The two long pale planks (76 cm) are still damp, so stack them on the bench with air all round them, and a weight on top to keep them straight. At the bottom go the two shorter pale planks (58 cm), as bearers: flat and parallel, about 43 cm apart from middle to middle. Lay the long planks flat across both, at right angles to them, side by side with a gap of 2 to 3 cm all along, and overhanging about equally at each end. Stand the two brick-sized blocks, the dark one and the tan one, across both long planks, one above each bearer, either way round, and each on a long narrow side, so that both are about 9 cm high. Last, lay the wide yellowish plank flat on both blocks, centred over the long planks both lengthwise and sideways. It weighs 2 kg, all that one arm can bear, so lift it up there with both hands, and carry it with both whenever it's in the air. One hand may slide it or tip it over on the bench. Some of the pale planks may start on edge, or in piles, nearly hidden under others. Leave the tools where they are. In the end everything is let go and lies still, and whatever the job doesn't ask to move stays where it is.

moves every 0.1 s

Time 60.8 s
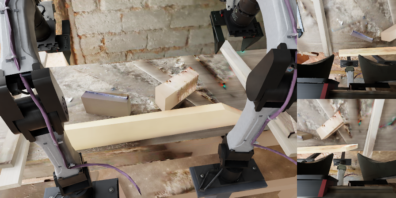C544 R564596405493588547598499518087 L430596385494587548599497516087

R498502500501502500500 L503502500501497501485
R495503501503504499500 L505503501502495501485
R489508505504509499500 L510508503502487502492
R485509506506514499500 L515510504504482503500
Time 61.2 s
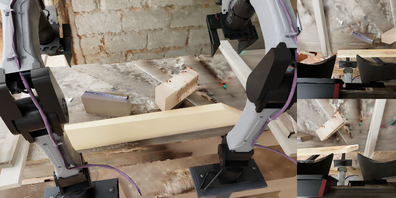C544 R562600407495588547599498515087 L432600387492588547598498521073

R482514508508520499500 L518513505504476503500
R481518510508524499500 L516516505504471502500
R483522511506526499500 L514518507503469503500
R485524513505526498500 L511519508502469503500
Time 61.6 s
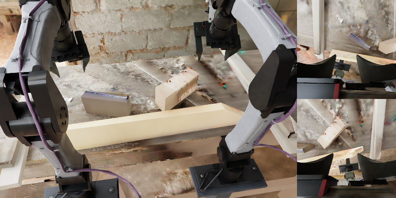C544 R553608410505585552600495499087 L440608390480588544591500542073

R490521513504523498500 L507515508503473503500
R488522515505524498500 L508519511503472504500
R485525517506526497500 L511524513502471504500
R481526517508527497500 L514527511501469505500
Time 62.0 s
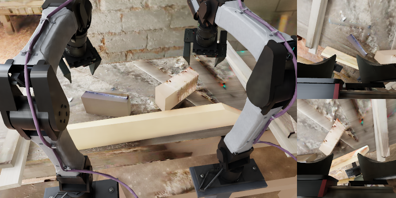C544 R547616414518584552598492480087 L445615394468587536578502563073

R481526518509528497500 L513526509501468506500
R481521521511529498500 L513522510504467506500
R480516524514530499500 L513519513507467506500
R480517523513529499500 L514516517509467506500
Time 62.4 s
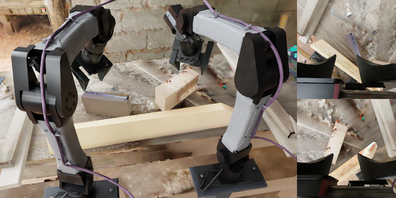C544 R538627418533580549590489457087 L451625396455587523556508582073

R481517522513529498500 L515514520510467505500
R482516522514527499500 L516513523511468505500
R484513522514524499500 L515512521512471504500
R489506519513519500500 L511508518511477503500
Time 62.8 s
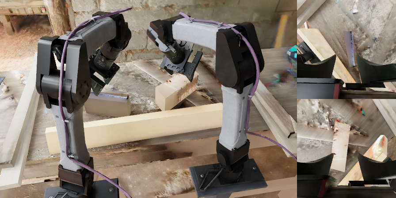C544 R532637422547576544577488438087 L456633400447584510530508595073

R492502517512514500500 L507506515510483503500
R495501515511510501500 L504505513508487503500
R495501513509507500500 L503506510506491503500
R496501511507506500500 L503506509505493502500
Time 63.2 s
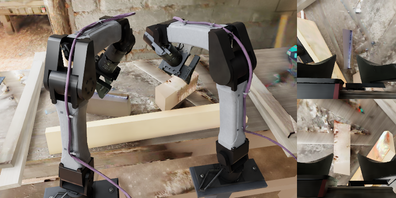C544 R531640423551574543571491430087 L457637402445583505517505598073

R496500510506504499500 L502502508505496502500
R497500510506503500500 L501503507504498502500
R498499510506502500500 L500505505502499502500
R499499508505501500500 L499506503
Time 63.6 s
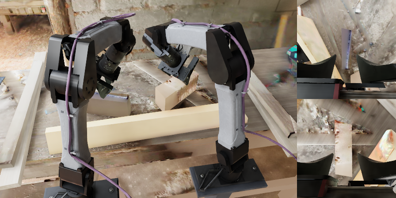C544 R530642425551574543570494428087 L458638404445583506513502599073

R500496506504501499500 L499502501501500502500
R501493504504501499500 L499498501502500502500
R502493504504501499500 L499496501
R502493504504501499500 L499496501
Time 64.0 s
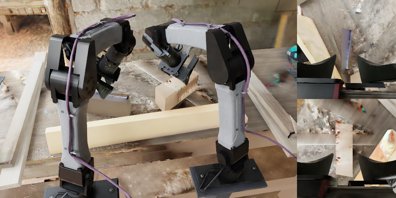C544 R530642425551574544570494428087 L458639404445583506513502599073

R502493504504501499500 L499496501
R502493504504501499500 L499497502
R502493504504501499500 L499497502
R501493503504501499500 L499497501
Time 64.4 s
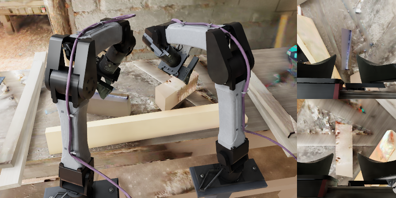C544 R531641425552573544569494428087 L458639404444583506513502599073

R500494503504501500500 L499497501
R500495502503501500500 L499497501
R499495501 L499497501
R499496501 L500497500
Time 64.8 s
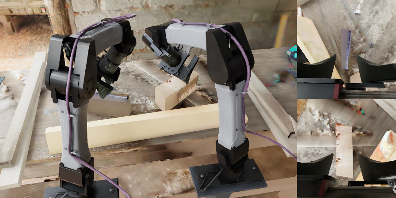C544 R531641426553572545569495428087 L457639404443582506513501599073

R498496501 L500497500
R498496500 L500498500
R499496500 L500498500
R498496500 L500497500
R498496500 L500497500
R498496500 L500497500
R498496500 L500497500
R498496500 L500497500
R498510499499500500500 L500506499
R498523498498499500500 L500515499
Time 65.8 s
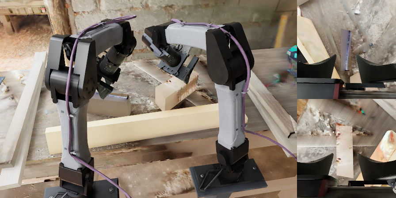C544 R530641426553572546569496427087 L457640404443582507513501599073

R498535498 L500529497498500501500
R499543495496499499500 L500537496496500501500
R499540494495499498500 L499534496496500501500
R501537494494499498500 L499531496496500501500
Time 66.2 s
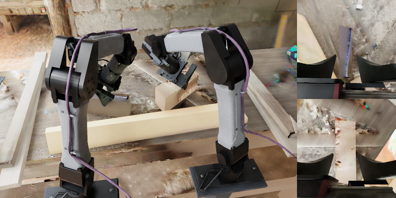C544 R530650426552571547569497428087 L457649404443582508513500599073

R501530494495499498500 L499524496496500501500
R501523495496499499500 L499519497496500501500
R501518495496499499460 L499514498496500501460
R501516496496499499460 L500511498496500501460
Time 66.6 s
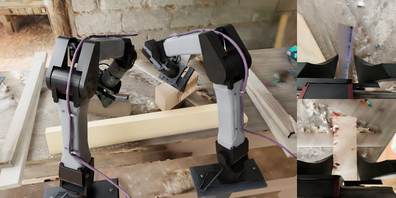C544 R530654426552571547569497428069 L457653404443582507513501599049

R501514496496499499460 L500510498497500501460
R500514496496500499460 L500510498497500501460
R500514496496500499460 L499510498497500501460
R500514496496500499460 L500510498497500501460
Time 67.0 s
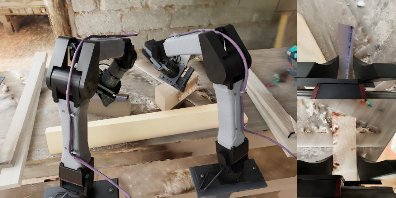C544 R530654426552571547569497428068 L457653404443582507513501599041

R501505500498500499490 L499503500498500501490
R501495504501500498490 L498497502499500501490
R501480508505500499490 L498485505502500501490
R501464512509501499490 L498474508505501501490
R502453514510500499490 L497463511505503502490
R501443517513500500490 L497454518508505501490
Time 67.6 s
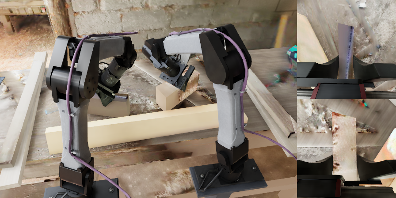C544 R531651426553571546569495428068 L457650403442582505514503599041

R500442524513497501490 L497458530508510501490
R500442528512495501490 L495467537506514502490
R496455536509489499490 L496474543505520502490
R491466544507484498490 L496481547503525503490
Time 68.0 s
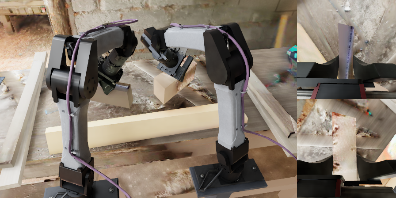C544 R527643432548569554574501433068 L459643412446582519528496596041

R489473549506480498490 L495487547500527503490
R488478548503477497490 L494489545498529504490
R487484546501475495490 L495488546498530503490
R486486545500474495490 L497487546499531503490
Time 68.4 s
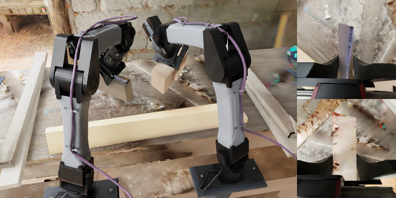C544 R523640446535568565586504450068 L460643425452581533553497585041

R483483547502473496490 L498486547500531503490
R482479548503473497490 L498485547500531503490
R482477549504472497490 L499484547500531503490
R481476549504472498490 L499484548501531502490
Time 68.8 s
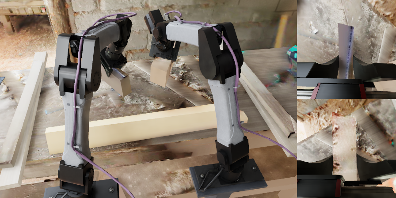C544 R517640458519568571596501473068 L461643437462581544575499566041

R480477548504471498490 L500483548502531502490
R479476548505471499490 L500483549503532501490
R480478545505471500490 L500483547502532501490
R480478542505472500490 L500483545502532500490
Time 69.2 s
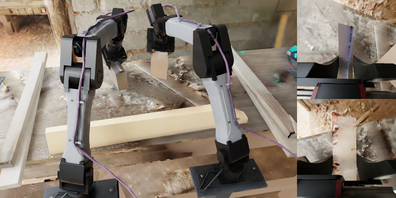C544 R512640471502569572600499498068 L461643449475582551591501542041

R483483537505475500490 L501484544503531500490
R484487533505478501490 L502485543505530500490
R488497525505483501490 L503489539507525499490
R491504519505487502490 L502492532507520499490
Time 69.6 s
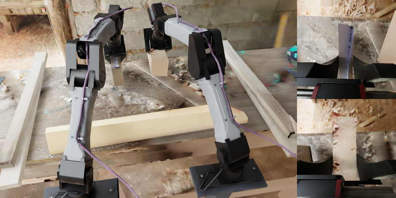C544 R508644478490570571599498515068 L462645459488583555598502519041

R495510513504491502490 L501495521507514499490
R498517506501494501490 L500496514507509498490
R503539497494496499490 L499501507504505498490
R504554493490496498490 L498506500500503498490
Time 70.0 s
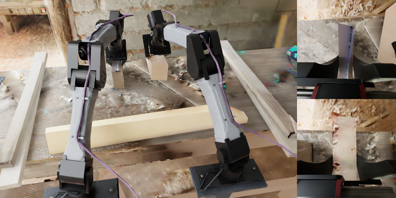C544 R507652477489572569598497519068 L463652461492583555599502511041

R502543496492497499490 L498501503502502498490
R501532498495497500490 L499503504502502498490
R501532497495497499490 L499501502
R501532496494497499490 L499501502
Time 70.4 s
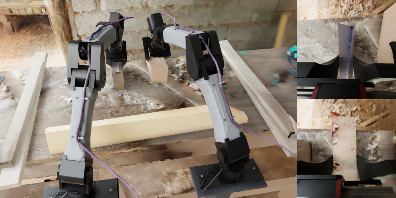C544 R507654478489572569598497519068 L463653461492583556599502511041

R501523498495497500520 L499506502499501499520
R500514500497497501520 L499510501498501499520
R499514500497497501518 L498510501499501499518
R500515500497497501500 L498510502
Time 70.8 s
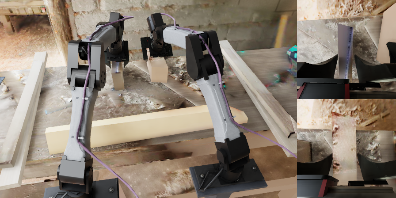C544 R507654478489572569598497519087 L463653461492582556599502511060

R500515500497497501500 L498510501
R500515500497497501500 L497508501
R500515500497497501500 L497508501
R500515500497497500500 L497508501
R500515500497498500500 L499508500
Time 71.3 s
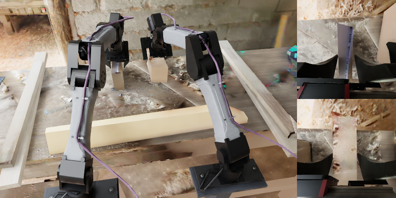C544 R507655478488572568598498519087 L463653461492582556599502511060

R501513500498498500500 L499508500
R501509500 L499508500
R502508500 L499507500
R502508499 L499507500
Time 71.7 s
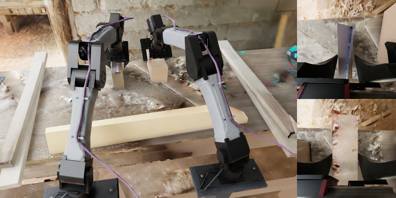C544 R507656478488572568598498520087 L463653461492582556599502511060

R502507499 L499507501
R502507500 L499507500
R502507500 L499507501
R502506500 L499507501
R502507500 L499507501
R502507500 L499507501
R502507500 L499507501
R502507500 L499507501
R502495499 L500500500
R501483498500500500500 L500492500499500500500
R500476499499501499500 L500481501
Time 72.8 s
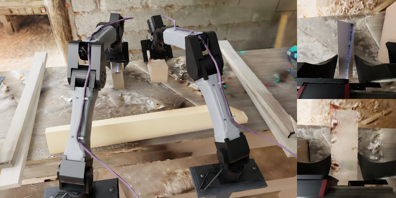C544 R508657476488574566598497520087 L463654460492584554599502511060

R498467503500501500500 L501470505
R497453507503500501500 L501460506
R499449505503500501500 L500456505
R511450500504500502500 L492457499503500499515
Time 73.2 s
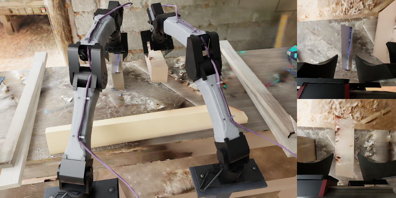C544 R508644476489576564598497520087 L463640459492584553599502511063

R523452496506500503500 L485459494503500499515
R536465489503501502500 L475472488503500499508
R543465486504500502500 L469478490505500499500
R542466485505500502500 L467483483503501499500
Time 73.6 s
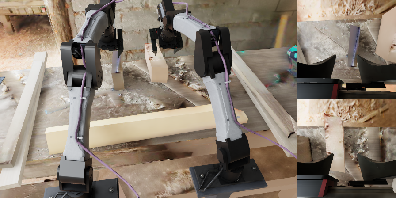C544 R520641473491576564598497518087 L455637456490584553599503514074

R528472487504498502500 L478479485504502499500
R526478486503498502500 L478478484504502498500
R528482485503497502500 L476481481503502498500
R536483482502498501500 L469485478502502498500
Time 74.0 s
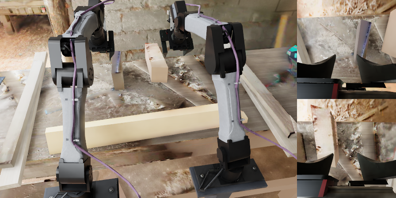C544 R531642469490578562598498518087 L446637451490584553599503514074

R529478487504498501500 L474484483503502499500
R529476488504498501500 L475485482503503499500
R529478486504497501500 L476485481504503499500
R535481484503497501500 L471487478503503498500
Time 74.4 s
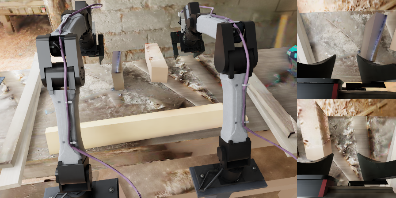C544 R542642465491578561598498517087 L437638445490585552599502515074

R528480488504498501500 L476485483503502499500
R528480488504498501500 L476485484503503499500
R528481486504497501500 L476487483503503499500
R535483484503497501500 L471488479503503498500
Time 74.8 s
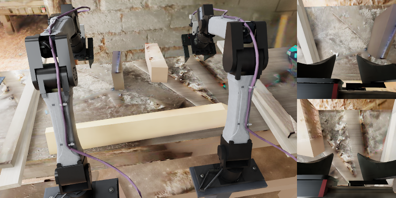C544 R554643461491579560599499517087 L427639439490586551599502516074

R528481489504498501500 L476486484504503499500
R526482488503497501500 L477486484504503499500
R526484485502496501500 L477487483504504499500
R532486481501497501500 L473489480504503499500
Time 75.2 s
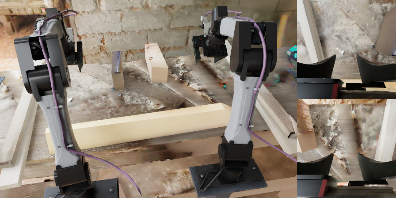C544 R565643457490580559599500516087 L417640433490586550599501517074

R527486483 L476488484504503499500
R527486483502497500500 L476488484503503500500
R528486483502496500500 L476488483503504500500
R534486482502496501500 L471489479503503499500
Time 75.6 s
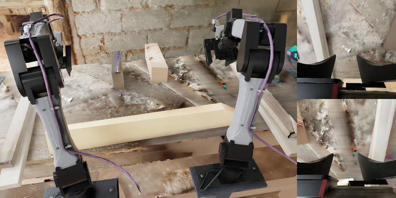C544 R577645453491582557599500516087 L407641428490586549598501518074

R525485486502497500500 L478488484504503499500
R524487488502496500500 L480493483502504499500
R526490489502496501500 L480498481501504498500
R533493489501496501500 L475502477499504497500
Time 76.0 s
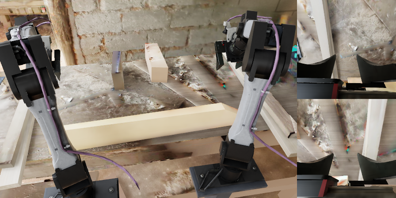C544 R588645449490582556599501516087 L398642422491587548598501518074

R528493491501497501500 L480502480499503497500
R527492493502497500500 L478500484501503498500
R528492495503496500500 L475499487502504498500
R536493493502496500500 L469500485502503498500
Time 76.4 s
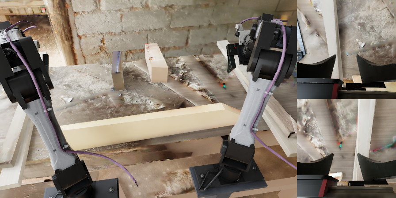C544 R599646444490583555599502515087 L389643415491588547598500519074

R529492497502497500500 L474499490502503499500
R529494498503496500500 L476501493503504499500
R529495497503496500500 L476502493503504499500
R534496496503496500500 L473504491503504499500
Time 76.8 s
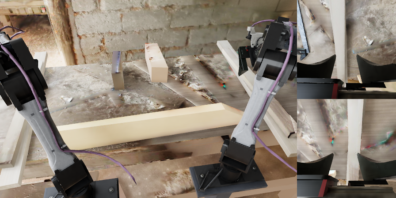C544 R610647441490583554599502515087 L381646409492588546598499519074

R528504496502497500500 L476508493502503499500
R517508499501496500500 L484510498502503499500
R508510501501496501500 L490509503503504499500
R505508502502497501500 L493506505504503499500
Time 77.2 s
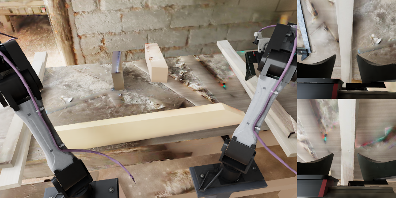C544 R617651439489584553599502516087 L375650407492589546598499518074

R503506503502498501500 L496506504503503499500
R500507502 L499509503502502498500
R497508501 L501509502502502497500
R497500502502498501500 L502505501502502497500
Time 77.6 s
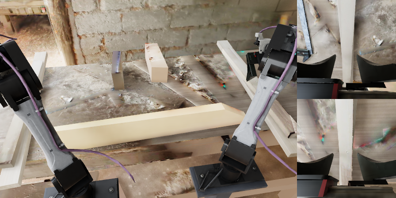C544 R618652440490583554599501517087 L374650408491588547598500518074

R498490504504498500500 L502498501502502498500
R498489504504498500500 L502498501502502499500
R498490503503499500500 L502498501502502499500
R498490503503499500500 L502498501502501499500
R498490503503499500500 L502498500502501499500
R498490503503499500500 L502498500502501498500
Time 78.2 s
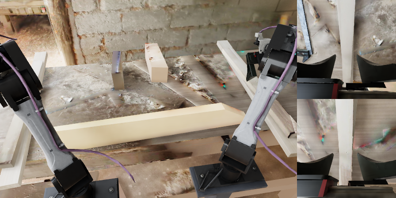C544 R618652440489583555598501517087 L374650408491588547598500517074

R498490503503499500500 L502498500502501498500
R498490503503499500500 L502497501502501499500
R499490503 L502497501502501499500
R499491503 L502497501502501499500
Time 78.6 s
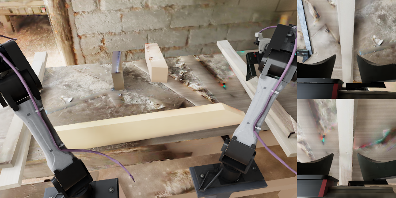C544 R618652440489583555598502518087 L374650408491588547598500517074

R500491502 L502497501502501499500
R500491502 L502497501502501499500
R500491502 L502497501502501499500
R500491502 L501497500
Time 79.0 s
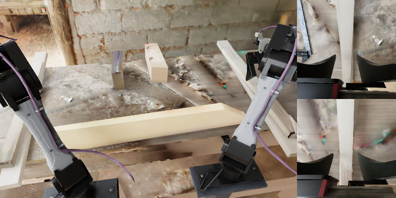C544 R617652440488583555598502518087 L374651408492588548599499517074

R501491502 L500497500
R500491502 L499497500
R501492502 L499496500
R501492502 L499497500
R501492502 L499497500
R501492502 L499497499
R500503500500500500500 L500511499500501499500
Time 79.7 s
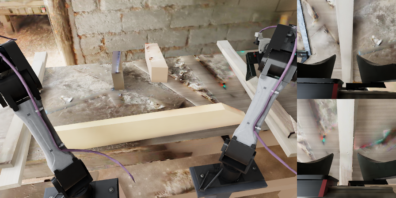C544 R617652441488583555598502518087 L375651408493587548599499517074

R499512499 L501522498499500498500
R498517498498500501500 L502524496498500498500
R496523493496500502500 L502527496497500498500
R496524494496500502500 L502527497497500498500
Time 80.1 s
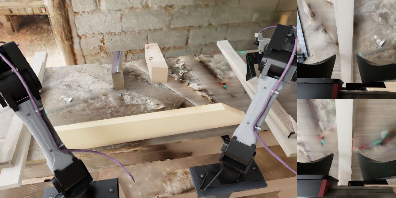C544 R618653442489581557598500518087 L375656408493587549599499517074

R496527493496500503500 L501528497497500498500
R496525493496500503500 L502524497497500498500
R496524493496500503500 L502521497497500498500
R496524493495500503500 L501518498
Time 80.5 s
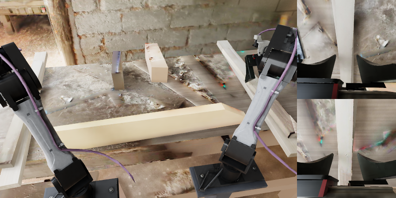C544 R618656442490581558598500518087 L375660408493587549599498517074

R497518494496500502500 L500509500499500499500
R498512495497500502500 L499501501499500500500
R498513495496500502500
R497513495496500502500
R497513495496500502500
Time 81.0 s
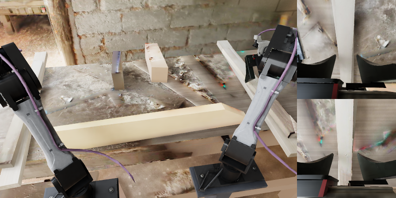C544 R618656442490581558598500518087 L375661408493587549599498517074

R498513495497500502500
R498513495496500502500 L498500501
R497513495496500502500 L498500502
R497513495497500502500 L497500502
R497513495496500502500 L497500502
R497513495496500502500 L497500502
R497513495496500502500 L497500502
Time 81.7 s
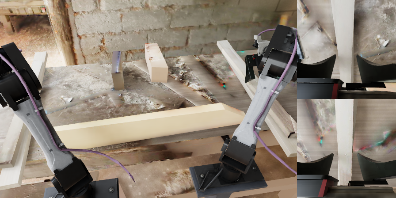C544 R618656442490581558598500518087 L375661407494587548599498517074

R498513495496500502500 L497500502
R497513495496500502500 L498500501
R498513495497500502500
R498512495497500502500
R497513495496500502500
R496520493495500503500
R495525491494500504500
R494530490493500505500
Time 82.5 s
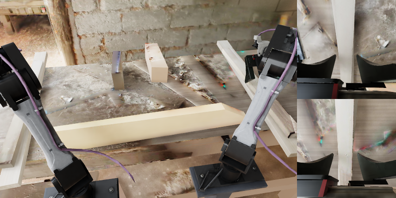C544 R618656441489581557598500518087 L375660408493587548599498516074

R494529490493500505500
R495526491493500504500
R496521492494500503500
R498511496497500502500
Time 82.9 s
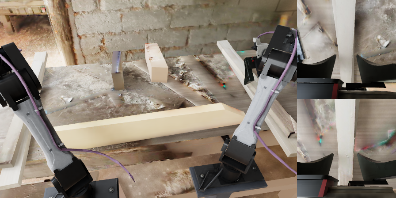C544 R617658441488582556598501518087 L375660408493587548599499517074

R500502498499500500500
R500502498
R500503498
R499503498
R500503498
R499503498
R499503498
R500503498
R500503498
R500503498
R499503498
R500503498
R500503498
R500503498
R499507498
R499511497498501501500
R499511497498501501460 L500500500501500500460
R498511497498501501460 L500500500501500500460
R498511496497501501460 L500500501500500500460
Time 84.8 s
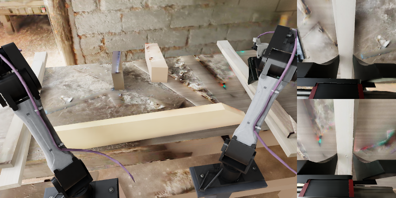C544 R618658441489582556598501518053 L375660408493587548599499517044

R497511496497500502460 L501500500500500500460
R497511496497500502460 L500500501500500500460
R497511496497501502460 L500500500501500500460
R499492500501500500490 L497484504503500502490
R500474504504500499490 L496468507506500504490
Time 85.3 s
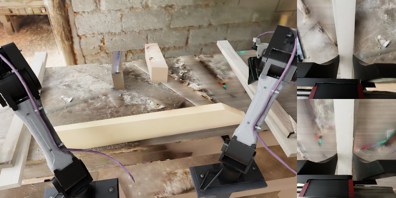C544 R618658441489582556598501518053 L375660408493588548599498517044

R496469514503500499490 L498469515504500503490
R493463524503501499490 L501472522502499502490
R493463540505501497490 L499473534503499503490
R490469553506501497490 L502476544504499503490
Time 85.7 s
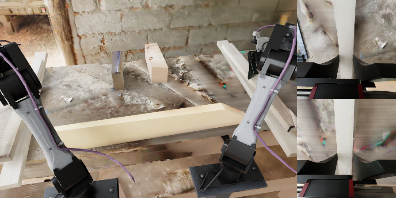C544 R616652446489583555598501519053 L374657412494589545599499517044

R486479554505501499490 L504476546505499502490
R485487550503502500490 L505476547506499502490
R486488549503504500490 L504476547507498503490
R487485550504504499490 L505476548507498503490
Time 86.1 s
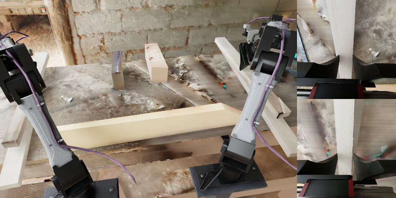C544 R611652460488583554598501520053 L376656425494589545599499515044

R490482541505504499490 L506478538506498502490
R484481539506503498490 L512478537506497502490
R479481538505503499490 L517478537506497502490
R474482542505503499490 L521476542506497502490
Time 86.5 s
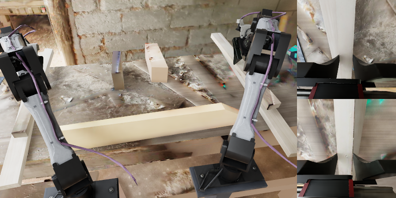C544 R606651470489583555598501519053 L379656435494589545599499516044

R478484533505503499490 L517477533506498502490
R473488527505503499490 L521478530507498502490
R469489522504504499490 L524478527507497503490
R465489523505505499490 L529478531508497503490
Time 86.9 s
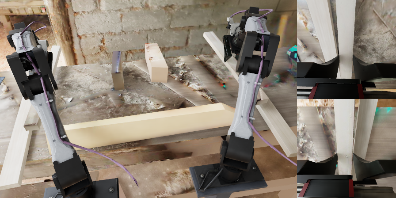C544 R596652475489583554598501519053 L387656442493589545599500516044

R470488522506504499490 L525478528508498503490
R467484517507503499490 L530476521507498501490
R465483508506504500490 L532475515507497501490
R461481502505505499490 L537473513507497502490
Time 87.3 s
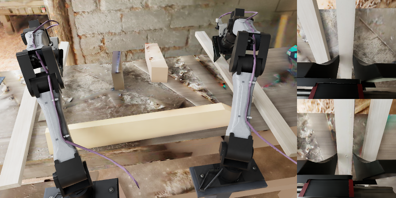C544 R585657479489583554598501519053 L397659448493588547599500515044

R466468500506504499490 L534469507506497501490
R464453504511504498490 L536459508509497502490
R463445506514504498490 L535450513513497503490
R461446502513505499490 L538449512512497503490
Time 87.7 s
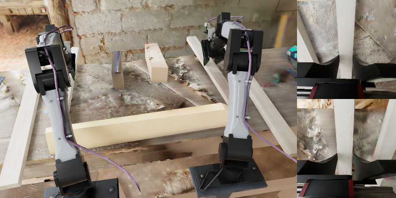C544 R573658477490584553598500519053 L409662449494589545599499515044

R467453502511505499490 L532452510511497502490
R466463500510504500490 L534459510510497502490
R465469499509505500490 L534463510510497502490
R461471497508505500490 L537464509510496502490
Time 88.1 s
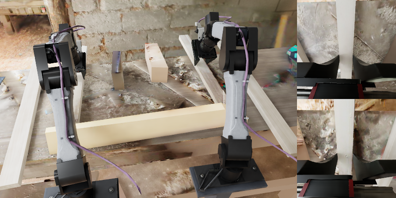C544 R561658474490583554598500519053 L420663451494589545599499515044

R467467500509505500490 L532461509510497501490
R465466501510505500490 L532464509510497501490
R465466501511505500490 L530468510510497501490
R463467501511505500490 L531474510509496501490
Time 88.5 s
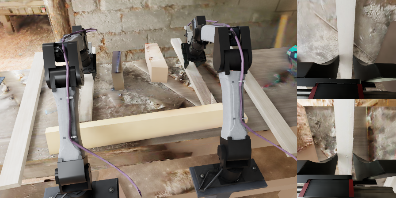C544 R549661471490584554598500519053 L430666453494589546599499515044

R468480501509505500490 L527481507507497501490
R475492502507505500490 L522489505506497500490
R485497502506505500490 L515494503505497500490
R496505501503505499490 L509503497502497499490
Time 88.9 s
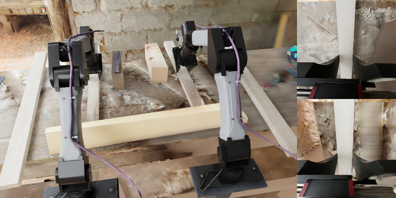C544 R540665470489583555598500519053 L435667455493587548599500515044

R501515498500505498490 L507512492499498499490
R502514497499504498490 L506512491
R502514496499504498490 L507513492497498499490
R502515495498504498490 L507513492497498499490
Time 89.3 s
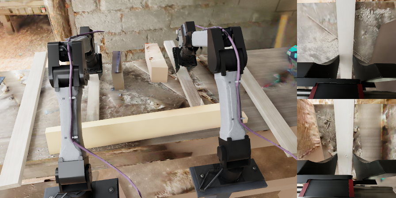C544 R540665470489582556598500518052 L435667455493587549599500515044

R502515495498504498520 L507513492497498499520
R503515495498504498520 L507513492497498499520
R502515494498504498518 L507513492497498499518
R502512496498503498500 L506512493497499499500
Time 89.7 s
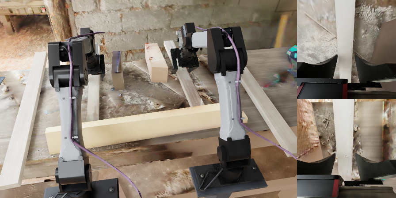C544 R540666470490582556598500518071 L436668454493587548599499516062

R502510497498503498500 L504508494
R502509497498503498500 L502505497
R502509497498503498500 L502505497
R501490500500503498500 L504489499501500500500
R501471502502504499500 L506472501503500500500
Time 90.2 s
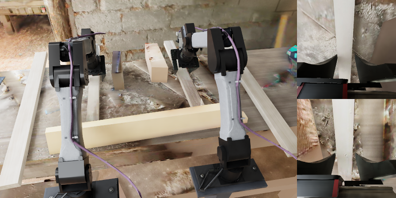C544 R541667468490584554598500518071 L436669454493588548599499516062

R501456505504504500500 L506459501
R501442510507504501500 L506447502503501500500
R501442510508503501500 L503441509507502500500
R501447510508503501500 L501442513509502500500
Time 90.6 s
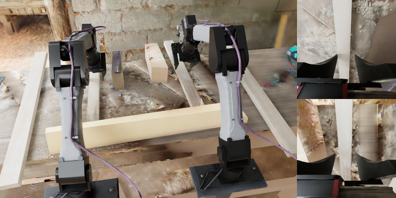C544 R541657468490584554599501517071 L438663452494590543599499516062

R500465508506502501500 L500455509508501500500
R500481506504502500500 L498465508508501500500
R501491504502502499500 L497472506506500500500
R501494503 L495474506506500500500
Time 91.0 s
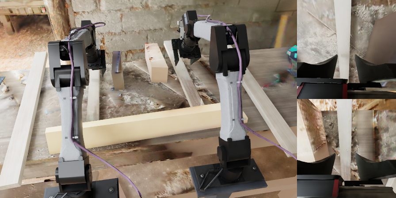C544 R541654469490583555599501517071 L438660452494590543599499516062

R502497504 L494475506506500500500
R501498504502501499500 L493476506506500500500
R501498504 L494476506506500500500
R502499503 L496476506506500500500
R502498503 L496476506506500500500
R502499503 L496476506506500500500
R502499502 L496476506506500500500
R502499502 L496476506506500500500
R502499502 L496477506506500500500
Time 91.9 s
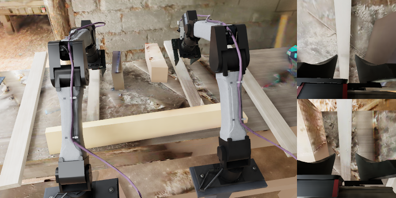C544 R541653469490583555599501517071 L438660452494590544599499516062

R502499502 L496478506505500500500
R502499502 L496482505504500500500
R502500501 L497488502
L497492500
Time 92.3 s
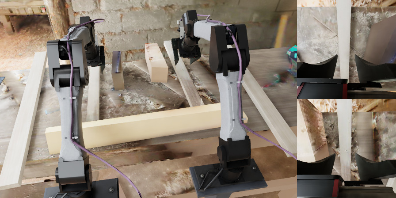C544 R540653470490582556599501517071 L438656454493588547599499516062

L497493499
L497493500
L497493500
L497493500
L497493500
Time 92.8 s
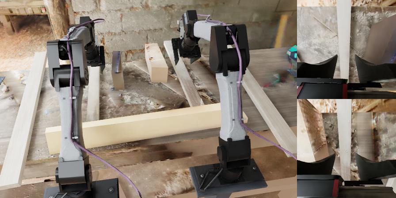C544 R541653470490582556599500517071 L437656454493588547599499516062

L497493500
L497493500
L498493500
L498493500
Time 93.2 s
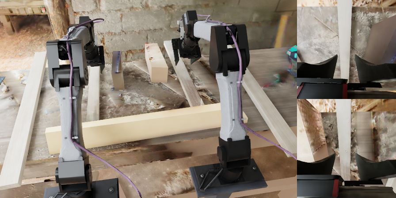C544 R541653470491582556599500517071 L437656454493588547599499516062

L499494500
L500495500
L500495500
L500496500
L500496500
L500496500
L500496500
L500496500
L500496500
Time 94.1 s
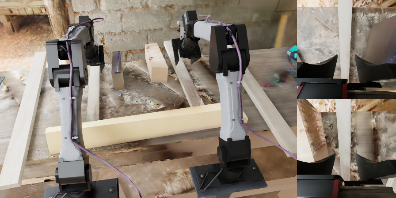C544 R541654470491582556599500517071 L437655454493588547599499516062

L500496500
L500497500
hold
hold
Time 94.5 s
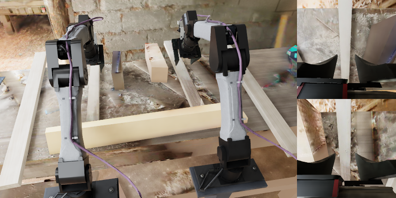C544 R541654470491582556599500517071 L437654454493588548599499516062

hold
hold
R510494498500501501516 L496500495500502499524
R520489496501501502516 L491500490499503498524
R533488492501501502509 L481501483498502499514
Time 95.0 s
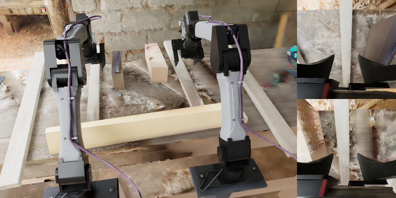C544 R544653468492583556599500515087 L435652453494587549599498515086

R542488490 L473506477496501499500
R541490489 L471511475495501499500
R538493488500498501500 L470513474494501499500
R536496487499497501500 L470513474494501499500
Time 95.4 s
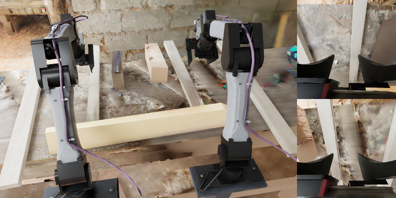C544 R559651465494582556599500511087 L423651447494588547599498516086

R537496486499496501500 L470512473494501499500
R530496488500496501500 L478512476494502498500
R530495488500496501500 L478512477494502498500
R531495487500496501500 L477512476494502498500
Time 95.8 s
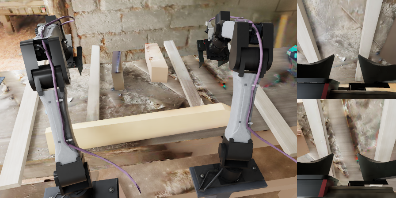C544 R571651461494583556600500510087 L413650441494589545598498517086

R536496486499496501500 L473512474494502498500
R530497488499497501500 L478511477495501498500
R529497487499496501500 L477513479495501498500
R530497486499496501500 L476516479494502498500
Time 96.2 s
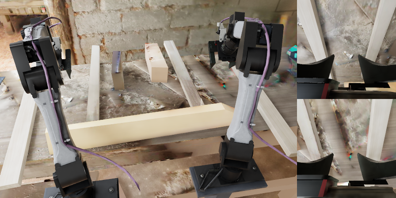C544 R583650458495583555600500509087 L403650434494590542598498518086

R535496484499496501500 L471518479494502498500
R530496487500496501500 L475517484495501498500
R529496488500496501500 L474516486495501498500
R529496487500496501500 L474517485495502498500
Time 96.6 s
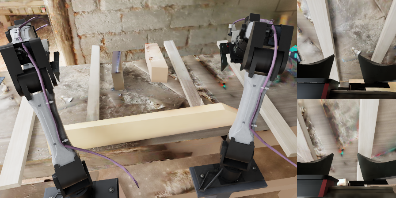C544 R595650453495584554600500508087 L393648428493591541598499519086

R535495486500496501500 L469521482494501497500
R530494490501496501500 L474526484493501497500
R530498493500496501500 L475529485493501497500
R530502496500495501500 L476530485493501497500
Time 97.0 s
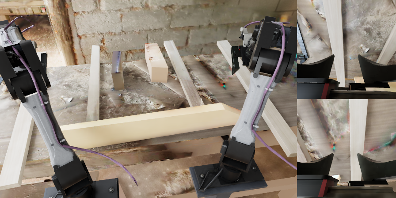C544 R605650448496586551600501507087 L382647422492592539598500521086

R535507497499496501500 L474529484493501496500
R528512498498496502500 L479529487494501496500
R522523499498496502500 L483536492495501497500
R517525502499495502500 L488541495495501497500
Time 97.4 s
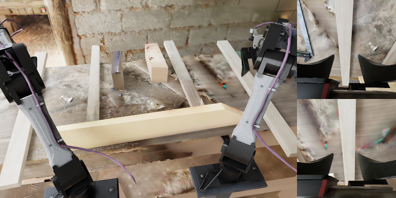C544 R615652445497586551600500507087 L374648418491592537598501522086

R514523504500496502500 L491542497495501496500
R508524504499496502500 L497545495494501495500
R502524504499497502500 L502545495494500495500
R498523504498497503500 L506542495493500495500
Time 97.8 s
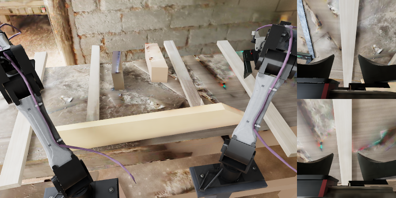C544 R618654446498585552600498508087 L371652418490592538598502522086

R497518501498497503500 L509533493493500494500
R496514500498497503500 L507520495495500495500
R496513500498497503500 L507520496495500496500
R496513500498497503500 L505520497496500496500
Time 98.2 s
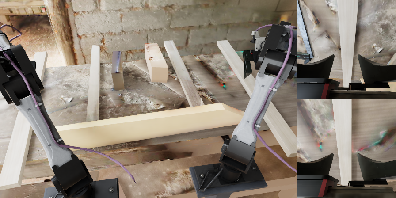C544 R618654447498585552600498509087 L372653417491593536598501522086

R496513500498497503500 L504520499496500497500
R496513500498497503500 L504520499496500497500
R496513500498497503500 L504520499496500497500
R496513500498498503500 L504520499496500497500
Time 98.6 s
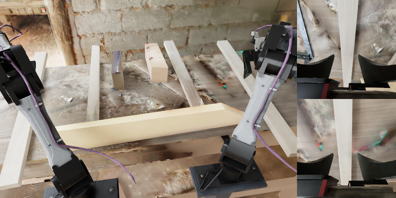C544 R618655447496585552599498510087 L372653417491593536598501522086

R497511500498499503500 L504520499496500497500
R498506500 L504519499496500497500
R499503500 L503517498497500497500
R499502500 L502512499
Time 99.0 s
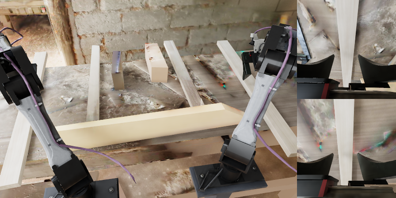C544 R618657447495586551599499511087 L372656417493594534598500522086

R499502500 L502507500
R500502500 L502506500
R499503500 L502507500
R499502500 L502507500
R499502500 L502507500
R500502500 L502507500
R499502500 L502507500
R499502500 L502507500
R499502500 L502506499
R499502500 L502506499
R500502500 L502505499
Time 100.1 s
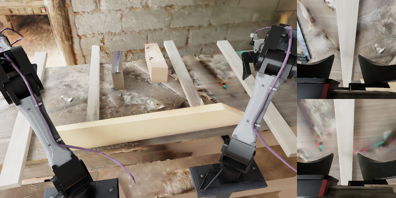C544 R617657447495586551599500511087 L372656417493594534598500522086

R500502501 L502505499
L502504499
L502504499
R501498502 L502503498
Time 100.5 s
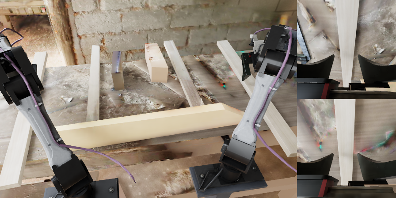C544 R617658446494586550599501511087 L372657417493594534598499522086

R501498502 L501503498
R501498502 L502503498
R501498502 L502503498
R501497502 L502503498
R501497502 L502503498
R501497502 L502503499
R501497502 L502503499
R501497502 L502502499
R502497502 L502502499
R501497502 L501502499
R501499501 L501502498
L501502499
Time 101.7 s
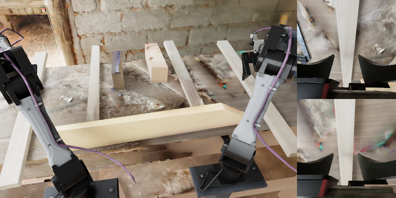C544 R617657447494586550599501511087 L372657417493594534598499522086

L502502499
R500510500 L502502499
R500519499499500501500 L502502499
R499533496497500501500 L501502499
R496545490495500502500 L501502499
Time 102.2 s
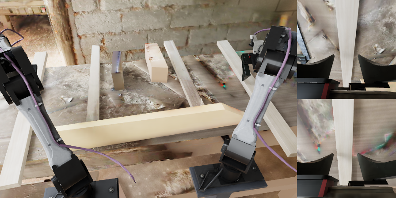C544 R618661448495585552599500511087 L372657417493594534598499522086

R495541488495500502500 L501501499
R495530489495500502500 L501502499
R497516492497500501460 L501502499
R498512493498500501460 L501502499
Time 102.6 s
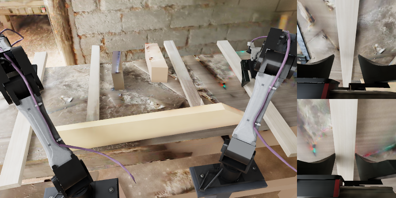C544 R618667447494586550599501511065 L372657417493594534598499522086

R497512493498500501460 L502502499
R497512493497500501460 L502502499
R497512493497500501460 L502501499
R497512493498500501460
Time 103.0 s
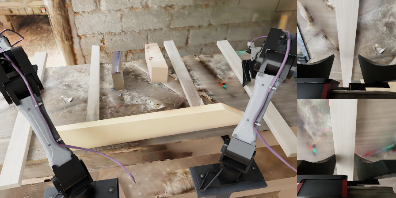C544 R618667447494586550599501511060 L372657417493594533598499522086

R495494498501499500490
R494476504504497499490
R479459503505492498490
R467443502507487498490
R458436503509484497490
R455433508512481496490
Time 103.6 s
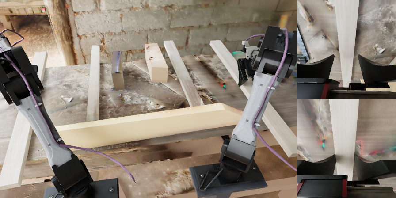C544 R609663445487588545598504520060 L372657417494594533598499522086

R455435506513481496490
R466447502511485497490
R467453499509486497490
R464456496508485498490
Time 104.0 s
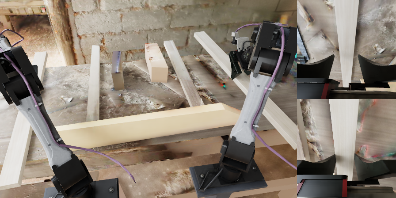C544 R598654445481587545594503535060 L372657417494594533598499522086

R458453495508484498490
R464454499510486498490
R463452499511485498490
R462452497510485499490
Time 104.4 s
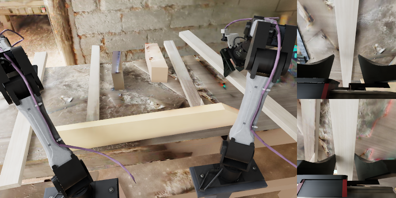C544 R588649444475587542588503547060 L372658417494594533598499522086

R457451494509483499490
R464454498511486499490
R464451501513485499490
R462448501513485500490
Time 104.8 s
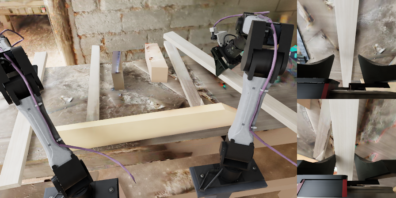C544 R577645441469588536581505559060 L372658417494594533598499522086

R457447498513483500490
R464449503514486500490
R463448504516485500490
R460448503515484501490
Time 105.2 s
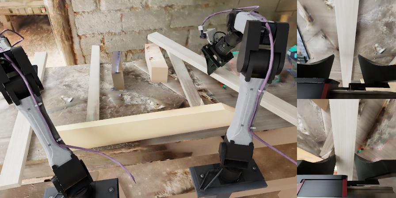C544 R566641440463587532571505570060 L372658417494594533598499522086

R454449500515482501490
R462452501515485502490
R461456501514485503490
R459459499512485503490
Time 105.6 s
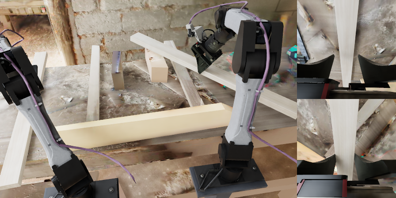C544 R554638439458587527560504580060 L372658417494594533598499522086

R454462499511483502490
R461465500511486503490
R461468500511485504490
R459472498509484504490
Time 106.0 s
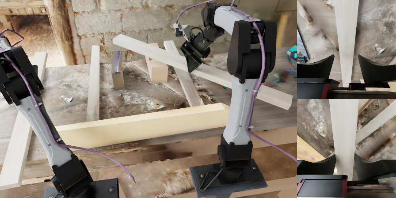C544 R542635437454586522548503588060 L372658417494594533598499522086

R455473497509483503490
R462475499508486503490
R461480498507485504490
R459483497506485504490
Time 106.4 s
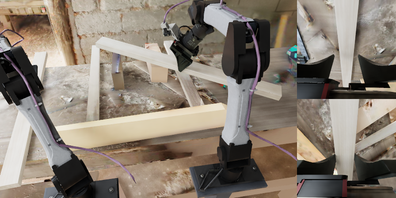C544 R531633436451585517534501594060 L372658416494594533598499522086

R455483497506483504490
R463482497506486504490
R461481497506486504490
R459480496506485504490
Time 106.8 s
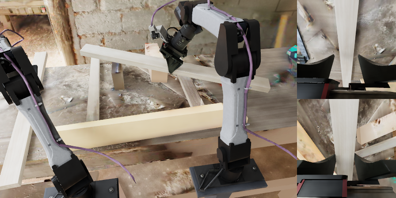C544 R520633434449585509520501598060 L372658416494594533598499522086

R454481496506483504490
R463482496506486505490
R462484495506486505490
R460485495505485505490
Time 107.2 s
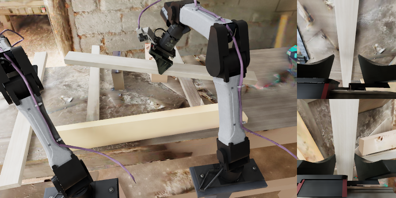C544 R509634432448585502506501600060 L372658416494594533598499522086

R455486495506483505490
R463486495505486505490
R463490495506486506490
R461494498506486507490
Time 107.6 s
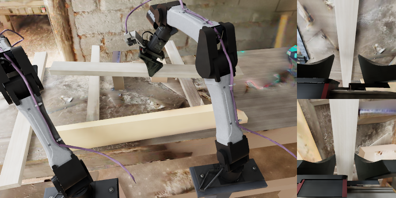C544 R498636430448585495492501600060 L372658416494594533598499522086

R465494500507488507490
R470505498505490506490
R478513496503492505490
R486513495501495505490
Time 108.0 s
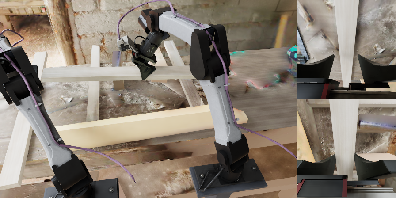C544 R491641432447584494484497599060 L372658416494594533598499522086

R494523492499496502490
R496527492500497502490
R496531493500498502490
R498529492499498501490
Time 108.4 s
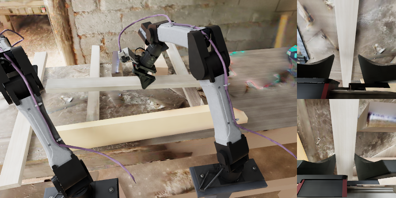C544 R491654431448585492483498599060 L372658416494594533598499522086

R497516493
R497513494500499500490
R498511494500499500490
R498512494499499500490
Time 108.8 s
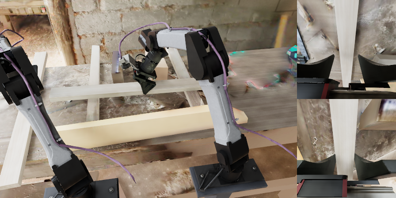C544 R492660430449586491483500599060 L372658416494594533598499522086

R498512493
R498510494498499500490
R498510493
R498510493
R498511493
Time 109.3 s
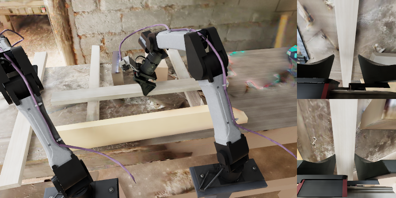C544 R492661430450586491483500599060 L372658416494594533598499522086

R501507496499500500514
R503503499500501501512
R503503499500501501510
R503504495
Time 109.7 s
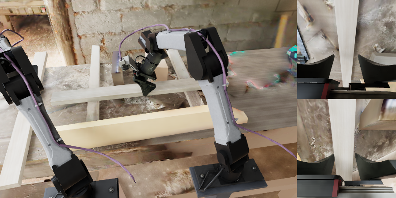C544 R492661431449586492483499599072 L372658416494594533598499522086

R503503494
R503503494
R503503495
R503502495
R502502495
R502502495
R502502495
R503502495
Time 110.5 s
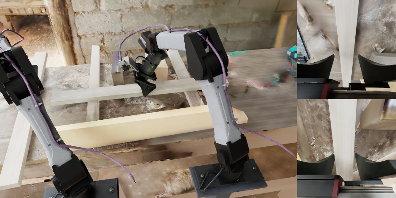C544 R492662430449586492483500599071 L372658416494594533598499522086

R503502495
R502499496
R501498498
R501498498
R501498498
R501498498
R501498498
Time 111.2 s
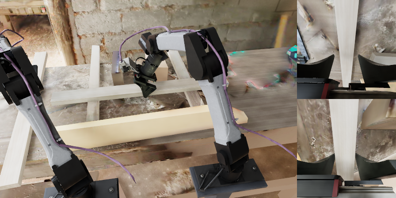C544 R492663430449586491483500599071 L373658416494594533598499522086

R501497498
R501496499
R501495500
R500495500
R500494501
R500494501
R500494501
R500484502503500502500 L500506500
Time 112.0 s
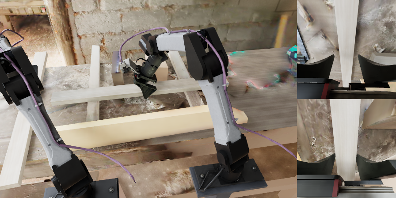C544 R492664429450586490483501599071 L373658416494594533598499522086

R499473503506500503500 L500512499
R499459504509500505500 L501522498499500499500
R499446504512500507500 L502528497498500499500
R499455504510500506500 L501521499
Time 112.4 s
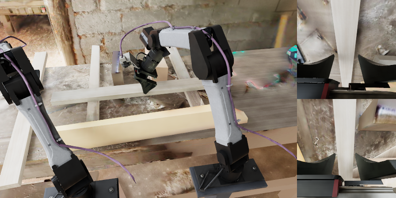C544 R492654430446584496483494598071 L373664416495595532598498522086

R498457504509500505500 L501519499
R498459505509500505500 L499518500
R498458506509500505500 L500520499
R498456506510500505500 L500518499
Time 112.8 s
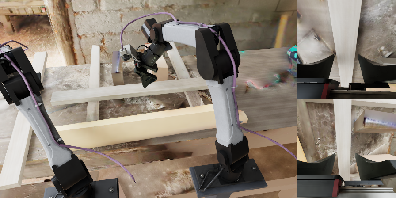C544 R491646430443582501483487598071 L373667415495594532598498522086

R498457506509500505500 L499515499
R499466505507500504500 L499513499499500499460
R499473504506500503500 L500513499498500499460
R500479504505500502500 L500512500498500499460
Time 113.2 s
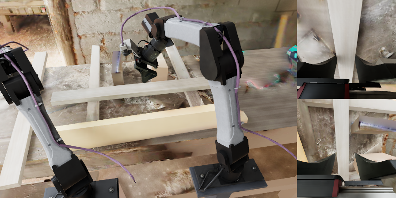C544 R491641431441581504484483597071 L373668415494594532598498522060

R500480504504500502500 L500512500498500499460
R500480504504500502500 L500512500499500499460
R499480504505500502500 L499511500499500499460
R503481504504502502500 L498497503501500501490
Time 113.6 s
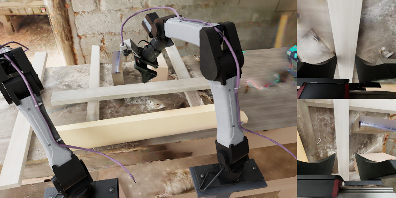C544 R491641430441581504484484597071 L373668415494594532598498522060

R507483503503504501500 L498482506503501502490
R510485503501506500500 L496468509505501504490
R510487502501506500500 L495467510506501504490
R514486502500508499500 L500455511507504505490
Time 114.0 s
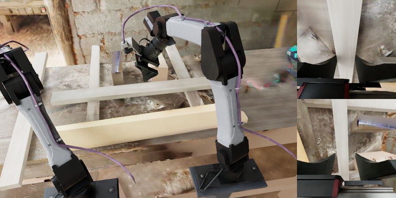C544 R492640431441580505487484598071 L374667414496595531598497522060

R518483501500510499500 L507443511508506506490
R523481501500512498500 L512431512510508507490
R520483500500511498500 L507436517511508509490
R521482501500512498500 L514440517511511508490
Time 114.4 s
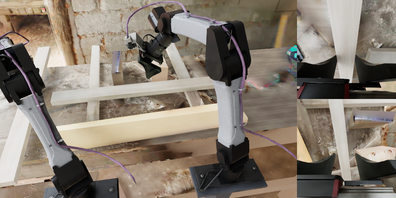C544 R496636432441580510495484599071 L379657413497595532598497518060

R523481501499514498500 L523447512509514506490
R528478502499516499500 L532450508507516505490
R523481502500514499500 L525458509508514504490
R522477503501514499500 L528462508508515504490
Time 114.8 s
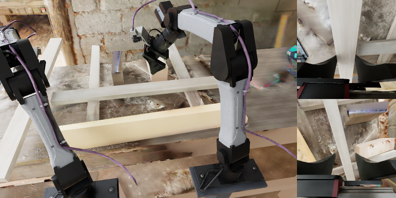C544 R502631433442580516507486599071 L387648414500594534600498506060

R522474504501515499500 L532466506507516504490
R526469506502517500500 L538466504506518504490
R521470508503514501500 L530468507507515503490
R520468507504514501500 L531468507508515503490
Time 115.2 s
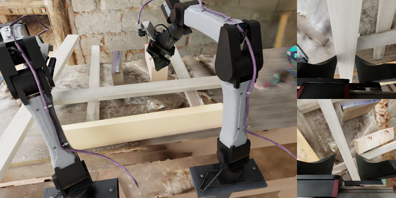C544 R508627433444580521519488597071 L398643413505594534600498492060

R521467506503514501500 L533470505508516503490
R525465507503516500500 L541471503507518503490
R520468508504514500500 L533473506507516503490
R520468507504514500500 L534473506507516502490
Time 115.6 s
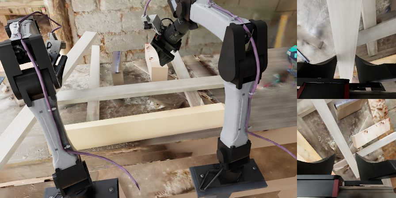C544 R513622434446580526530489595071 L409639412509594534597499478060

R522470505503515500500 L535474505507517502490
R527468506503517501500 L542475502506519502490
R522470506504514500500 L533476504507515502490
R521472506504514500516 L534476505508516502490
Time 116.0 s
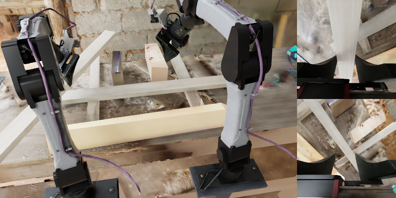C544 R519618435450580532542491590074 L420636412514593533593499463060

R522474505504515500516 L536478503507516501490
R527475505503517500510 L543478502507519501490
R522477504503514500500 L533480503507515501490
R521481505503514500500 L534481504507515501490
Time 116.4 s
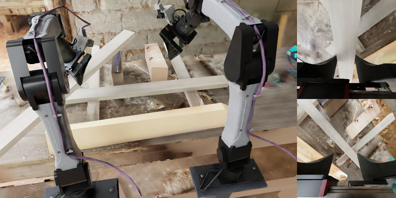C544 R524616436453580537552492585087 L431634411519593532587500450060

R522485505503515500500 L536481502507516501490
R527487506503518500500 L544482501506518501490
R529488506502519500500 L548483503507520501490
R530491503500519499500 L548485505509520500490
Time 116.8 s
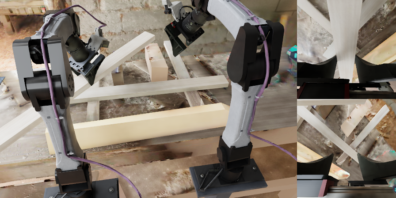C544 R531614437458579543564492577087 L444633410523593529577501436060

R529493503500519499500 L546488506509520500490
R529491503500519499500 L546491506509520500490
R529488502501519500500 L547493505509520499490
R530486503501519500500 L547494503508520499490
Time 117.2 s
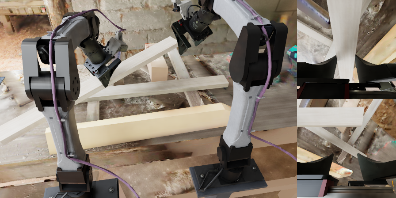C544 R538614438464580548575495565087 L458635410528592526563503423060

R523487502502514499500 L534491503507515499490
R522487502502514499500 L533494504506514499490
R522486501501514499500 L536498505506515499490
R526485502501517499500 L543504504505517499490
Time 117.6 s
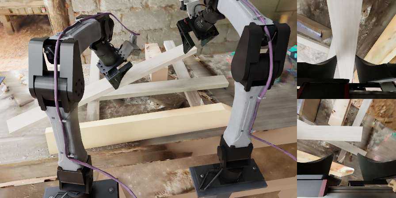C544 R543614439469581550583497556087 L468636410532592523552504414060

R523484502502515499500 L537504503503515499490
R523486505502515498500 L537505505503515499490
R525491507501515498500 L539507508503516499490
R528494509500517498500 L547509509504518499490
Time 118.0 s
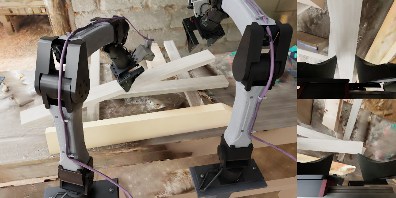C544 R549613439475582552589498546087 L479639408534592519539504408060

R523496508500514498500 L538505510504515499490
R524496508499515498500 L537506510505514498490
R526497508499516498500 L535507510505513498490
R528497509499517498500 L536509509504514498490
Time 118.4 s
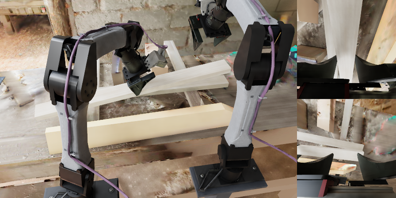C544 R554613440481582554594499535087 L489643408536592515526505404060

R526497508499516498500 L529515505502512499490
R522498507499514498500 L520516506502508499490
R520498507499513498500 L514514507502506499490
R518498506499511497500 L510515503500505499490
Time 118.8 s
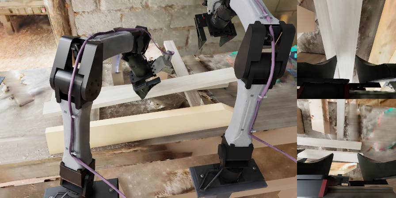C544 R559612441486583554597500525087 L493648408537592513520506402060

R516497506500509497500 L510514502500504499490
R514498506500508497500 L509513503501504499490
R514498506500508497500 L509511503501504499490
R514498506500508497500 L508511504501503499490
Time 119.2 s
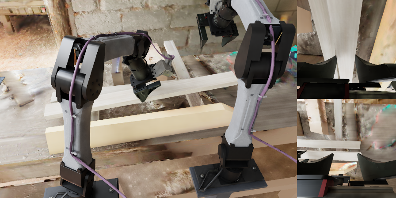C544 R561612441489583554598500520087 L494651408537592512519505402060

R510498506500506498500 L507509501500503500490
R506498505500504499500 L506507499499503500490
R505498505 L506505500499503500490
R506498504500503499500 L506504501499503500490
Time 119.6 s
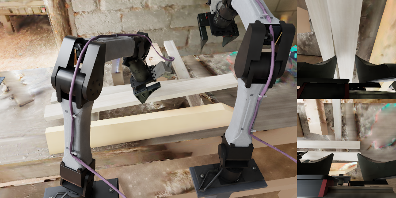C544 R561613441489583554598500519087 L493652407536593511519504402060

R506498504500503499500 L506504502500503500490
R506498504500503499500 L507503503500503499490
R506498504500503499500 L507502504501503499490
R506498504500503499500 L507503504501503499490
R505498504500503499500 L507502504501503499490
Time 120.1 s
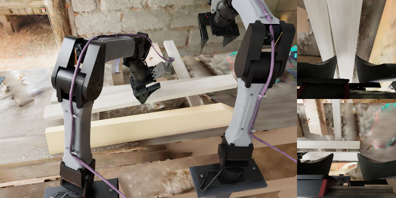C544 R562612441490583554598500518087 L493652407536593511519504402060

R505499504 L507503504501503499490
R504499502 L507503504501503499490
R504499502 L507503503501503499490
R503499502 L507503503501503499490
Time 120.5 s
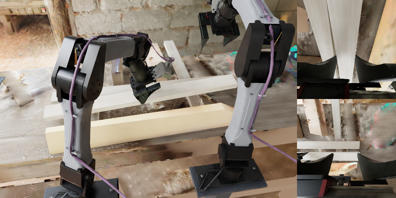C544 R562612442490583555599501517087 L493653407536593510519504402060

R503499502 L507502504501503499490
R503500501 L508501505501503499490
R503500501 L508501505501503499490
R503500501 L508501505501503499490
R503500501 L508501505501503499490
R503500501 L508501505501503499490
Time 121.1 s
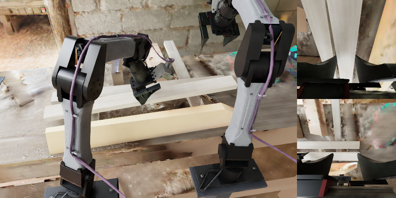C544 R562612442490583555599501517087 L493654406535593509519503402060

R503500501 L507499505502503499490
R503500501 L506496506503502498490
R502500501 L505494507503501498490
R502500501 L504493507503501498490
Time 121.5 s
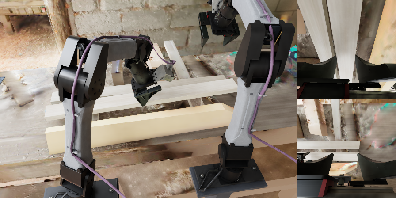C544 R562612442490583555599501517087 L494655406535593508517502401060

R502499501 L504494506502501498490
R502499501 L504494506502500498490
L504493506502500498490
L504494506502500498490
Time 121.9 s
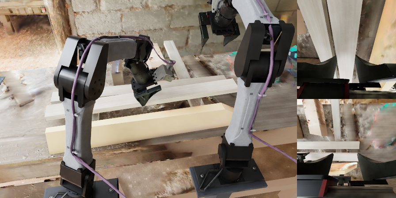C544 R562612442490583555599501517087 L494655406535593508517503401060

L504494506502500498490
L500497508
L495501510501499499490
L493507510500499500490
L493511509498499500490
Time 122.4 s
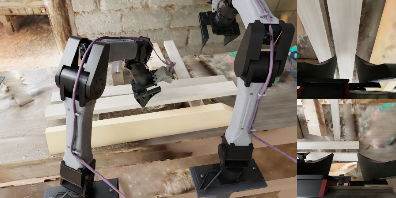C544 R563612442491583555599500516087 L494657406534594506516501401060

L494506509
L495505509500498499490
L497503508500499499490
L497504507
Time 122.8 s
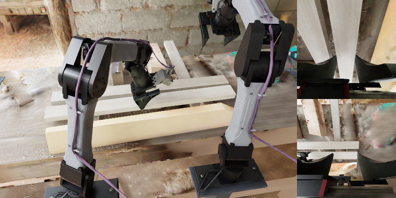C544 R563612442491583555599500516087 L493660406533594503516498401060

L498504507500499499490
L498503507500498499490
L497505507499498500490
L497505507
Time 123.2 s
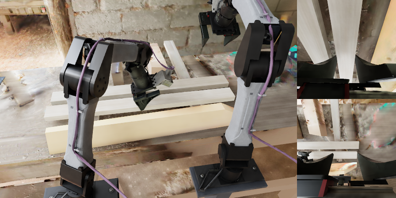C544 R563612442491583555599500516087 L493661406533594503515497401060

L497507506
L496509504498498500490
L496509504498498500514
L496508504498498500512
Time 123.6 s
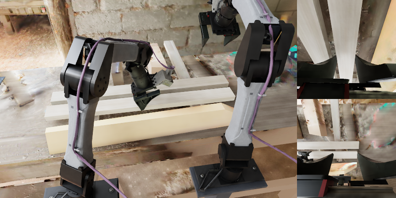C544 R563612442491583555599500516087 L493661406533594503515497401066

L496508504498498500510
L495508503
L495508503
L494508503
L494508503
L494508503
L494508503
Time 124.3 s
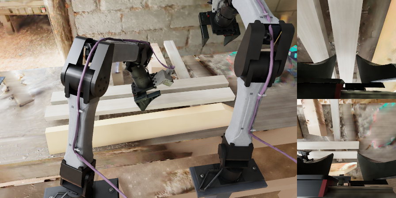C544 R563612442491583555599500516087 L493662407534594502515497401071

L494508503
L495507502
L497503501
hold
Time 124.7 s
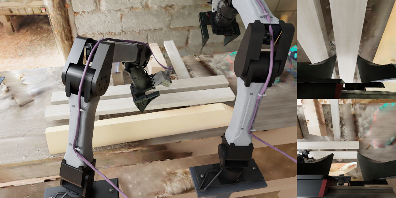C544 R563612442491583555599500516087 L492663407533594502517496402071

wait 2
L505494499502502499500
L511487497504503499500
L512480495506504498500
L511474494507504497500
L510461495510503496500
L508454495512503495500
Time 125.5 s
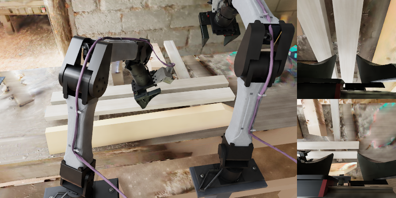C544 R563612442491583555599500516087 L494657408536593507515502401071

L502453502512498495500
L497454508512494495500
L494462511510492496500
R497502502501499499500 L489474517506486498500
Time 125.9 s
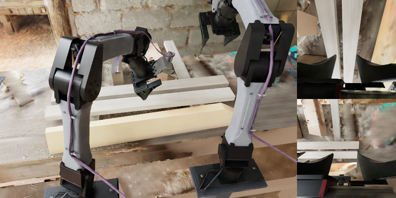C544 R563612442491583555599500516087 L494647410539590517518510402071

R494503504 L482483522503480499500
R483509509502499498500 L477486526502475498500
R475517513502499498500 L475489528501472498500
R464523515501499499500 L477493524499473499500
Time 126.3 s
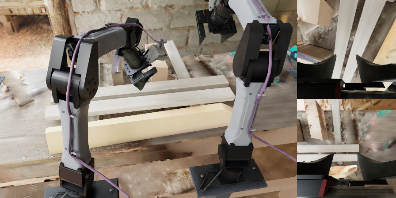C544 R559612447492580560599498517087 L489642419538588528540512409071

R461529514499499500500 L480495520498475499500
R461529516500500500500 L482496518498477499500
R473523509 L486497512499483500500
R473518510501501500500 L485497511498483500500
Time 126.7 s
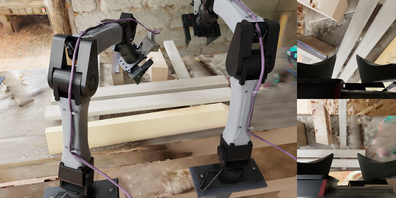C544 R548617453490578562598498518087 L485641424535587534557510418071

R470514514503501500500 L485497512498483500500
R462515519504501500500 L482496514498481500500
R468515513502500500500 L484498510498484501500
R469513515503501500500 L485499510498483501500
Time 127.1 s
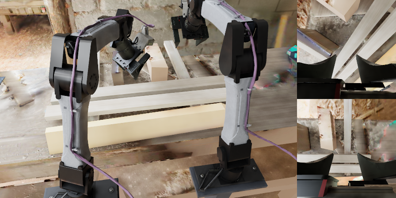C544 R538622458490576564598498519087 L481639429531587538568508427071

R468508518505501501500 L484498511498482500500
R462509521506501501500 L482498513498480500500
R468509515504500500500 L484498510498484501500
R469510515504500500500 L485498511500484501500
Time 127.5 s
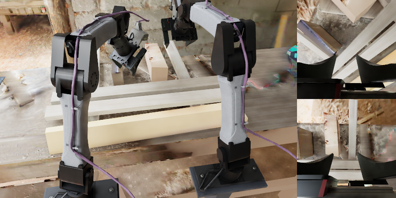C544 R528626463489574567598497519087 L478638433527587542578506438071

R467508519506501501500 L486498513501483500500
R461508522507501501500 L484497516502480500500
R468508515504500500500 L486497514502483500500
R468511514504500500500 L485497515502482500500
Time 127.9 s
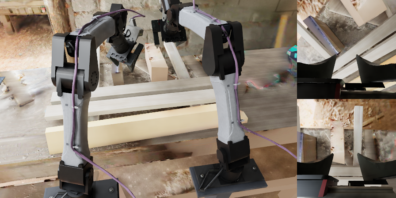C544 R519630469488570570598497519087 L476637437523585547586504449071

R468510518505501501500 L485496518503481500500
R464511520506501501500 L483496520503479500500
R465519517505500501500 L480495523504475499500
R470524515504500500500 L478494527505472499500
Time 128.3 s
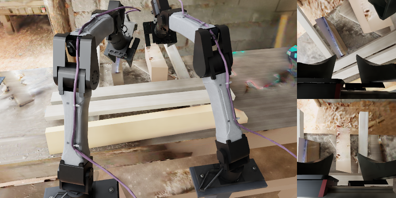C544 R509635476487566574598498519087 L472635444516583553594504466071

R482527508501501499500 L477492529506470498500
R492527502499501498500 L476492530506469498500
R500512501499501500500 L477494529506470497500
R504503501 L477497528505471498500
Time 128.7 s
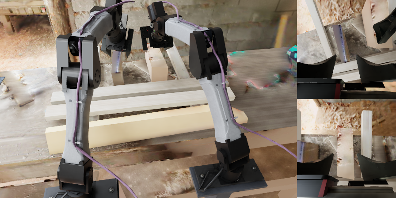C544 R507640478488566574598497518087 L468632454505579562600501491071

R503503499 L481507520503476499500
R501503499 L485515513501482500500
R500502500 L488518508500487500500
R499502500 L490517504499491501500
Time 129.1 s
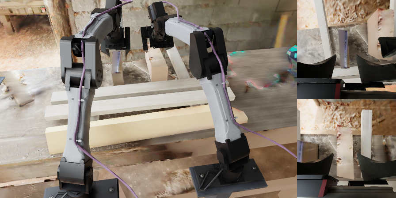C544 R507640478488567574598497518087 L465635460498577564600498505071

R499502500 L491517500498493502500
R499502500 L493519497497495503500
R499502500 L493520495496496503500
R499502500 L493516495496496503500
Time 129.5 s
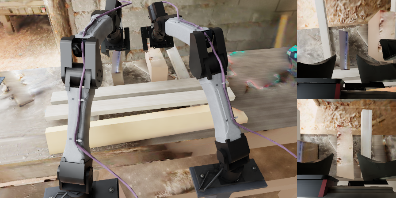C544 R508640478488567574598497518087 L465636460498577564600497507071

R499502500 L494510497498496503500
R499502500 L494506499499496502500
R499502500 L494506499499496502500
R499502500 L494506499499496502500
R499502500 L494506499499496502500
R499502500 L494506499499496502500
R499502500 L494506499499496503500
L494506499499496503500
L495506498499497502500
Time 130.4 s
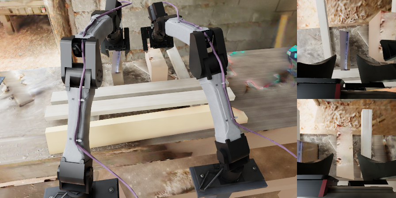C544 R508641478488567573598497518087 L465636461497576565600498508071

L496506498499497502500
L496507498498497502500
L496507497498497502500
L496507497498498502500
L496506497498498502500
L496507497498498502500
L496506497498498502500
R500504499500500501500 L495508496498497503500
R500508499 L493509496498495503500
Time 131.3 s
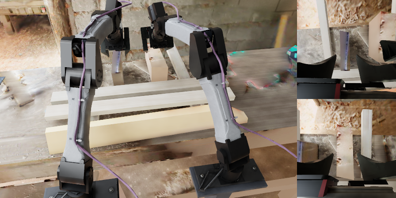C544 R507640478488566574598497518087 L464636461496576565600498509071

R501525498 L493507495499495503500
R503544495497500499500 L493505495501495503500
R504550491495500498500 L494514494500496503500
R504546492494500498500 L495519493500496503500
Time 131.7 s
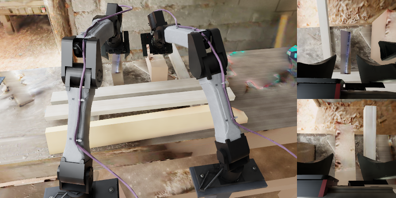C544 R507650479487566574598498518087 L463642462493576565599499511071

R504536492495500498500 L496516492500497502500
R503527493496500499500 L497513492500497502500
R503518494497500499500 L498509493501497502500
R503512495 L498510494500498502500
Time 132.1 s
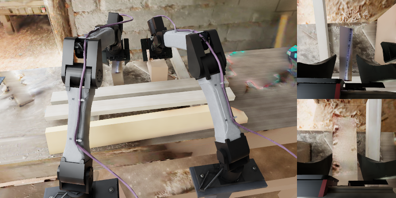C544 R507655478488567573598498519087 L463650461493576564599500512071

R503512495 L498508493499498502500
R503512495 L498505494
R503512495498501499460 L498503494500498502460
R503512495498501499460 L498502493499498502460
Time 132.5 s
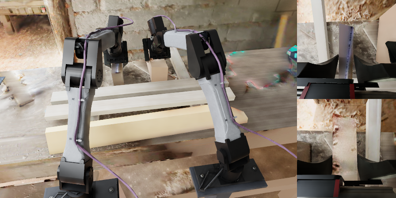C544 R507655478488567573598498519069 L463652461492576564599500512048

R503512494497501499460 L498500493499498502460
R503512494497500499460 L499499494500498502460
R503512494497500499460 L499499494500498502460
R503512494497500499460 L498499493499498502460
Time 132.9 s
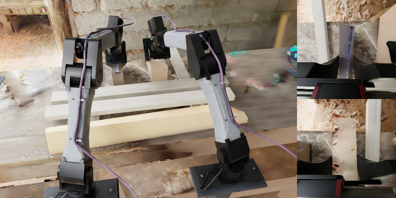C544 R507655478488567573598498519068 L463652461492576564599500512042

R502495498501501500490 L498489496501498502490
R501478502504501502490 L498479499504498502490
R500454505508501503490 L498464500506498501490
R499430508513501505490 L499451502508498501490
R499409508515501506490 L498436502509498501490
R499390507517501507490 L498423505512498501490
R503376503518501507490 L498419508512498501490
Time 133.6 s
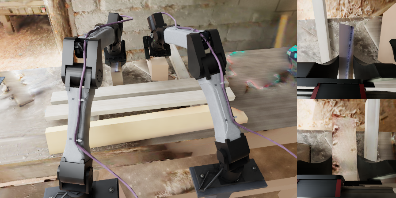C544 R508650477488569572598497519068 L463648458492579560599501512041

R507368497519501507490 L498417510512498501490
R519378482518501506490 L491415497512498501490
R528390471518500506490 L484419484512498501490
R539413455516500504490 L476434463510498501490
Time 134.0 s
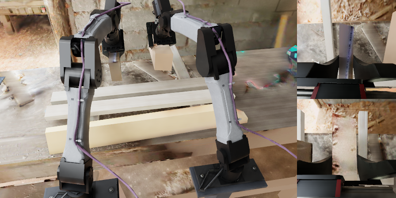C544 R511633473487566574598499518068 L462637458492579561599501513042

R545436447513500503490 L472434451513499501490
R548457442510500501490 L470441441513499501490
R547467440508500501490 L472451435512500501490
R545469441509499501490 L473464432509500502490
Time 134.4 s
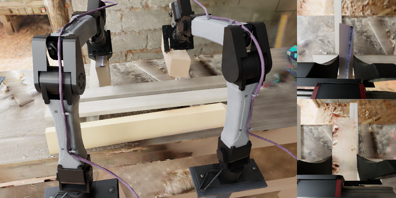C544 R529628453489565575599499515068 L451628437490576564599500516041

R544467442510499501490 L473473432507500502490
R541467445511498501490 L474478438507501502490
R539471447511498501490 L476480443508501502490
R529481460511497501490 L483486459509502502490
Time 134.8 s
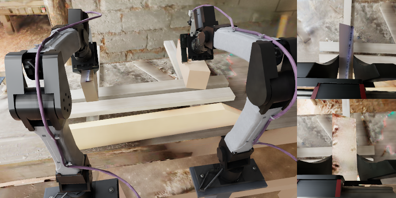C544 R544627435490564576599499513068 L442629416487577563598501519041

R519490472510497501490 L490493473508502502490
R507509486506496500490 L497507488505503502490
R501525492502496499490 L501518494502503501490
R500530492499497499490 L502521494500502500490
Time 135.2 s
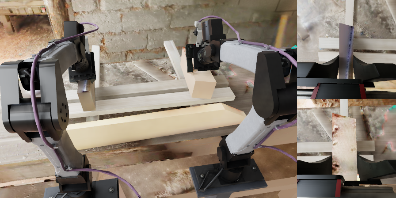C544 R548635429489564576599499515068 L441636411488577563598501518041

R501532491496498499490 L502522494499502500490
R501525491496499499490 L501517494498501500490
R501517494498499499490 L501513493498501500490
R501509496 L501510493
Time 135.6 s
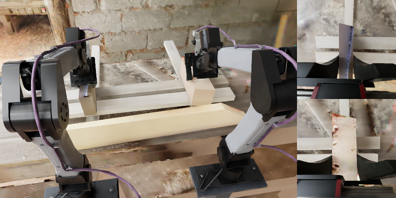C544 R548642428489568572599499515068 L441640410489577562598500517041

R501508496 L502510493
R501505495500500500520 L503507495499502500520
R501502495501500500520 L505503498500502500520
R501502495501500500518 L505503497500502500518
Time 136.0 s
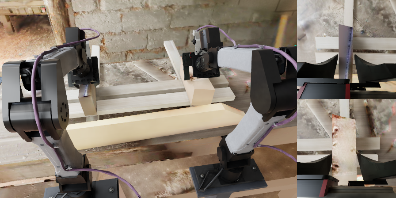C544 R548642428489567573599499515086 L441640411489577563599500517060

R501504494 L504504496
R502504494 L503504496
R502504493 L503504495
R502504493 L503504495
R502504493 L503504495
R502504493 L503504495
R501504493 L503504495
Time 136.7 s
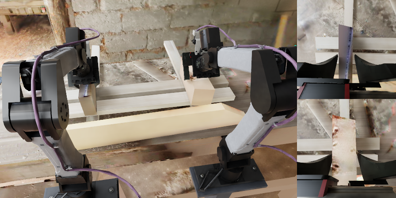C544 R548642428489567573599499515087 L441640411489577563599500517060

R501504493 L504504495
R501502494 L503504495
R501501495 L502502497
R501501495 L502501497
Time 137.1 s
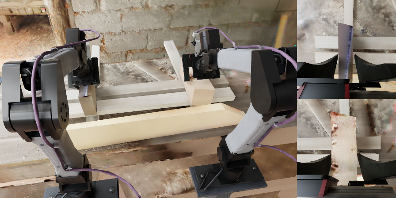C544 R548644427489568572599499515087 L441641410489577563599500517060

R501499496 L501501497
R501497497 L502501497
R501497498 L501501497
R501497498 L501500497
R501497498 L502500498
R501497497 L501500498
R501497497 L501500498
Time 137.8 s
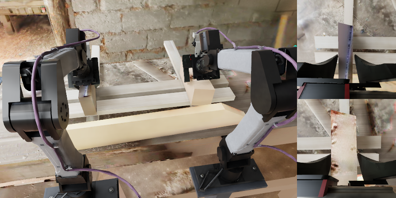C544 R548644427489568572599499515087 L441641410489577563599500517060

R501497498 L501500498
R501498499 L501500498
R501498499 L501500498
R500498498 L501500498
R500498498 L501500498
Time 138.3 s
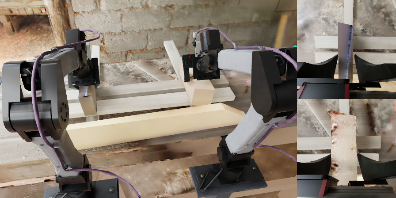C544 R548644427489568573599499515087 L441641410489577562599500517060

R500498498 L501500498
R500498498 L501499499
R500498499 L501498499
L501497500
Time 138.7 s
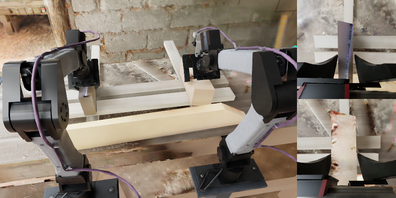C544 R548643427489568573599499515087 L441642410489578562599501516060

L501497500
L501497500
R500488500502500500500 L501487499
R500476501503500500500 L501477497503501500500
R500463501 L501460499504500500500
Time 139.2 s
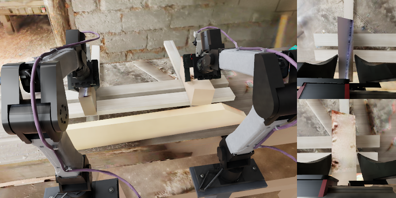C544 R548641425489568572599499515087 L441640407490579560599501516060

R499452505504500500500 L501445504506500500500
R499442508505501501500 L499440509506498500500
R500439506505502502500 L498445509503497499500
R504449503503507502500 L495453501503491498500
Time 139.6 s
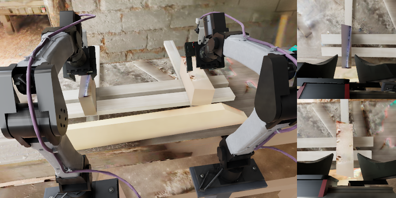C544 R548628425489568572599500515087 L442625406490579561599500516060

R509459499501511503500 L491459496503486498500
R513476493497517505500 L489479486500480495500
R517486490495521507500 L488490481498475493500
R519491489494524508500 L488493479498472492500
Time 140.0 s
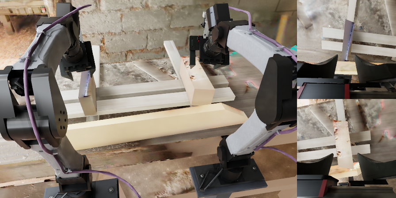C544 R551624420496574567600504502087 L442621400487583555595496530060

R520491489493526509500 L486492479499470492500
R519490489493526509500 L486489480500469492500
R518491491493526508500 L486487481500469492500
R518495491492526508500 L486488481500469492500
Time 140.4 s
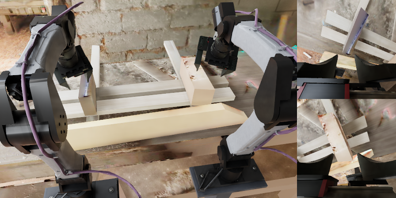C544 R557624413505582558597511477087 L440621392482588545584490553060

R518498492491526508500 L486488482500469492500
R517500492490526508500 L488489482500470491500
R515500491489526508500 L490489482500470491500
R514498491490525509500 L491492482499470491500
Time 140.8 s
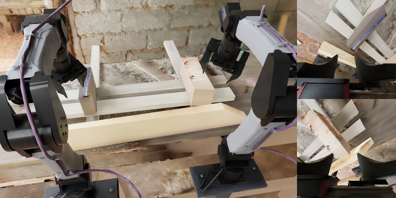C544 R562625407511590543587513452087 L438621384480592533565487574060

R514497491491525509500 L492493481499470490500
R514497491491525509500 L492496481498471490500
R513497490491524509500 L493499480497471490500
R513499491491524509500 L494503479496471490500
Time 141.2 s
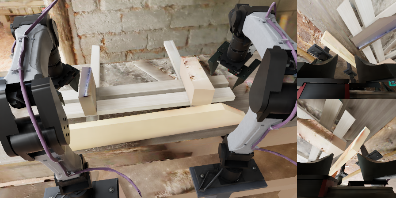C544 R567625400513595529571511431087 L436622376482596523542486590060

R513500491491524509500 L495506478495471490500
R513504491490524509500 L495508476494472490500
R513508490489524509500 L495509477494472490500
R513513488489523509500 L495509478494472490500
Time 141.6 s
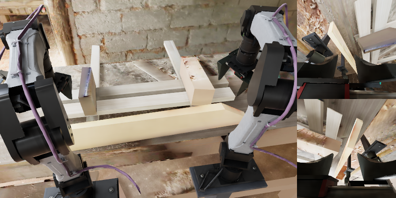C544 R571627395510598515551507414087 L434624369488599512515490598060

R513517486488523509500 L495508480494473490500
R507515489490516507500 L496505487496480493500
R506519488489515507500 L496507488496482493500
R506519489490514507500 L496509487495482493500
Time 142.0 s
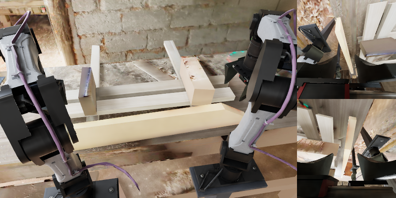C544 R575630392507599508536505407087 L432626365493599507497493600060

R506517489491513506500 L497508487495484494500
R504517493493509505473 L497509492496488496500
R502516496494506504473 L497510495497491497500
R501517496494505503485 L497511496498493497500
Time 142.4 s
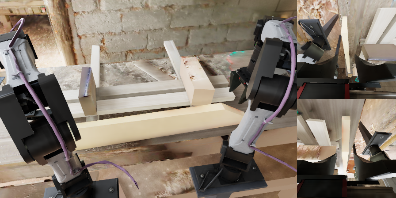C544 R577635389503600501525500403060 L431629362498600502485498599060

R501516499496504503500 L497510498498493498500
R501513499496504502500 L497508498499494499500
R501512499497503502500 L497508499498495499500
R501512499497502502500 L497509499498496499500
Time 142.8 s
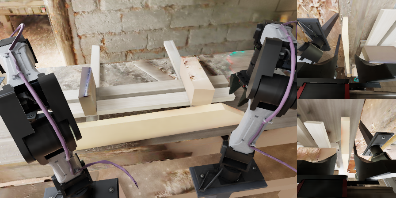C544 R577638389503600500523500403060 L431632362499600501483499598060

R500512499497502502500 L497509500498497499500
R500509499497501502500 L497507499498497499500
R500507499497501502500 L497504499498497499500
R500506499497501501500 L498503499498496499500
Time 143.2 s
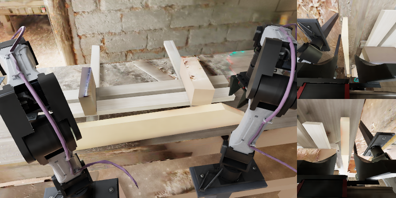C544 R577639389502600500522500403060 L431634362499600501483499598060

R500506499497501501500 L498503499498496499500
R500505499497501501500 L498503499498497499500
R499505499497501501500 L497503499498497500500
R499505500497501502500 L497503499498497500500
R499505500497501502500 L497502499498497500500
R499505500497501502500 L498502499498497499500
R500505499497501501500 L498502499499497499500
R500505499497501501500 L498502499499497499500
R500504499 L498502499498497499500
R499504499 L497502499498497500500
R499504499 L497502499498497500500
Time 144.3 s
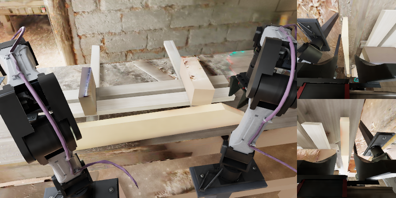C544 R577639389502600499522499402060 L431634362499600501482499598060

R499503499 L497502499498497500500
R500502500 L498502500499497499500
R500502500 L498502500499497499500
R500502500 L498502500499497499500
L498502499498497500500
L497502499498497500500
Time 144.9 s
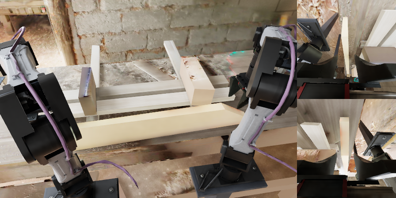C544 R577640389502600498522498402060 L431634362499600501482499598060

L497502499498497500500
L498502499498497499500
L498502499498497499500
L498502499498497499500
R500505500 L497507498498495500500
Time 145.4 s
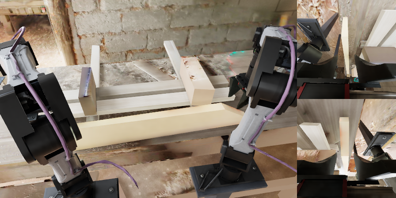C544 R577640389501600498522498402060 L431634362499600501482499598060

R500510500 L496513498497494500500
R500524499 L496527496496493500500
R499534498 L495536495495493500500
R498529496 L496530493494493499500
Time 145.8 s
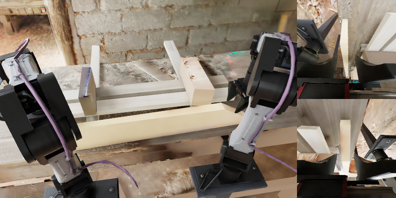C544 R577648390502600499522498402060 L431642362499600501480499598060

R498529495 L497532492494494499500
R499531497 L496537494493495499500
R499525496 L498531493493496498500
R498522495 L498525492493496498500
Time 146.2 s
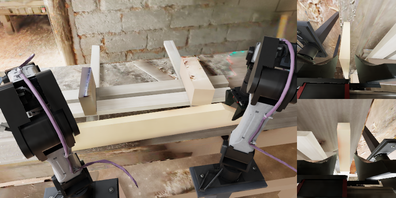C544 R577656389501600498521498402060 L431652361501600498479502598060

R499520498 L497522494496496500500
R499518498 L497521494496496500500
R498514496 L497517494495496500500
R499508497499500500460 L497510495495496500460
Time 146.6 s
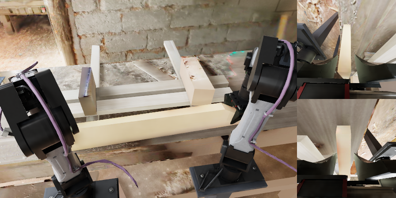C544 R577661389501600498521498402052 L431657361501600498478502598052

R499505498499500500460 L496507495495496500460
R499504498499499500460 L496505495496497500460
R499503501500499500466 L496505496496497500478
R499503501500499500466 L496505495496497500478
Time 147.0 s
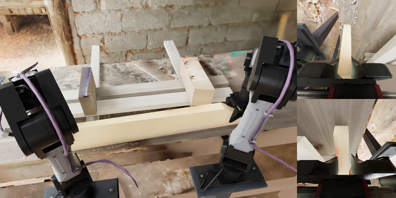C544 R577661388502600497521496402035 L431657361501600498478502598022

R499503501500499500466 L496505495496497500478
R499485509506499500490 L495488503501497501490
R499466517512499500490 L493471511507497503490
R499451514514499500490 L494456514511498503490
R500436513518498500490 L495441516514500502490
R500420511525500501490 L496428520521501503490
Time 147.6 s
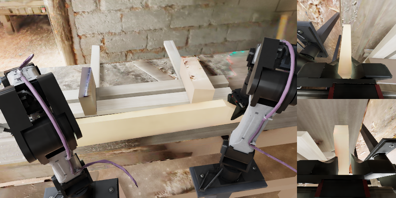C544 R577654386501600498521498402035 L431648360500600500479500598022

R499413508529500502490 L496422522525502503490
R498412509534500502490 L498420521530501504490
R496414511536499503490 L498421520533501504490
R494418513538498503490 L499424518534501505490
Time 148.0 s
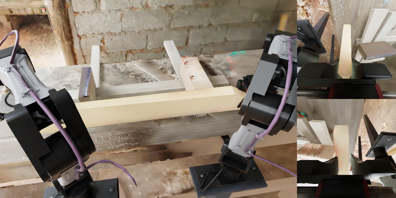C544 R578635384497598520517520404035 L431629362497598522482478596022

R492420513538497503490 L501426516534501505490
R489425519539497503490 L500432520535501505490
R487429524540496503490 L499437524536501505490
R483437534540496503490 L498446534537501504490
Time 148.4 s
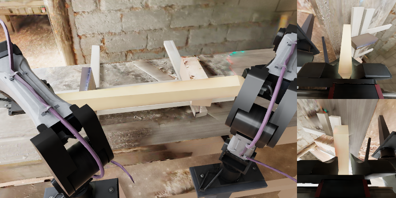C544 R577622387493589545515545412035 L430616365492588547486452587022

R481443541541495504490 L497453542538501503490
R479450543540494505490 L498461544536502501490
R478459539536494505490 L500469541533502499490
R477460538535493505490 L500471539531502499490
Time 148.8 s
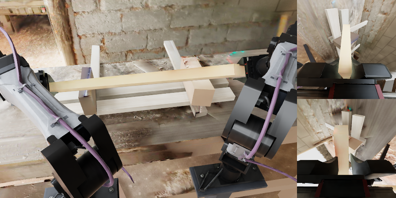C544 R573617401488570571512572431035 L427611377488567573490426566022

R476456537536493504490 L501468539532502500490
R478455536536495504490 L501466537532502500490
R479454534536495504490 L501466535532502501490
R484461533534498503490 L498475534529502500490
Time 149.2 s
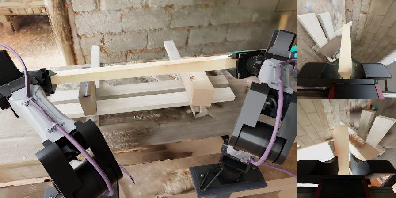C544 R570616416485545588507589456035 L423610390485542589495409542022

R489467533531500503490 L496482534527502498490
R493469523523500502490 L498484524519502497490
R495470524523501502490 L494487524519500497490
R494466528529502503490 L490483528524498500490
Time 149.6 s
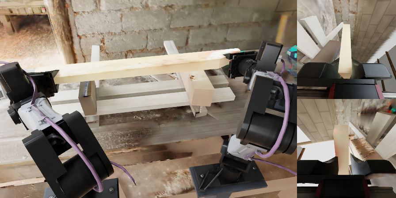C544 R567619426483525595505597475035 L421613398485522596498403522022

R495466532532503504490 L487483532527497500490
R497471529530504505490 L486489530524496499490
R499486521521504504490 L488502522517496497490
R502497515515504503490 L490511515511497496490
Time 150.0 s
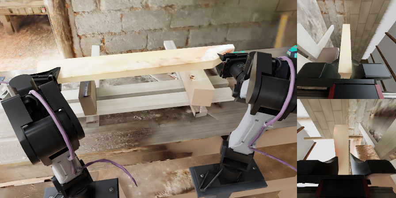C544 R565624434483505598501600495035 L419619406485502599502400502022

R504490509512504502490 L492504509508497496490
R504492506509504502490 L493503507506497496490
R505491504509504502490 L494502505506497497490
R504485504510503502490 L494496505507497497490
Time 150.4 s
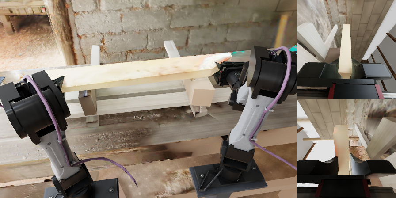C544 R565632435484505599501600495035 L420628406485502599501400502022

R504489503506503502490 L494499504503498496490
R504495501503503502490 L494506504500498495490
R503500500501503502490 L495509503499498495490
R503505500500502502490 L495511503499498496490
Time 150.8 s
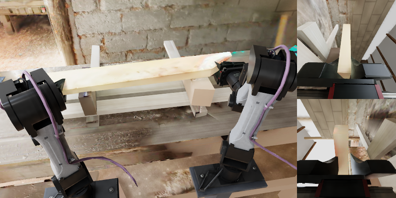C544 R565632435484502599501600498035 L420631407485503599499400503022

R503508500498503502490 L496511502498498496490
R503508499498502502490 L496510502498498497490
R503508499497502502490 L496509502497498497490
R503508499497502502536 L497506501498498498540
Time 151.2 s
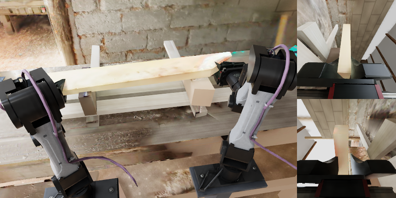C544 R565632436484501599501600499037 L420631407485502599499400502026

R503507499497502502536 L497502501499498498540
R503507499497502502531 L497499501500498499540
R503504499 L497495501501498500511
R503503499 L497493501502498500505
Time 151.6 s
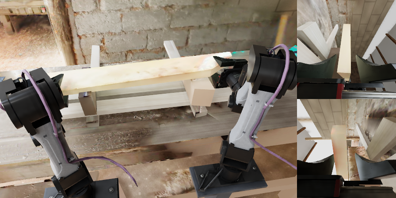C544 R565633435484502599499600497070 L420631407485502599499400502069

R503504499 L497492500
R503503499 L497495501
R503503499 L497496501
R503503499 L497499501
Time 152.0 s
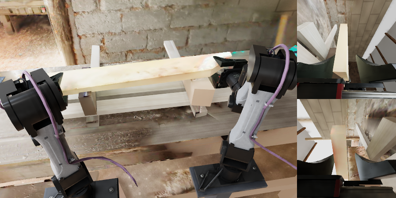C544 R565633435484503599499600497070 L420629406485501599500400501069

R503503499 L497499501
R503503499 L497499501
R503503499 L497499501
R503502499 L497500501
R503501500 L497500501
L497499501
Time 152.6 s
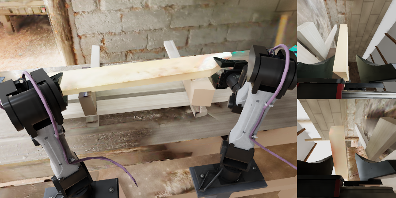C544 R566634435485504599498600496070 L420629406484501599500400501069

L497499501
L497499501
L497499501
L497499501
L497499501
L497499501
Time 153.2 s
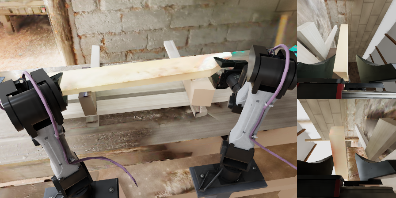C544 R566634435485504599498600496070 L419629406484501599499400501069

L498499501
L499499501
hold
hold
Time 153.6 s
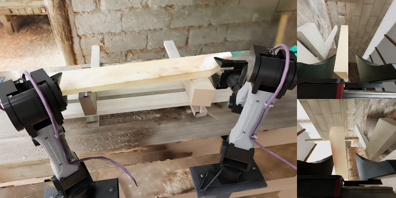C544 R566634435486504599498600496070 L419629406483501598499400501069

hold
R501492500502500499518 L499499501500501501517
R502484500504500498518 L498499501500501500517
R505478500505500498510 L494496500500501501510
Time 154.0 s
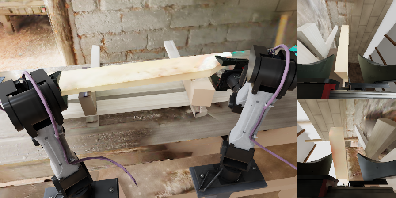C544 R567634435486505599498600495087 L419630406483502598498400502086

R509472500506499497500 L490493499
R516475497506499497500 L483489493502501502500
R521476494506497497500 L476485487504502504500
R526483490504496497500 L472492480502503503500
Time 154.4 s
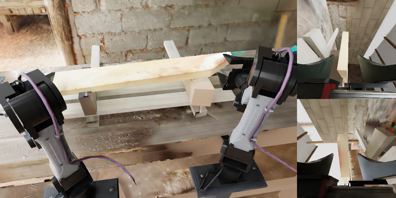C544 R575631433491504600498600496087 L412629403480503598497400502086

R527489487503495497500 L473498476500504501500
R518491489503493497500 L481501480500505501500
R517492489503492498500 L483500480500506501500
R517494490502492498500 L483499481500506502500
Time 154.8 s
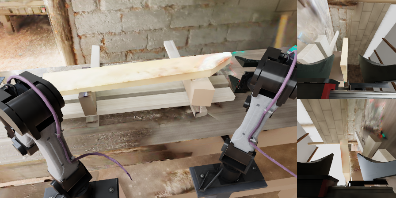C544 R585631428492504600498600496087 L404629395479502598497400502086

R519497490501493499500 L482498481501505502500
R509496494501493499500 L490500488500506502500
R506496496501493499500 L492501489500506502500
R506495497502493498500 L491499490500505502500
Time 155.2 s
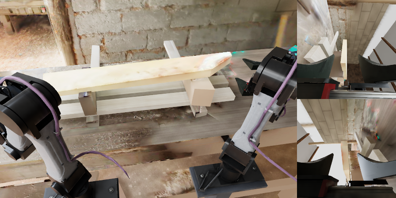C544 R591631425491504599497600495087 L400628390480502598497400501086

R509495497502495498500 L489500489500504502500
R508495497502495499500 L491500491500503502500
R506494498502495498500 L492501492500503501500
R506494499502495498500 L492501493500503501500
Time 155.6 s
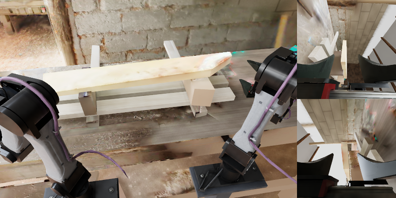C544 R594632423490504599497600495087 L397628387481501598497400501086

R505494499502495499500 L491501493500503501500
R506496499501496499500 L492500492
R505496499501496500500 L493500493
R503495501501496499500 L495500495
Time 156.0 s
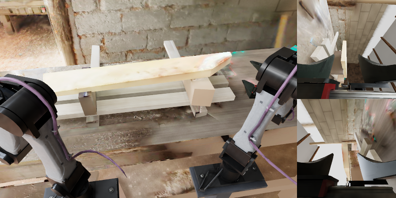C544 R596632422490504599496600495087 L396628385481501598497400500086

R501495502501496499500 L496500497
R499495503502496499500 L496501498
R500494503502496498500 L495501499
R500495503502496498500 L495501499
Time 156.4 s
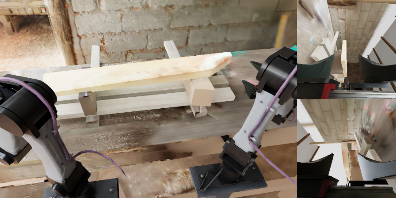C544 R596632422489505599496600495087 L396627385482501598497400500086

R500494503502497498500 L495501499
R500494503502497498500 L495501498
R500494503502497498500 L495501498
R500494503502497498500 L495501498
R500494503502497498500 L495501499
R500494503502497498500 L495501499
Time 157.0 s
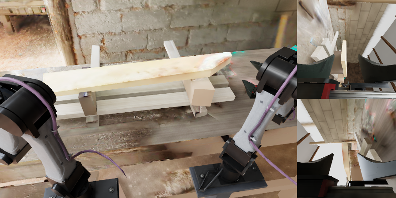C544 R596631422488504599496600495087 L395627385482501598497400500086

R500496503501497499500 L497501499
R500498502 L498502499
L497502499
L497502499
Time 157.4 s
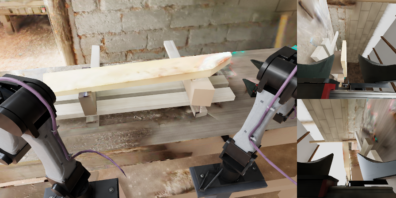C544 R596630422486503599497600496087 L396627385482501598497400500086

L497502499
L497501499
L497501499
L498501499
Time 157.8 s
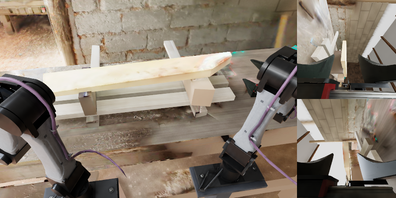C544 R596630423486503599497600496087 L395627385483501598497400500086

L499501499
L498501499
L498501499
L498501499
L499501500
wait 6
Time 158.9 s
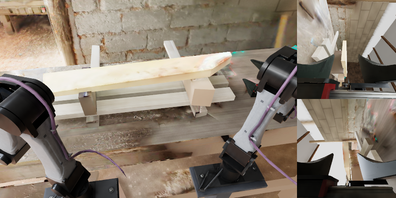C544 R596630423486503599497600496087 L395628385483501599498400501086

hold
hold
hold
hold
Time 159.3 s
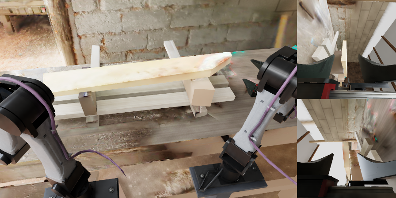C544 R596630423486503599497600496087 L395628385483501599498400501086

done
